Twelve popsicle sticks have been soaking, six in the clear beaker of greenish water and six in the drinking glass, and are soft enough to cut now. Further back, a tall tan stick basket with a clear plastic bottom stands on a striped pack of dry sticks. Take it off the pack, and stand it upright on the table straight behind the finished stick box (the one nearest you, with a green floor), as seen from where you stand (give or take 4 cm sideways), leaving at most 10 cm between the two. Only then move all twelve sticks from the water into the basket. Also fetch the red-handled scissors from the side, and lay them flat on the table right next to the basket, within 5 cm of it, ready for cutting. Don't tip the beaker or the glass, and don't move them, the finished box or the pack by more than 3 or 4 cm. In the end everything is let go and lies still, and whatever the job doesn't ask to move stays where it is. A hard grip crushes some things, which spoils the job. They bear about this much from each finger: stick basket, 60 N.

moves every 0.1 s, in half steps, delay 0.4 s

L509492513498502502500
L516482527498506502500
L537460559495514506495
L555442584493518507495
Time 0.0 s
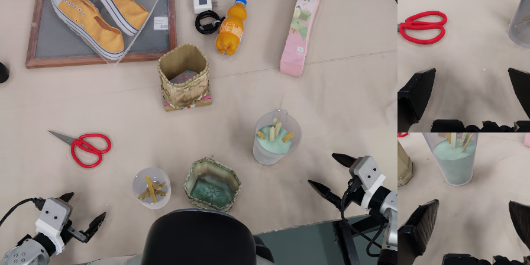C568 R563698311433541562571510570082e572672242 L437704293546552572586495449082e437668221

L566432597489520509494
L568432597487518509494
L572440592483518509494
L574448588481518510494
L575462586477518510494
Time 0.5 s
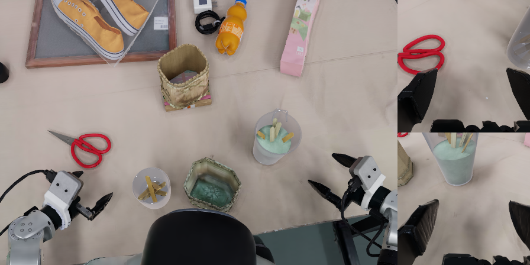C568 R563698311433541562571510570082e572672242 L443696305549557566581499441077e430667232

L577474584475518512494
L583488581475516514494
L585498579475516518494
L578506574480512520494
L568504571484510519494
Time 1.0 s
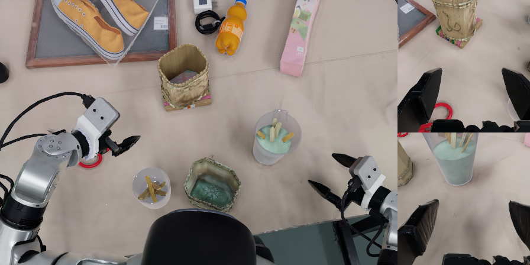C568 R563698311433541562571510570082e572672242 L460679328555562556569503428067e422660265

L553500560489506515494
L541490555497506512494
L523488540501502508494
L515484533502502506494
L506484522504500504494
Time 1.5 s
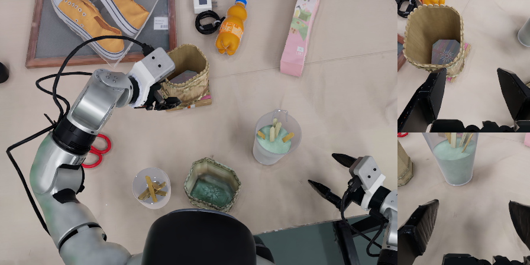C568 R563698311433541562571510570082e572672242 L484675347556575535555498417056e441649294

L501480514
L501478510506500501500
L503478508506500499500
L501478510506500499500
L503476510508500499500
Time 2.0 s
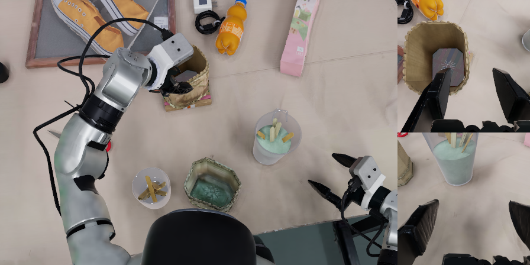C568 R563698311433541562571510570082e572672242 L489676353554578531553497415046e451644300

L503482508506500499500
L500490504
L502492502
L502494502
hold
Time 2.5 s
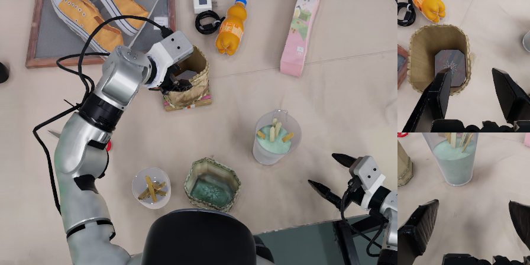C568 R563698311433541562571510570082e572672242 L489675353554578532553498415045e451644300

hold
hold
hold
L508518505500498500495
L515538513500498500495
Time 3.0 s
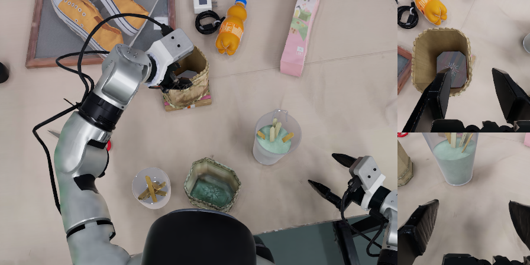C568 R563698311433541562571510570082e572672242 L489673354554578533553499415045e452644300

L522558518500496500491
L520568524500494502493
L516554521500496502495
L505538516
L497522508500498502466
L496514500498498502467
L496510498498500502482
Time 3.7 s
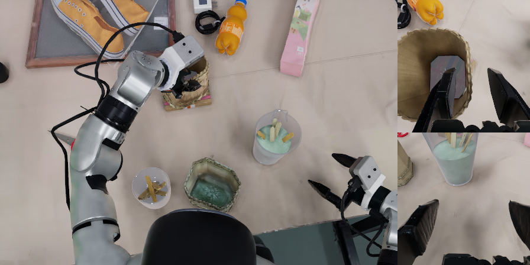C568 R563698311433541562571510570082e572672242 L495682356554577533554499416034e456648301

L498510496
L500510496
L500510496
L501498490
L503486488
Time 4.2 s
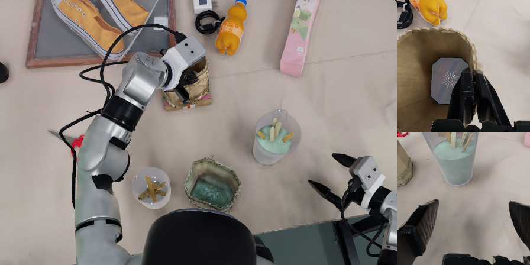C568 R563698311433541562571510570082e572672242 L495685359553577535555500417003e459649301

L505476484
L505468488
L507470493
L510476499
L506482501
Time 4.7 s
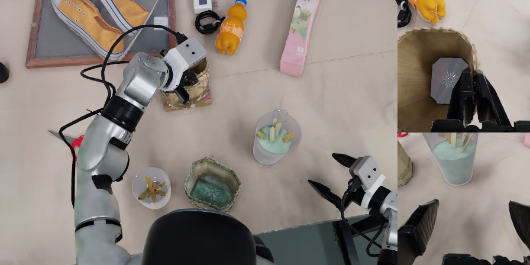C568 R563698311434541562571510570082e572672242 L495685357552578534555500417003e459649301

L504482504
L504484504
L504484504
L504488504
L504492502
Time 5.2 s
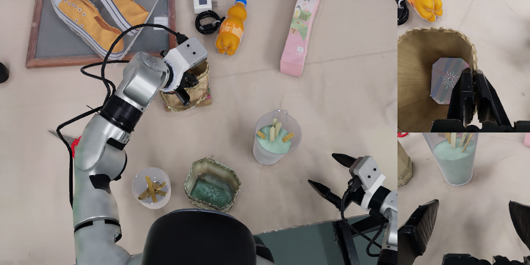C568 R563698311434541562571510570082e572672242 L495683356551579533555499417003e458648301

L502494502
hold
hold
hold
hold
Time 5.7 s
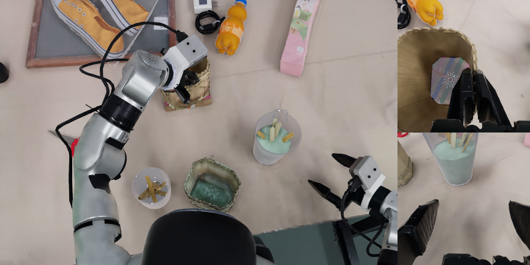C568 R563698311434541562571510570082e572672242 L495681356553578534555499416003e458647301

L507502483
L515504469500502500498
L534506429500508500498
L550508401498512500498
L555502389500514500498
L552498397500512500498
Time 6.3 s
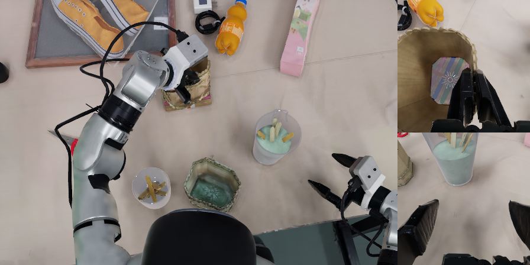C568 R563698311434541562571510570082e572672242 L496681355553578534555500416003e457648301

L541504412500510498498
L534512421500510500498
L523532442498508500498
L518548456496508498498
L510546479
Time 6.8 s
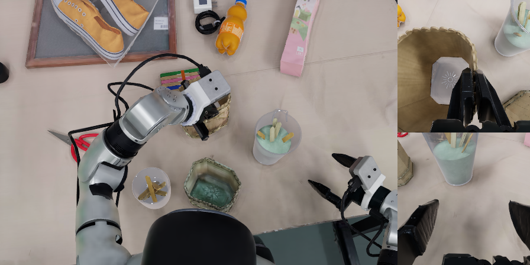C568 R563698311434541562571510570082e572672242 L506682336555578530548500412003e456658299

L507534487e479502494
L502518498502500500526e482490500
L503514494498500500526
L509510489496502498517
L499510494
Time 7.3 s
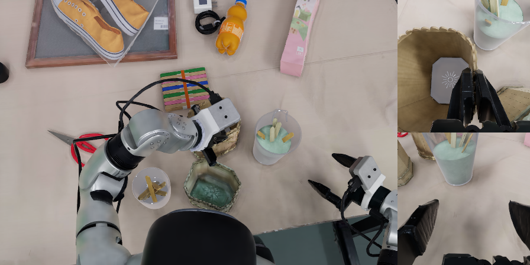C568 R563698311434541562571510570082e572672242 L510688326557577527544499410003e455663296

L501508494
L499508494
L499508494
L500506496
L500504498
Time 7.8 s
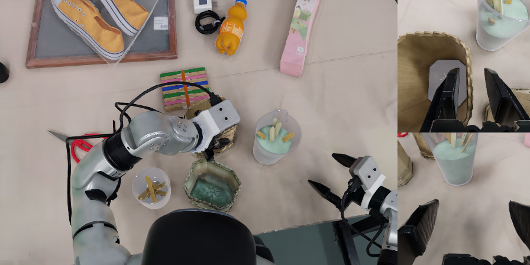C568 R563698311434541562571510570082e572672242 L510689327557577529544501410027e453661296

hold
hold
hold
R499492506495494492495 L496482498
R497482514493488485495 L492462497498502500500
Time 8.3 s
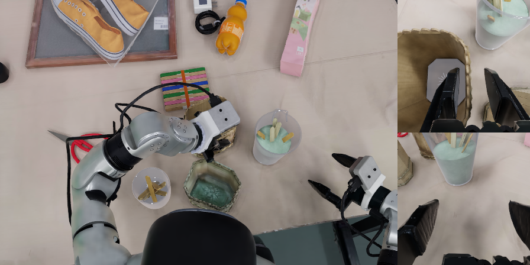C568 R563698311434541562571510570082e573672243 L510690326557577528544500410027e453661296

R490462529483476465494 L485434493500504500500
R487450539474466454494 L479420494500506500500
R485446541469460444494 L456440498499506506500e464432505
R487454537465460443494 L436464501497504512500e447428494
R488468529471456444494 L404496508494506523500
R492478521475452446494e479430588 L392512505490510527500
R489494511488444451494e477446564 L362518526497506536500
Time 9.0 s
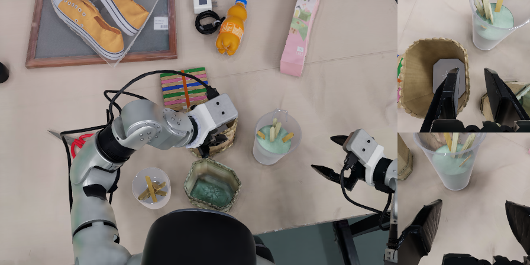C568 R561688318436560547559500581073e577663252 L507679325557578526541500409027e451655298

R484502505496438456494 L358522526497510538500
R480510502503434462494 L354536524497512538500
R474504504507428467494 L351546522495510539500
R474504504509428469494 L351554522497508536500
R470502504512428471494 L354558524499508534500
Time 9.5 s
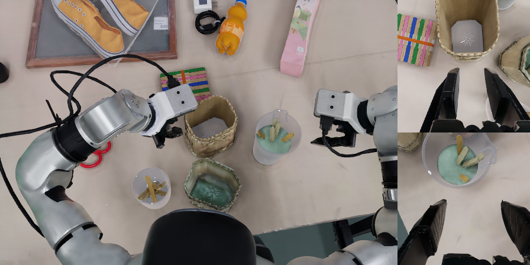C568 R556678326454587517520492598063e576647273 L483678328542589520538502408027e438641292

R470500504512428471494 L365560521499508530496
R471496508513426469494 L375560518498506528500
R473496508513428469494 L397546517502504524500
R475496510513428469494 L411538513502502522500
R477496510514432471494 L439522511501502514500
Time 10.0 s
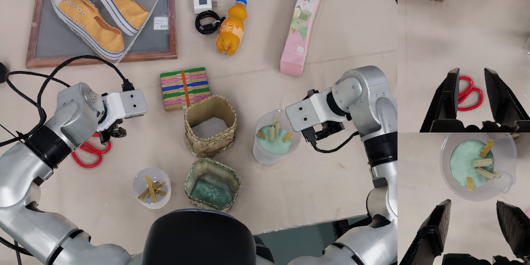C568 R550679327470595503469487594053e571641280 L456687331522597513530506405027e430637285

R479494512512438473494 L454514508501500510500
R483492509510450477494 L472506506502500506500
R487490511510458481494 L482502503
R493492509509472487494 L488498503
R495492508507482491494e486474505 L488498503
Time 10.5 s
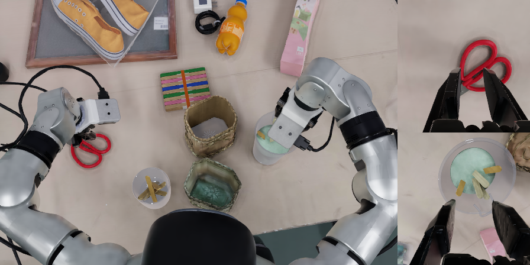C568 R542679327490599502421491560043e564637286 L437698334508599511525508404024e429641284

R497490508506492496494e490474503 L490498503
R498494504502498498495 L488498503
L490498501
R499492506 L492498501
R497492506
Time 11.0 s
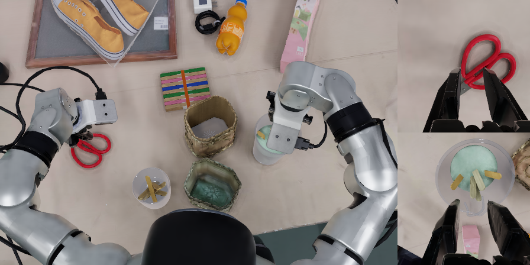C568 R539679328502600506406500534033e560634289 L435699334507599511524509403024e429642284

R499492506
R498496504
R498496502
hold
hold
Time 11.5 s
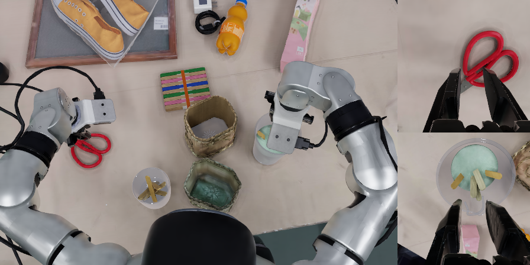C568 R539678328503600506405501532028e560633289 L434699334506599511524510404024e429642284

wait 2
R494514497504490498500 L499516506
R490528495508484495500 L495532512500498500500
R494556499508484495500 L495550514
R498574504508490495500 L497556514500498500500
R503578508506494498500e498528504 L499544510
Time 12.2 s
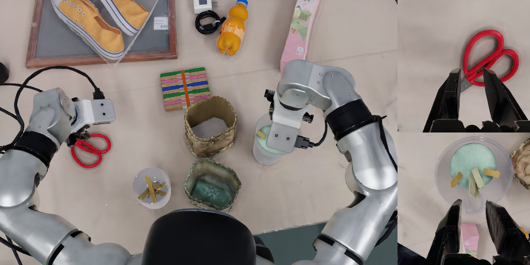C568 R539678329502600507405500532028e560633289 L433699334505599511525510404024e429642284

R503572512e493526507 L499530508
R507554509 L500514504
R508540505 L502508502
R506518503 L504508498
R502510502 L504508498
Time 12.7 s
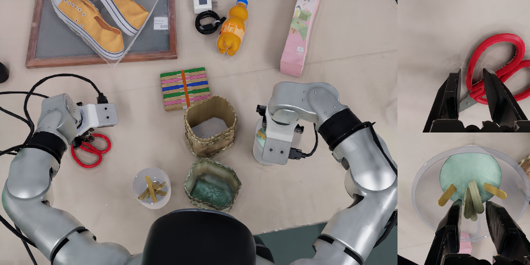C568 R537690328503599511403500524028e561637289 L433709336505599511526509404024e432648287

R502506500 L504508498
R502506500 L504508498
R502504500 L504508498
R502504500 L506508498
R500504498 L506508496
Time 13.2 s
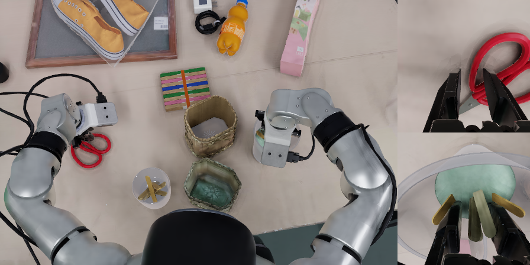C568 R538697329503599512403501523028e560640290 L432710337505599512526510404024e433648288

R500504498 L504508496
L506508498
L504508498
L506508498
R500500502 L504506498
R500500504 L504504498
R501500506498500500495 L504504498
R503500508500500500495 L504504498
R502498506500500500494 L504504498
R502494506502500500494 L504504498
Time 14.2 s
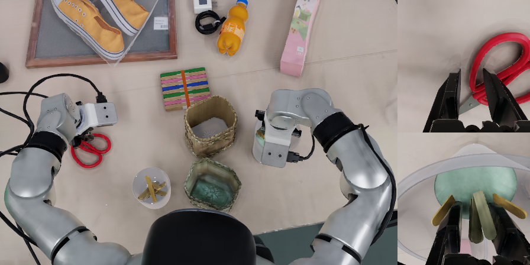C568 R538697330504599512403501524027e560640290 L432710337506599512526510404024e433648288

R502494506502502500494 L504504498
R502494506502502500494 L504504498
R502494506502502500494 L502504498500500500476
R502494504502500500494 L502504498500500500476
R500496502502500500495 L504504500500500500490
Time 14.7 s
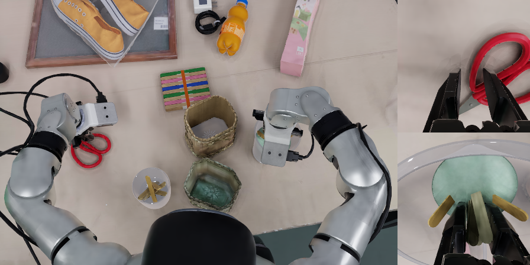C568 R538698330503599510403501523018e558641291 L432710337505599512527510404024e433648288

R500496502500500500495 L502502498500500500491
R500498502500500500495 L502502500500500500491
R500500500500500500495 L502502500500500500491
R500500500500500500507
L502502498
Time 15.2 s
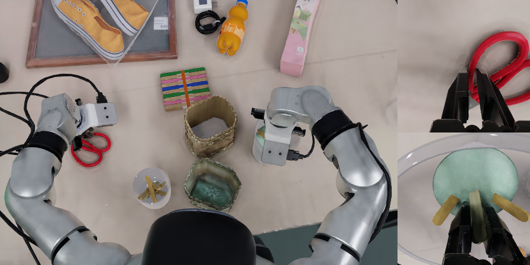C568 R538698330503599511403501523011e558640291 L432710337505599512527510404009e433648288

L502502500
R500486498 L508488499
R500470498 L512472501
R498440498 L516458503
R496420498 L515452507
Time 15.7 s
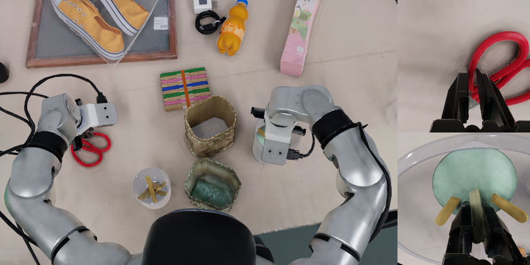C568 R538697331503599511403501523010e558640291 L432710337505599512527510404009e433648288

R496408496 L508468503
R496408496 L502482502
R500408496 L498490502
R500410496 L498490502
R500432496 L498490504
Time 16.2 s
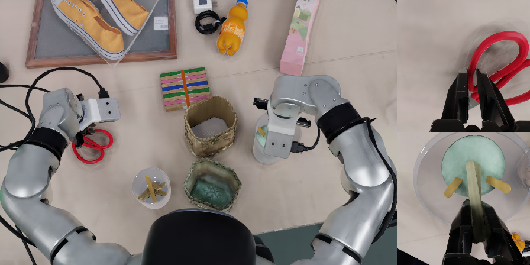C568 R538688331504599513403501524010e559635290 L434705337504599512527510404009e432646288

R500454498e480468500 L498490504
R502480498 L498492504
R504496498 L500496502
R504504498 L500496502
L500496502
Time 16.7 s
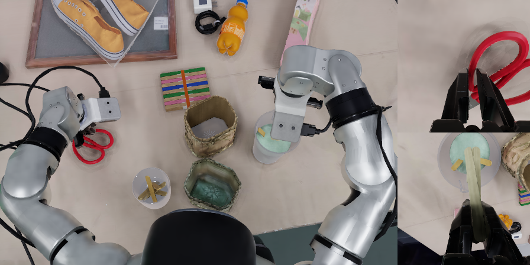C568 R538666332503599513403500523010e555626290 L435704337504599511527509404009e432645288

L500498502
hold
hold
hold
hold
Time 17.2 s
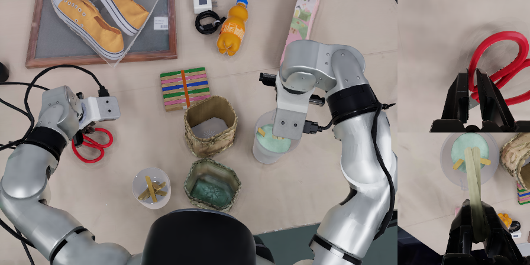C568 R538665331503599512403500523010e554624290 L435703337504599511527510404009e432644288

R484502505500510502500 L518500502500496500492
R471502508502520504500 L537500505500490500492
R439502519504542506500 L579500511500478500492
R416504529507558509500 L614502515500468498492
R407506534509568511500 L623502512498464498492
R410506534509570511500e431486512 L609502509498460500492
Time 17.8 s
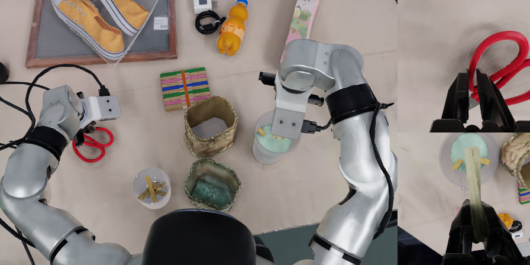C568 R538665331503599511403500525010e554624290 L435703338504599512527510404009e432644288

R422512529507562511500e431492510 L587502507498466500492
R436518527507556509500 L569504508498468500492
R461546519505538508500 L543520506498476500492
R471568508504522504500 L532538503498484500492
R484588501502510502500 L510538501500490500492
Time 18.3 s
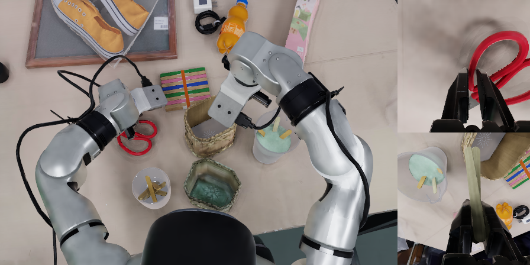C568 R519666337503599515419493559010e544621292 L458703341502599513544511411009e445646297

R484596497 L502532500
R494586501 L500516500
R500576504 L504510500
R504552506 L504506498498502500514
R504534506 L504504498498502502514
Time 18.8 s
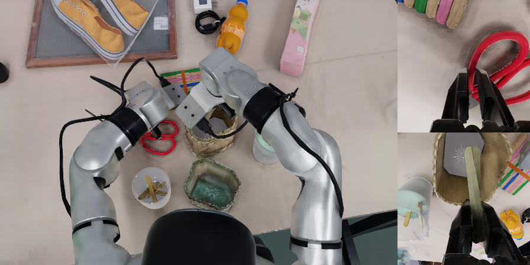C568 R507680339501599515437489577010e534626295 L469709342500599512557510419009e457651300

R505512508506500498514 L502504496498502502510
R505504508504500498510 L502502496
R504500506504500498505 L500502496
R504500504 L498502496
R504500504 L500502498
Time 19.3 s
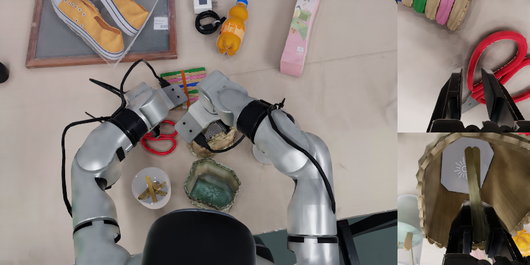C568 R506694338501599516437488577012e533633296 L470710342500599513558510419021e457652300

R504498504
R504498504
hold
hold
hold
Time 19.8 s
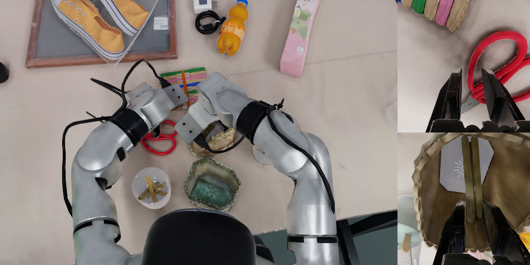C568 R506694338501599516437488577020e533634296 L470710342500599513557511419021e457652300

hold
R500482498 L500484496
R499464494 L501466494
R499438486 L497438482500516496500
R496422478 L492418475499532494500
R518432474492498501500 L483414459495554492500
R540452473488496501500 L490420447493570491500
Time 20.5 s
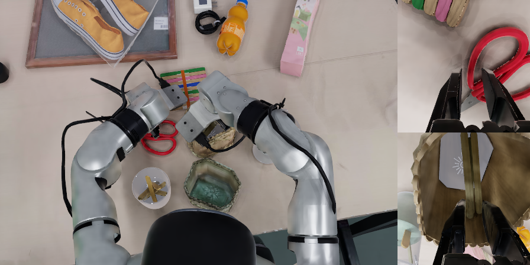C568 R507692339502598519437487577020e534632296 L469709341499599512558511419021e456651300

R576480474486492499505 L487430439491578491500
R596494474484488499505 L491436437493580491500
R608506473484488497506 L500448434493580491500
R608510475484486495500 L508456429495580490500
R589508479486486495500 L520466422495582490500
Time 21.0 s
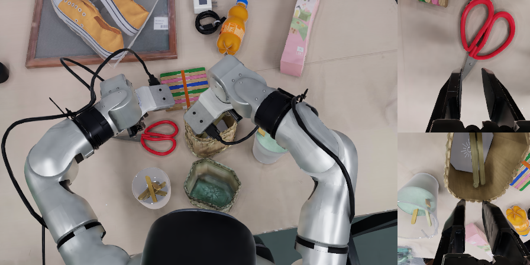C568 R514678336503599517438488577021e541623293 L463692335507599508532506406021e442639295

R573506484490488497500 L523472420497580488500
R549502490494492499500 L526478424497574490500
R534502493494496499500 L524478432499566490500
R514502497 L519482444499554492500
R506500498 L516486454499544492500
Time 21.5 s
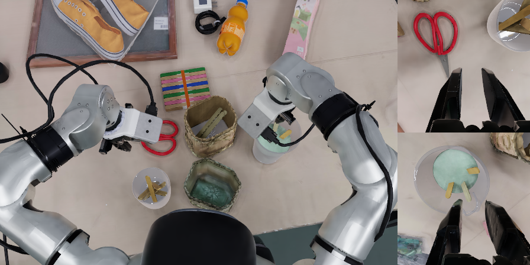C568 R537678332503600507433497574027e555623289 L463683319515599494476498403021e431632284

L511490469499530494500
L508492481500520496500
L505492492502510496500
L506494498502506496500
L504496500
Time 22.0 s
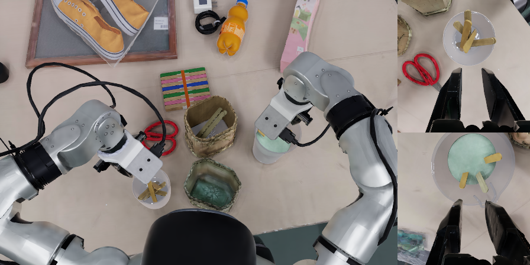C568 R543678331504600504431500572027e558624288 L467680306516597484438497421021e427631278

L504496500
L504496502
L504496502
L504496502
hold
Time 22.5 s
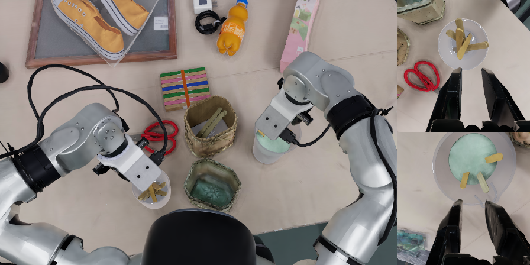C568 R543678331504600504431500572027e558624288 L467679304516597482433498426021e427631278

hold
hold
hold
R491510493506500496508 L502502502504508506500
R483518485509500491508 L504504502507516509500
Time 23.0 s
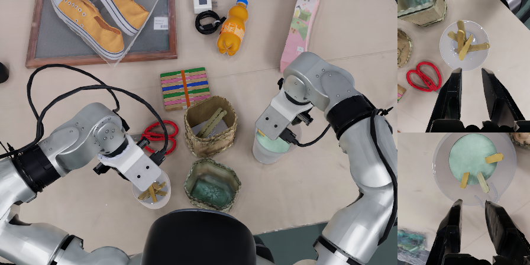C568 R543678331504600504431500572027e558624288 L468679304517597483433499426021e427631278

R478530480513498489509 L508508503518534521500
R480538480513500487505 L513510507526548528500
R493554491509500491500 L513512509527552530500
R502566502505500494500 L509512509525548530500
R509568507 L503520510520536524500e524486522
R511560511 L501528508518528519500e519486516
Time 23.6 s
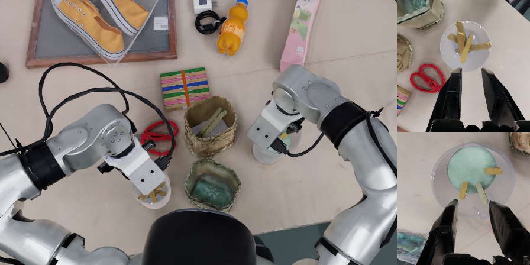C568 R539682328508599508431500572037e559623287 L470679304509599486424498435021e428631280

R511542513 L492550505509514511500
R509528511 L488566503504506506500
R506512505 L490556503
R506504503 L492538505
R504502502 L496518504
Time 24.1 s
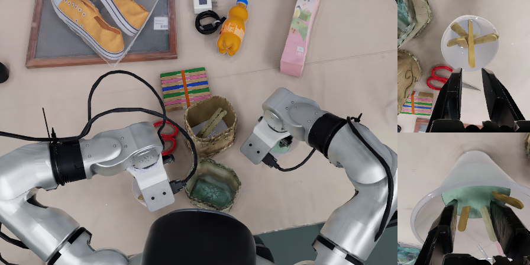C568 R539695327510599509431500572038e558627289 L473682305491600500409492459021e434629286

R504502502 L498508502
R504500502 L498504502
R504500502 L498504502
R504500502
hold
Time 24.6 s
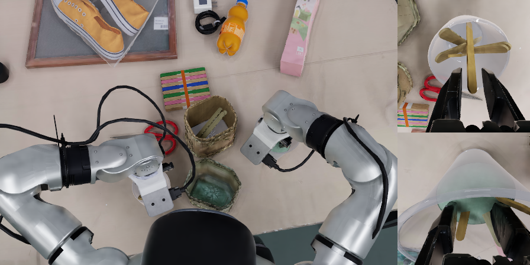C568 R539698328510599510431500572038e557629290 L472692305490599501408491461021e434633288

hold
hold
hold
hold
R502500500
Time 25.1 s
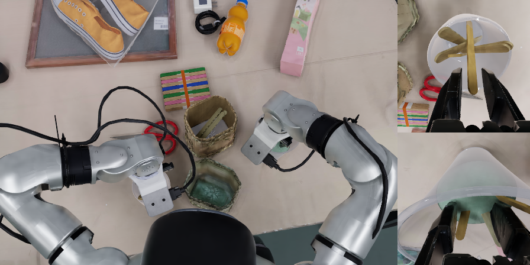C568 R540698328511599511431500572038e557629290 L472693305489599502408491461021e434633288

R504500502 L500500500500502502500
R504500504500500500496
R506500505
R507500507500500500494 L498500502500500500496
R504500506500500500494
R504500506500500500494 L498500502500500500495
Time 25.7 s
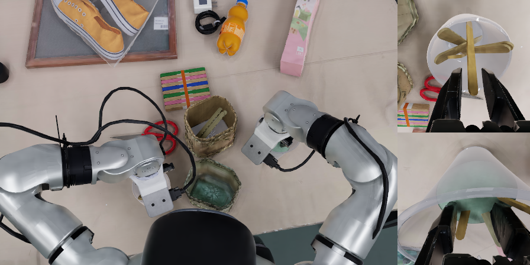C568 R540698328511599511430500572038e558629290 L472693305489599502408491462021e434633288

R502502506500500500494 Le504486500
R502502504500500500494 Le504484500
R500502504500500500494 L498502496
R500502502500500500494 L499504492
R500502502500502500494
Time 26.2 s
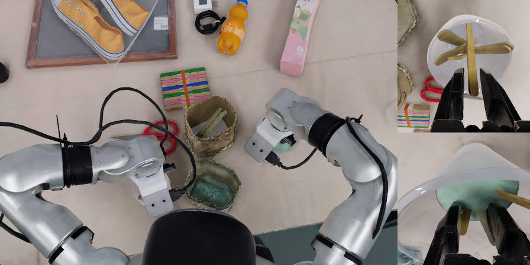C568 R541698329510599511430499572030e558630290 L472693305489599502408491463017e434633289

R500502500500502500494 L502498500500500500495
R500502500500502500494 L502498502502500500495
R500502500498500500494 L502498502502500500495
R500500500498500500494 L500500500500500500495
R500500500500500500494 L500500500500500500495
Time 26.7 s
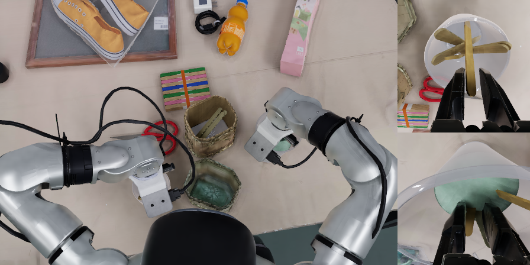C568 R541698330510599512430499572019e558630290 L472693305488599502408490462015e435631289

R498500498500500502495 L500500500500500500495
R498500498500500502495 L500500500500500500495
R498500498498498500495 L500500500500500500495
R498502498500498500507 L500500500500500500507
hold
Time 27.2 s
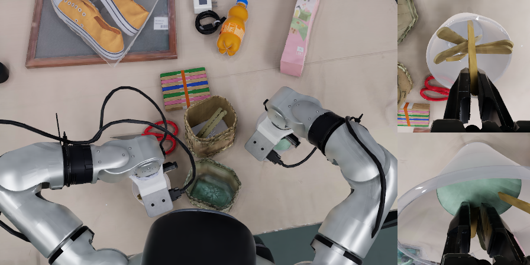C568 R542698330511599511431500572012e557630290 L472693305489599503408491462007e435631289

hold
hold
R498486498 L500478500
R500470500 L500458500
R500440500 L502422500
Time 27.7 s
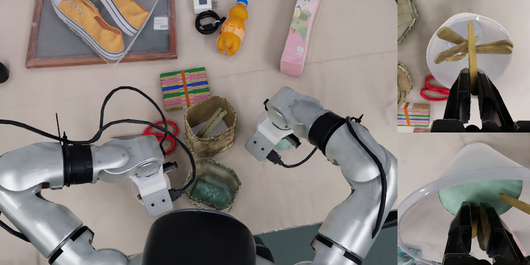C568 R542698330511599511431500572011e558630290 L472693305489599503408491462007e435631289

R498416502 L502400498
R496404500500500502507 L504388498
R496402498 L502386498
R498402500 L502408498
R498402502 L500430498
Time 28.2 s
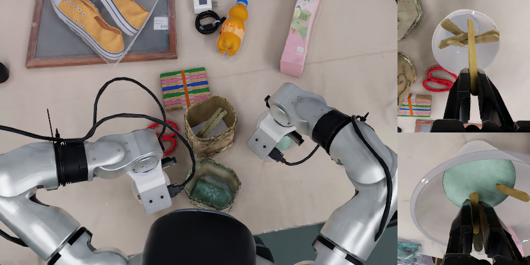C568 R542692330511599512430499572009e558627289 L472683305488599504408490462007e434627286

R498422502 L498470496
R498442502 L496494496494498501500
R500468502 L496504498
R498482504 Le504490496
R498490504 Le504490496
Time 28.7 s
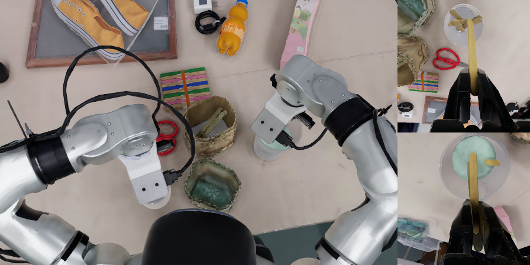C568 R542673330511599511430500571009e558619285 L472663306488599506407491463007e435618281

R498490504
R498492502
R498492502
R498494502
R500496502
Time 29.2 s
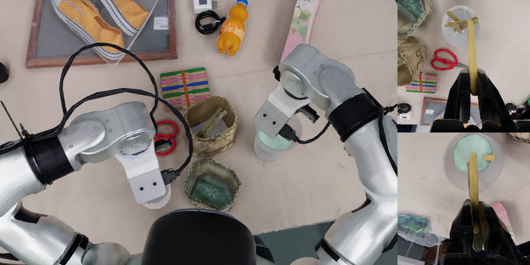C568 R542667330511599511430500571009e558617284 L471662305488599504408490462007e435615279

hold
hold
hold
hold
R480502506498506502500
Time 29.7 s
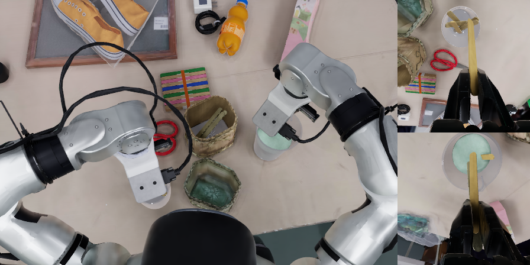C568 R542666330511599512430499571009e557617285 L471662305488599503408490462007e435615279

R459504511499512506500
R418508525497522514500
R386512534498532522500
R381512536496534524500
R395508535498536524500
R420524527500530518500
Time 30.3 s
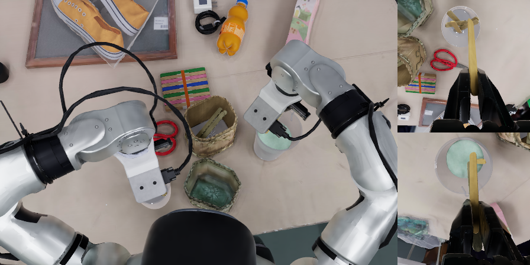C568 R536666332509599510433499574009e553618287 L471662305488599503408490462007e435615279

R439542519499524514500
R461570509501514506500
R472586504502506504500
R488588499
R496586498
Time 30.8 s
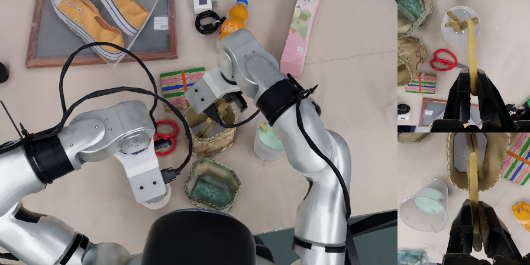C568 R511671337497600507450493586009e536624294 L471662305488599503408490462007e435615279

R500562500
R504542504
R506518505502500496514
R506508503502500496510
R506502503
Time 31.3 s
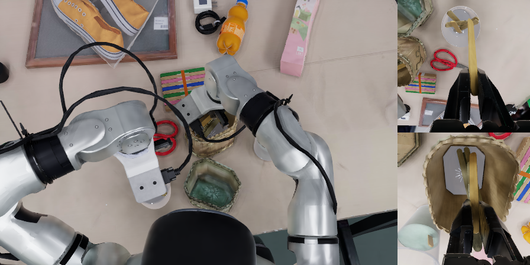C568 R506687337493600506454491589009e533632296 L471662305488599503408490462007e435615279

R508504501
R508504501
R508504501
R506502501
hold
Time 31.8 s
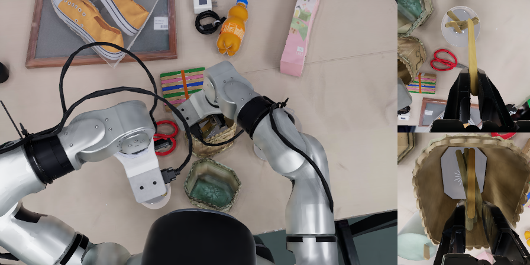C568 R505692337493600507454491589019e532635296 L471662305488599503408490462007e435615279

hold
hold
hold
R500484498
R498466498
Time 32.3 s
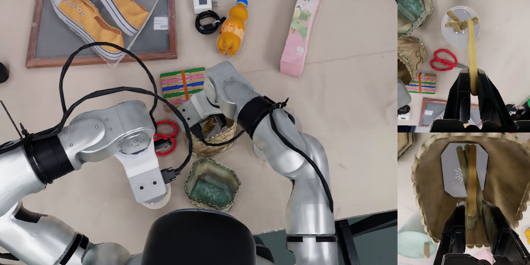C568 R506692338495600507454491588019e533634296 L471662305488599503408490462007e435615279

R500438496
R499424492498502502500
R523436486495508506500 Le507482491
R545456480493514509500 Le509478489
R578478473489524511500 L511502511500496502500
R594492468489526513500 L522506526502494502500
R611502465487530513500 L555498562516492505500
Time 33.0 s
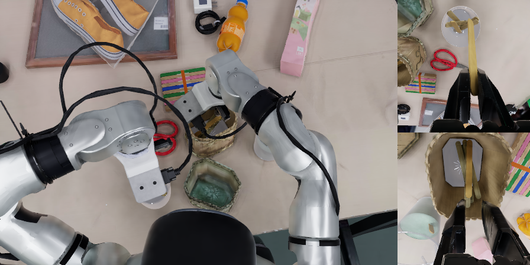C568 R508682338495599509454490588019e536629295 L472662305488599504408490462007e436615280

R617508464485532515500 L576492590525488506500
R606506467487530515500 L591486609533486509500e620478546
R596504470489526513500 L592482617537484507500e626494538
R572502476491518511504 L579480610535484507500
R561500483493516511500 L564480599531484505500
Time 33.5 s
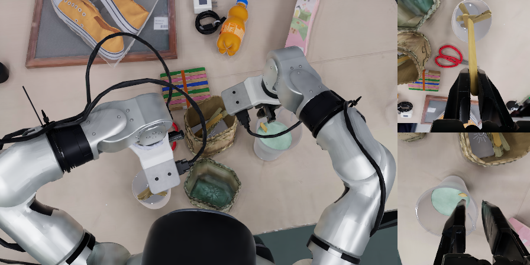C568 R531677333488599504477494597019e553623290 L478663311484599506409488461007e445611283

R539498491495510508500 L547488584527486506500
R526498496497508506500 L538496571521490506500
R508498499 L518524549511494507500
L503544530501496510500
L492562519497498510500
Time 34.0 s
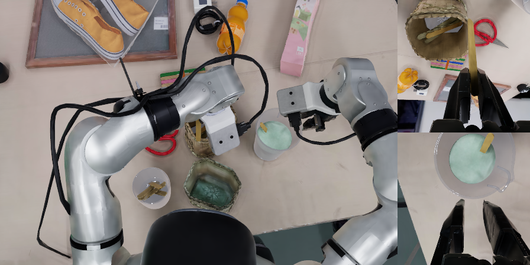C568 R551678328481598500496499600022e565625283 L499665331476595522413488453007e470614293

R496498500 L491568517499500510500
R496498500 L490558521507500507500e520530502
L492550523510500505500
L490530521510498503500
L492516519510498503500
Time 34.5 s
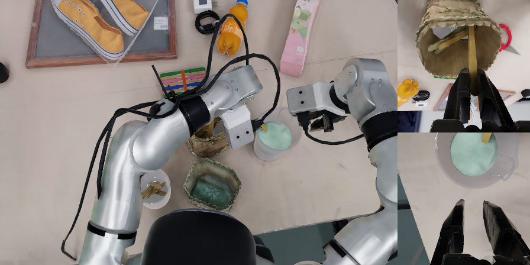C568 R554678327480598499499500600022e566626282 L504679335471594516415482451007e481626297

L494494521512500503514
L494486519510502503511
L492480521510502503506
Re496490500 L492480519510502505500
Re496490500 L492480519510500505500
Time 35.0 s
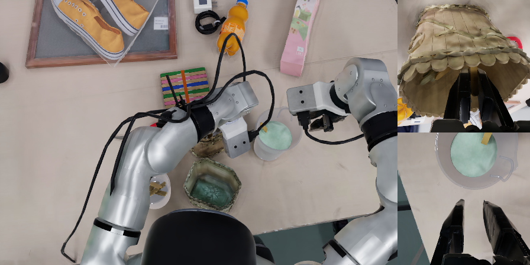C568 R554678327479598499499501600022e566626282 L503691335470594515415480451009e483633298

L492480521510500505500
L495484516508500501500
L497490510
L498494504
hold
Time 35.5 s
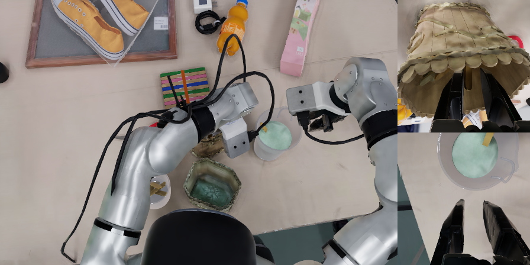C568 R553678327479598498499502600022e566625282 L503691336469594516415480451018e483633298

hold
hold
hold
hold
L506484498
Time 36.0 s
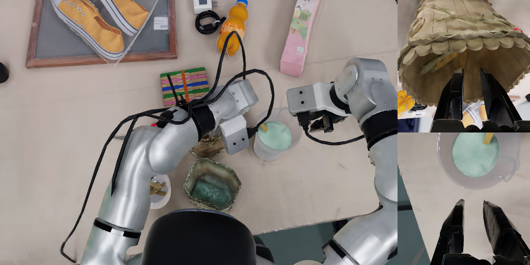C568 R554678327479598498499502600022e566625282 L503689337469593519415481450018e483632298

L511466493
L519442484
L524430476496502498500
R490502501502508498500 L503446464492514495500
R480504502504516496500 L482466453485526491500
R456512500505532490500 L451496438477544490500
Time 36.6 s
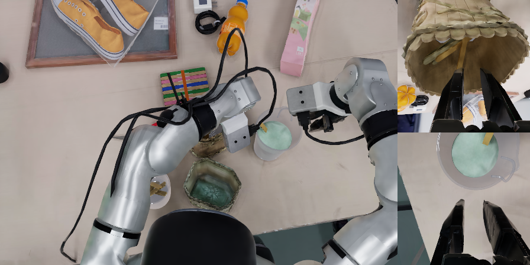C568 R554678327479598498499501600022e565625282 L503685337468592520415481450018e483629297

R440518501507548487500 L440516425473558488500
R436522499507552485505 L423526418471568486500
R442522497507550485505 L419528414473574486500
R454520498505542488500 L423526420473572488500
R462520499505534490500 L432522425477568490500
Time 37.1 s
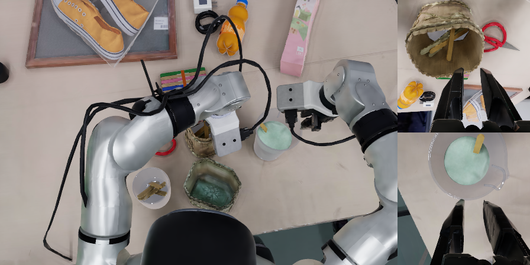C568 R548678329482598506511496599022e564622283 L498674330477596518408484465018e472618295

R478538504504520496500 L445518440479554492500
R491556507502512498500 L451516448481544494500
R499560512 L469512464488532497500
R497556514 L482508475492524499500
R499540512 L497504486496514498500
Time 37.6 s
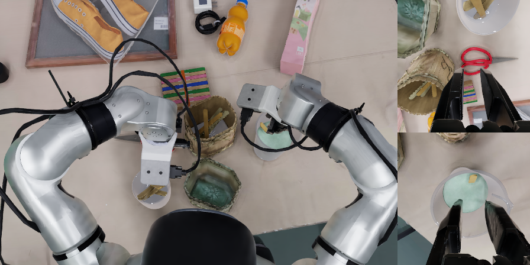C568 R536684329495599514540489591027e556621288 L481677315495600506401495511018e448615290

R499526510 L501504490496508498500
R501512506 L503504494
R502506504 L506504496
L506504496
L506502498
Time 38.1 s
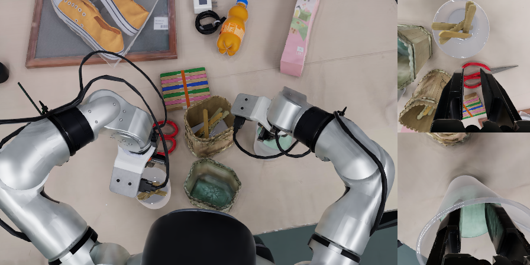C568 R535696330496599514544489589027e554629291 L474679309499600500404499529018e442617287

L504502498
hold
hold
hold
hold
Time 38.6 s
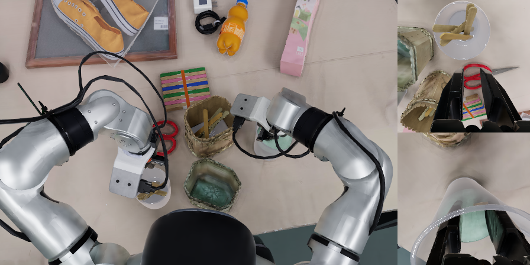C568 R535697331496599515544488589027e554630292 L474679309499600499404499529018e442617287

hold
R496500502 L499504486501510506500
R494498504498498500500 L500508472501518512500
R491500507 L498512456503528518500
R489500509 L498514448504536522500
R493498507502500500495 L494528456504530520500
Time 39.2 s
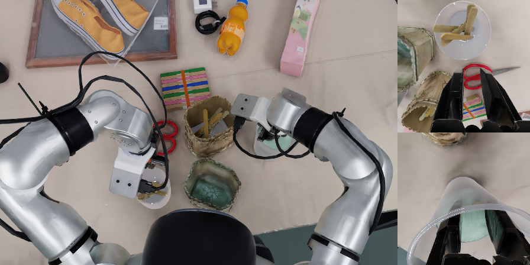C568 R535697331496599515544488589027e554630292 L475679309499600499405500530018e442617287

R498498504502500500495 L493538468503522514500
R498498500500500500494 L489556485503510508500
R496498500500500500494 L488566497502506504500
R496500500500500500494 L490554503
R496500500500498502494 L492536505e493530513
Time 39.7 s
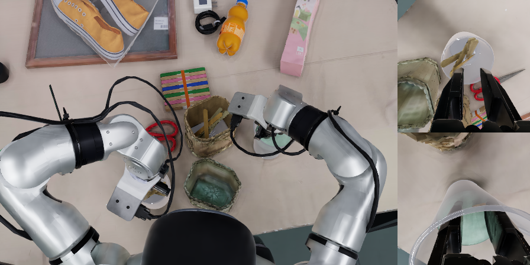C568 R534697332496599515543488589024e552630293 L475683298487599501414488549018e443617288

R498498502500500502494 L494518502e494518504
R498498500500500502494 L498506502
R500500500500500500495 L498498504
R500500500500500500495
R500500500500500500495
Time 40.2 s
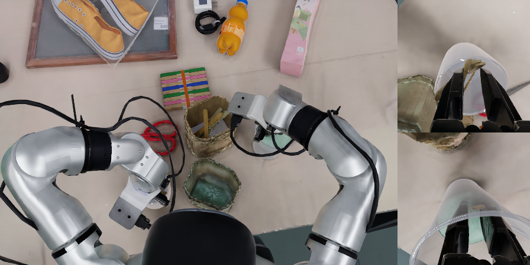C568 R534697332496599515543488589014e552630293 L473695297485599502416486553018e444623292

R500500498500500500495
R500500500500500500495
R500500500500500500507
hold
R500486500
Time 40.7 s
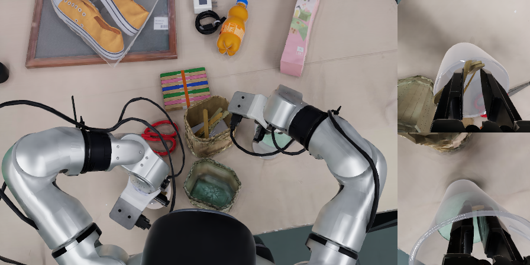C568 R534697332496599515543488589008e552630292 L473695297485599503416485553018e443624292

R500470500
R500442498
R502424496
R502414496
R505414494
R508416495
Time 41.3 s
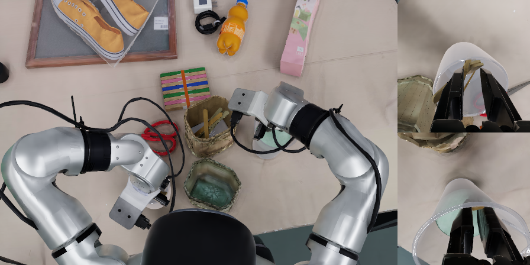C568 R534693333496599516543487589009e552628292 L473695297485599503416485553018e443624292

R512416499
R510436499
R510454501
R508480501
R508494503
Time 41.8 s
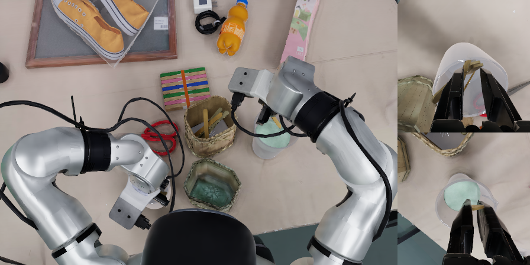C568 R533672333495599516542487590009e551617288 L473695297484599503416485553018e443624292

R508500503
R506502503
R506502501
R506502501
R504502502
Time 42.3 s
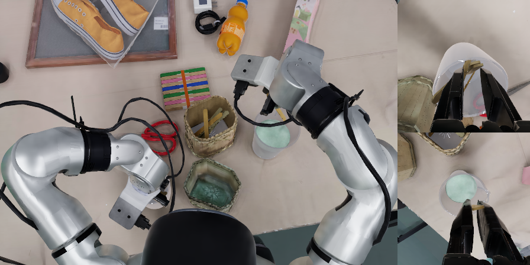C568 R533664332495599515543488590009e549613286 L473695297484599503416485553018e443624292

R504502502
hold
hold
hold
hold
R486500501499496508500 L500502498
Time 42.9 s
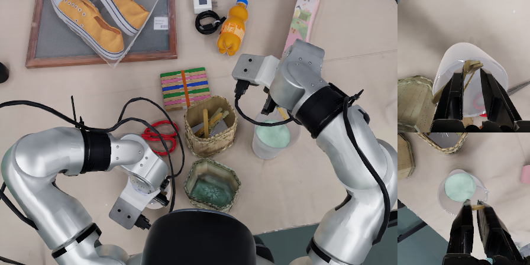C568 R534664333496599516543487589009e549613286 L473695297484599503416485553018e443624292

R472498502497490516500 L498502496
R438496507495480539500 L498502494498498500495
R410492509495472555500 L498502494498498500495
R395488513496468567500 L498502494498500500494
R387482513496466571500 L500502496500500498495
R397480513497468564500 L500502498500500500495
R409478512499472558500 L500502498500500500495
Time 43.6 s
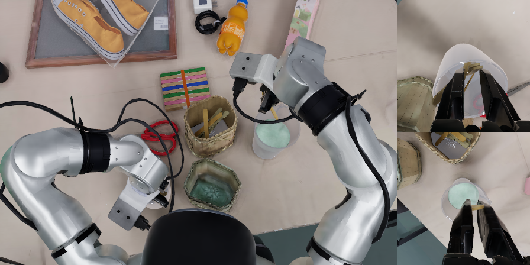C568 R529665334483598512539495592009e549615288 L473695297484599503416485553015e443624292

R426500506500478546500 L500502498498500500495
R436524499501484536500 L500502498498500500495
R451552494502490522500 L498484496498500500507
R459570489503494512500 L497466490
R469572489502496506500 L493436483
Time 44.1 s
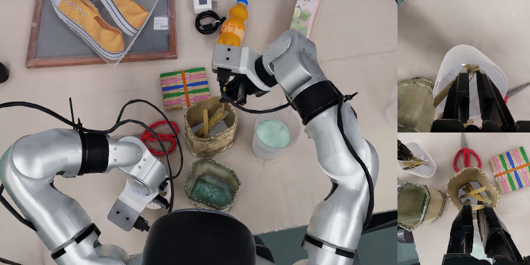C568 R508666336441581499516513598009e547625293 L472695297485599503416485553008e442623291

R477564492502496506500 L490420475
R484542497502498506500 L492400473
R490528501 L494390476494500499500
R494508502502500502514 L499408484492498499500e491472465
R494498501502498502510 L501430488492496499500e498480478
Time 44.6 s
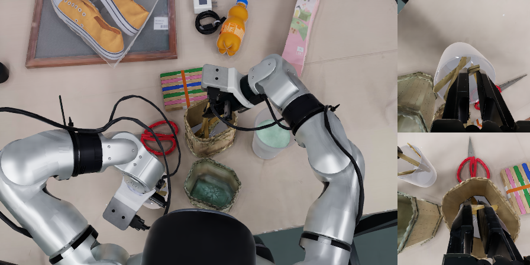C568 R500681334432573495509516598009e547636295 L471687296484599505416484552009e441620288

R494494501500498502505 L503462494494498497500
R494492501 L506480498
R494492501 L504496498
R494492499
R494492499
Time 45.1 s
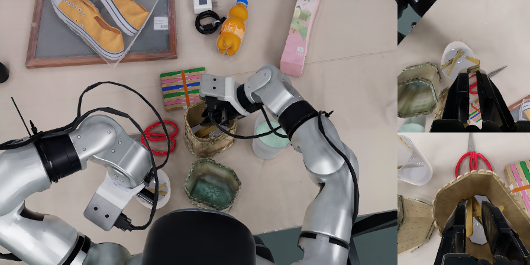C568 R500687334432573495509515598019e546640296 L469669293483599504417484553009e438612279

R494494499
R496496498
R496496498
hold
hold
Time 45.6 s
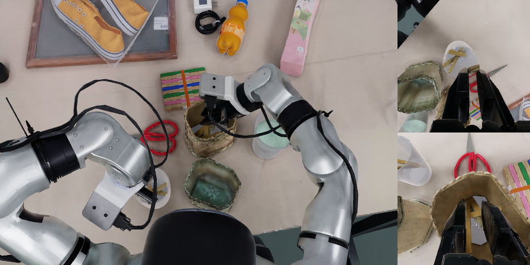C568 R499687335432573495509515599019e546640296 L470667293485599503417485553009e438611279

hold
hold
R508484499 L507500507500490498500
R516468499 L515500515500480496500
R534446495500502498500 L535500533497456492500
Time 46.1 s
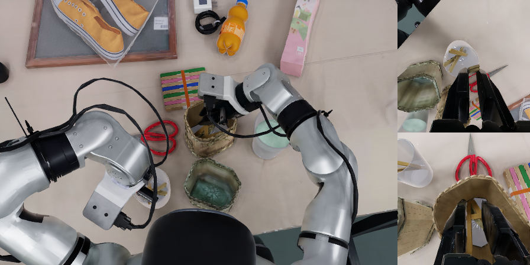C568 R499686334431572495508515599019e546640296 L470666293485599503416486552009e438611279

R545434490500504498500 L550498546497438488500
R567446484499510490500 L561496557497426486500
R580468477497514484500 L563496559499420484500
R606488471496520476500 L565496561498418482500
R626498469498524472500 L565494563498418482500
R636502469499526468500 L566494565498418482500
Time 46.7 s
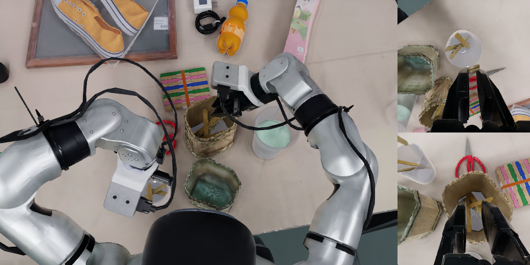C568 R506675335432573499512513598019e552632293 L476666300488599498405489529009e443610282

R638504468499526466500 L566492565498418482500
R628504471497526468500e542496450 L566492565498418482500
R618504474498524472500e533502457 L564490567498418482500
R593500482498518476500 L562490565500420482500
R577498488500514480500 L561488563500422482500
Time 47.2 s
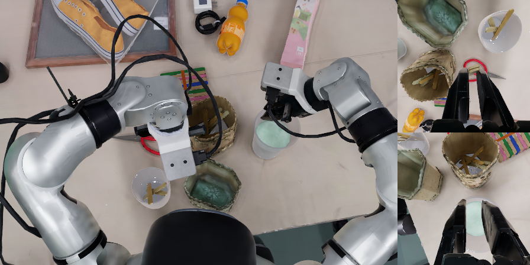C568 R533670329446583511532509594019e566624281 L489666313501600493405499470009e453610288

R553504490497510486500 L553488556501432484500
R542504493497508490500 L545488552501442486500
R522504498499504494500 L522516544496458494500
R514504499 L505544540490472501500
R506506499 L487570533486484505500
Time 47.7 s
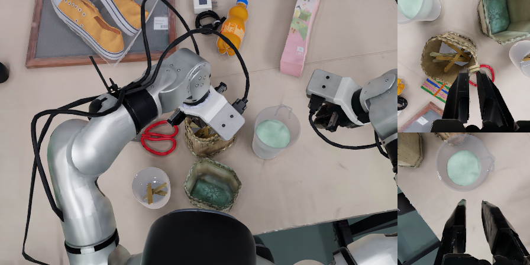C568 R555669325463591518547502588019e572622273 L502667326514599495437505422009e465612292

R504506500 L476578530489492507500
R504506500 L480574524496498504500
R504506500 L488566519
R504506500 L493544517506500503500
R502504500 L495528512506500503500
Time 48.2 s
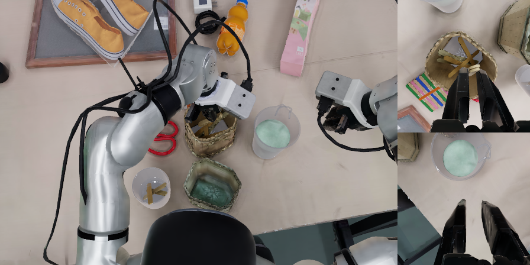C568 R558668324465592518549501587019e573622271 L505676332517598491459498409009e472621297

L495508514506500503514
L495500510506502501511
L495494510506502503505
L495494508506502503500
L495494508506500503500e492500501
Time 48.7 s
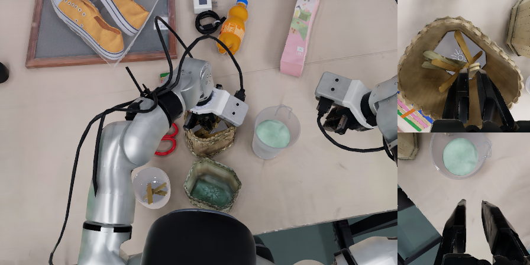C568 R558669324466592518549501587019e573622271 L503691333516598485460493409011e474632301

L495494508e492500501
L499492506
L500496502
hold
hold
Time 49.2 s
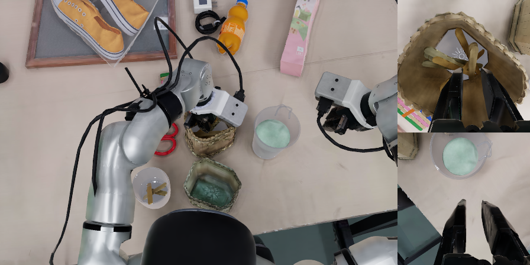C568 R558669324466592518549501587019e573623271 L503692334515598487460494409019e474632301

hold
hold
hold
hold
hold
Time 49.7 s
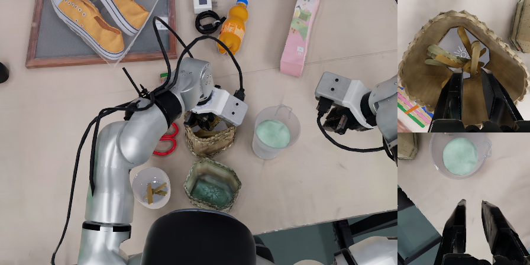C568 R558669324466592518549501587019e573623271 L503691335515598488460495409019e473632301

L498482500
L496462500
L490438495498504500500
L487428487496506500500
L469446464496518502500
L453472444494530504500
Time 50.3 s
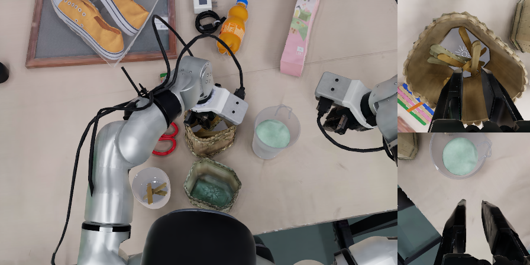C568 R558669324466592518549501587019e573623271 L503689335515598489460496409019e472631300

L427498414493546511509
L411514397491558515509
L409520391491560515510
L413524395491558513506
L432528411493542509500e433500467
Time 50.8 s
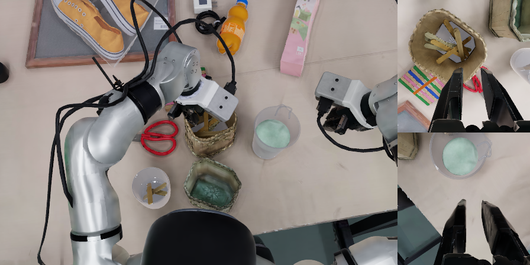C568 R558669324466592518549501587019e573623271 L495675330513598487450495413021e464620297

L447534424493528507500e444512475
L469530446496514504500
L483522463498508504500
L492514481
L495510488
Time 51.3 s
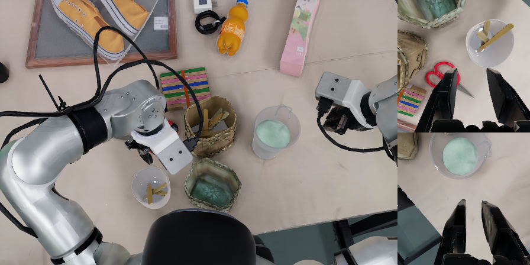C568 R558669324466592518549501587019e573623271 L477677310501598482424489436032e446614288

L498506494
L499506494
L499506494
L499506494
L499504494
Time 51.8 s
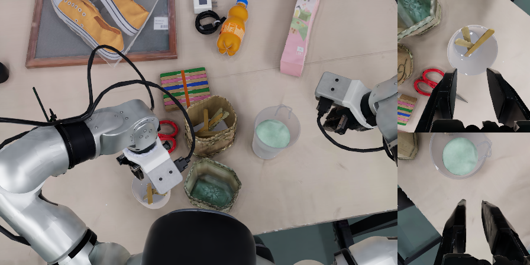C568 R558669324466592518549501587019e573623271 L474680305498598482421488440032e442615286

L500504496
hold
hold
hold
hold
L496518498502496498500
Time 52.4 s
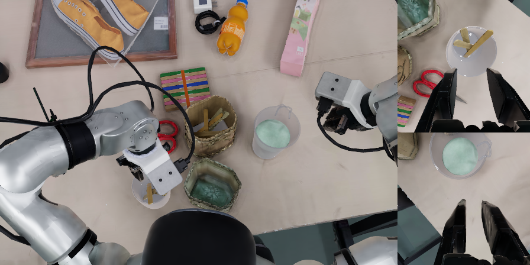C568 R558669324466592518549501587019e573623271 L474680305498598481421487440032e442615286

L494534497504490496500
L493560493504492498500
L497576490504496498500
L497578490e498546526
L499570492e498546524
L504546500506502499500
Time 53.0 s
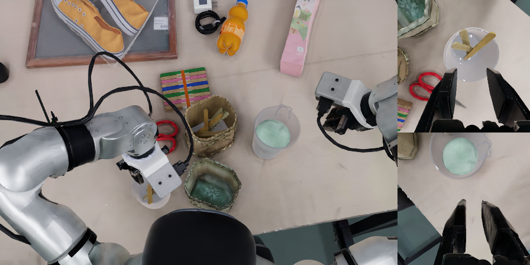C568 R558669324466592518549501587019e573623271 L474685304500598482423489437032e441617287

L504526506506502499500
L504512504
L504504502
hold
hold
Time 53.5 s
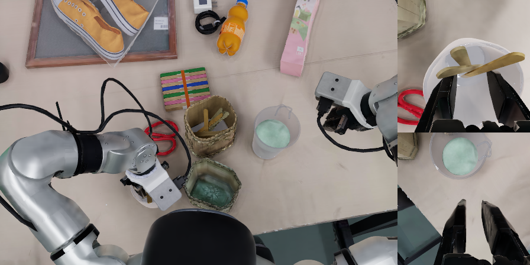C568 R558669324466592518549501587019e573623271 L473700301501598482424489435032e441625291

hold
hold
L502498500502502500495
L504500500502502500495
L504500496502502502494
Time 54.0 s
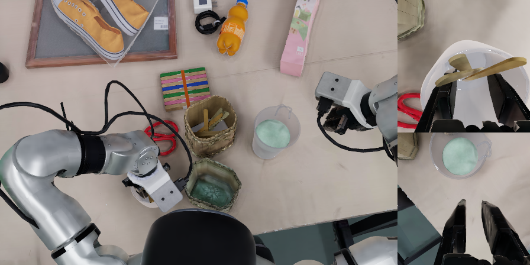C568 R558669324466592518549501587019e573623271 L473701301501598483424489436032e442626292

L504498496502500500495
L502498496500500500494
L502498496500500500495
L502498496500500500494
L503498494500500500495
L504498496500500500494
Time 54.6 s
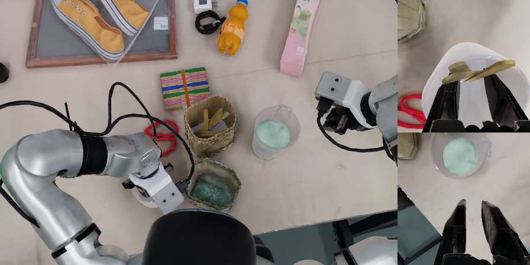C568 R558669324466592518549501587019e573623271 L474701301500599484423490437024e442625292

L502498498500498500495
L502498498500498500494e494506499
L502498498498498500495
L500500498498500500495
L498500500500500500495
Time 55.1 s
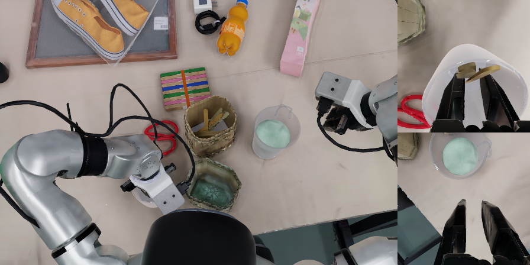C568 R558669324466592518549501587019e573623271 L474701300500599485423490437015e442625292

L498500498500500500495
L498500500500500500495
L498502500500500500507
hold
hold
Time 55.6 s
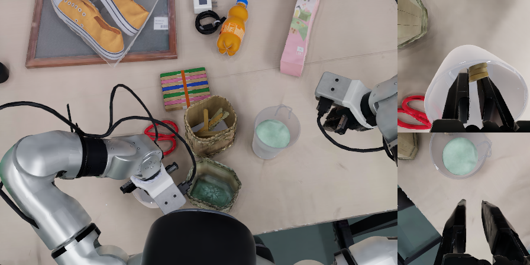C568 R558669324466592518549501587019e573623271 L475701300501599484423491436009e442626292

hold
L500482502
L498462502
L500430502
L502412498
L504394498
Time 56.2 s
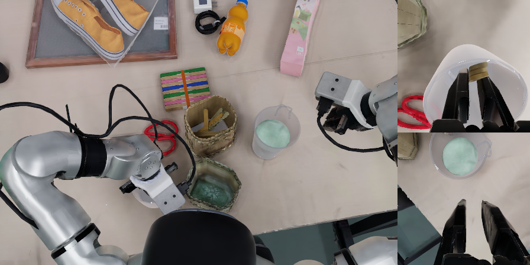C568 R558669324466592518549501587019e573623271 L474701300501599484423491437009e441626292

L502386498
L504404498
L504428500
L504462500
L504482500
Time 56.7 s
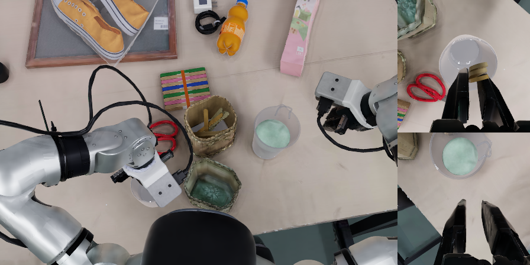C568 R558669324466592518549501587019e573623271 L473683302500599486423491437009e438619285

L504492502
L506494501
L506494501
L506494501
L504496502
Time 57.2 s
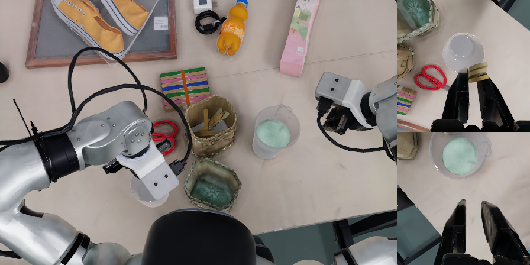C568 R558669324466592518549501587019e573623271 L473672302499599485423490437009e436615281

hold
hold
hold
L513498513502492498500
L526498526504484498500
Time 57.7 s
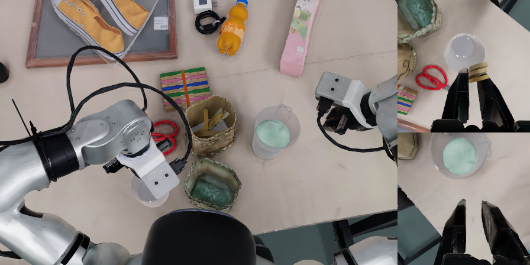C568 R558669324466592518549501587019e573623271 L473672302501599484423490437009e437615281

L559498557508466495500
L583498579509452493500
L599494598513440489500
L603490606517436487500
L595488600515440487500
L584486593515444489500
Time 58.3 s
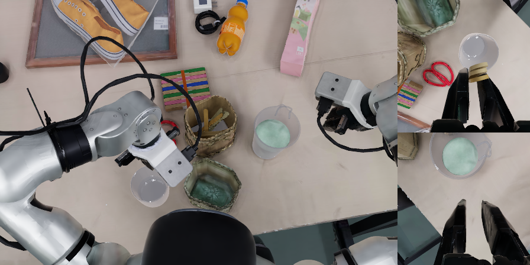C568 R558669324466592518549501587019e573623271 L480671308503599488431493428009e443614285

L565492581513452489500
L552500570511458491500
L518526551507470493500
L497548536506482498500
L478570524504492500500
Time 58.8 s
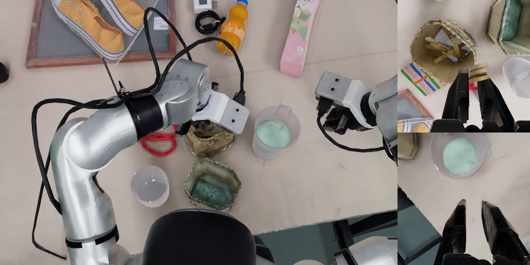C568 R558669324466592518549501587019e573623271 L500671326511599499462503408009e463615295

L475582518506496501500e478552522
L481580512e479552518
L489568511506502501500
L497540512508504501500
L499526508506504501500
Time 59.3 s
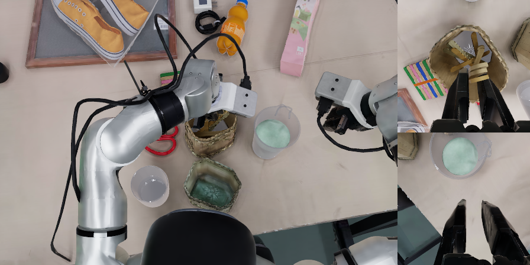C568 R558669324466592518549501587019e573623271 L505682335515599504482507402009e470625299

L499508510506502501514
L499504506504502502510
L499500506504502502505
L497498506
L497498506
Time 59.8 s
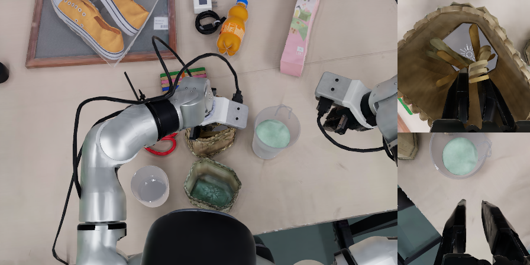C568 R558669324466592518549501587019e573623271 L503695335515599505482508402011e468633301

L496498504
L498498504
hold
hold
hold
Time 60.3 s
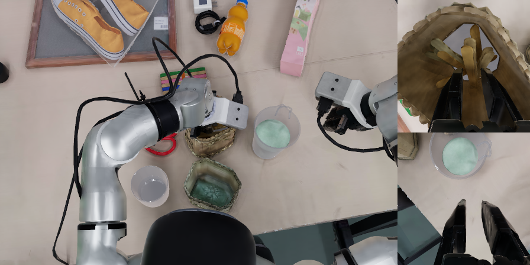C568 R558669324466592518549501587019e573623271 L503695335515599506482509402019e468634302

hold
L498480500
L498462500
L498430498
L498412496
L481414492
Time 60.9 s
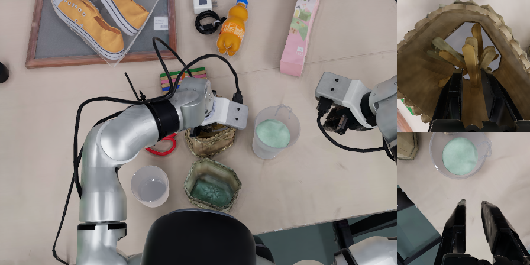C568 R558669324466592518549501587019e573623271 L503695336515599507481510402019e468633301

L465430487494500499500
L430458480490504499505
L408480476490508499505
L379490472490510501507
L369492469490512501505
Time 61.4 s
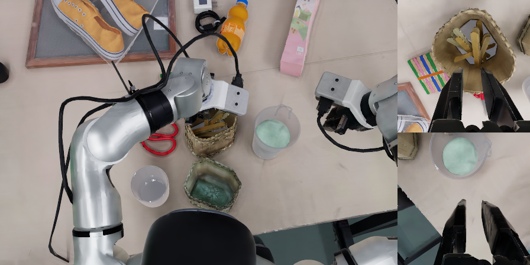C568 R558669324466592518549501587019e573623271 L500678336515599508481511402019e465624298

L363492467490514501508e399518450
L361492467490514501506e413526449
L375490472492516499506
L386486477492514499500
L406490482494510499505
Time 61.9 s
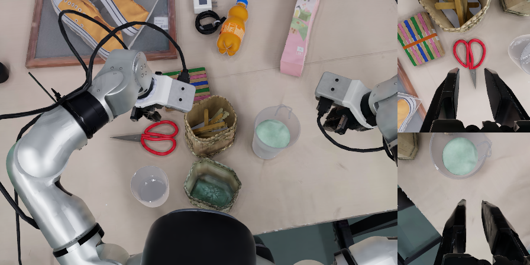C568 R558669324466592518549501587019e573623271 L475671332517598502480506402029e445620291

L420494485494508501500
L447498488496506500500
L463500493
L484500495
L494502497
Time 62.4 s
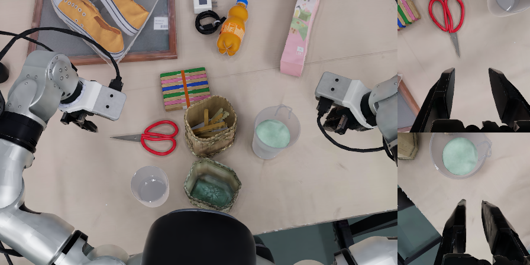C568 R558669324466592518549501587019e573623271 L448669327519598496473501404038e432624282

L500504498
hold
hold
hold
hold
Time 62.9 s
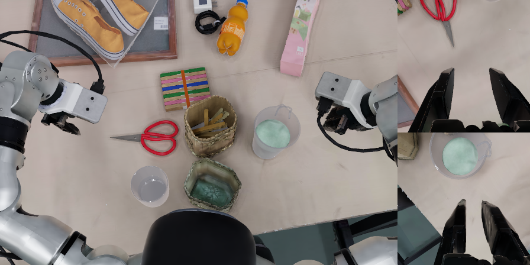C568 R558669324466592518549501587019e573623271 L442668326518598494471500404039e431625281

hold
hold
hold
hold
hold
hold
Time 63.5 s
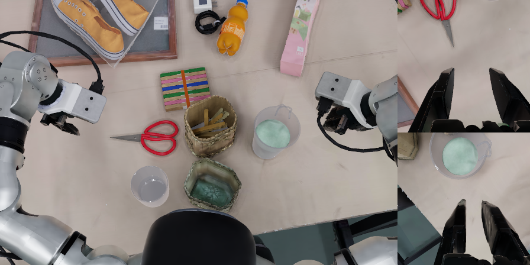C568 R558669324466592518549501587019e573623271 L441668326518598494471500404039e431625281

hold
hold
hold
hold
hold
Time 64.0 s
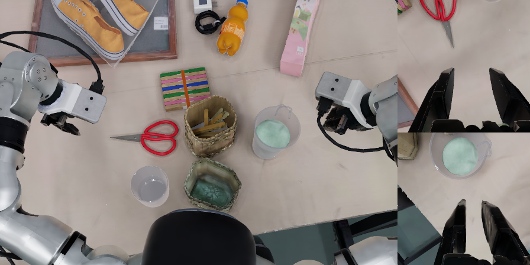C568 R558669324466592518549501587019e573623271 L442668326518598494471499404039e431625281

hold
hold
hold
hold
hold
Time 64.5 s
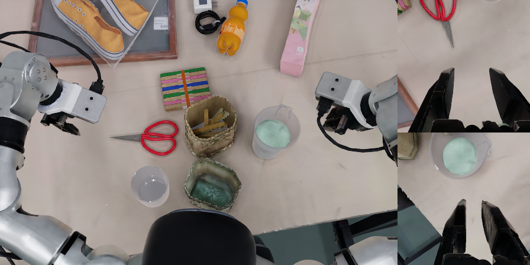C568 R558669324466592518549501587019e573623271 L442668326518598494471499404039e431626281

done
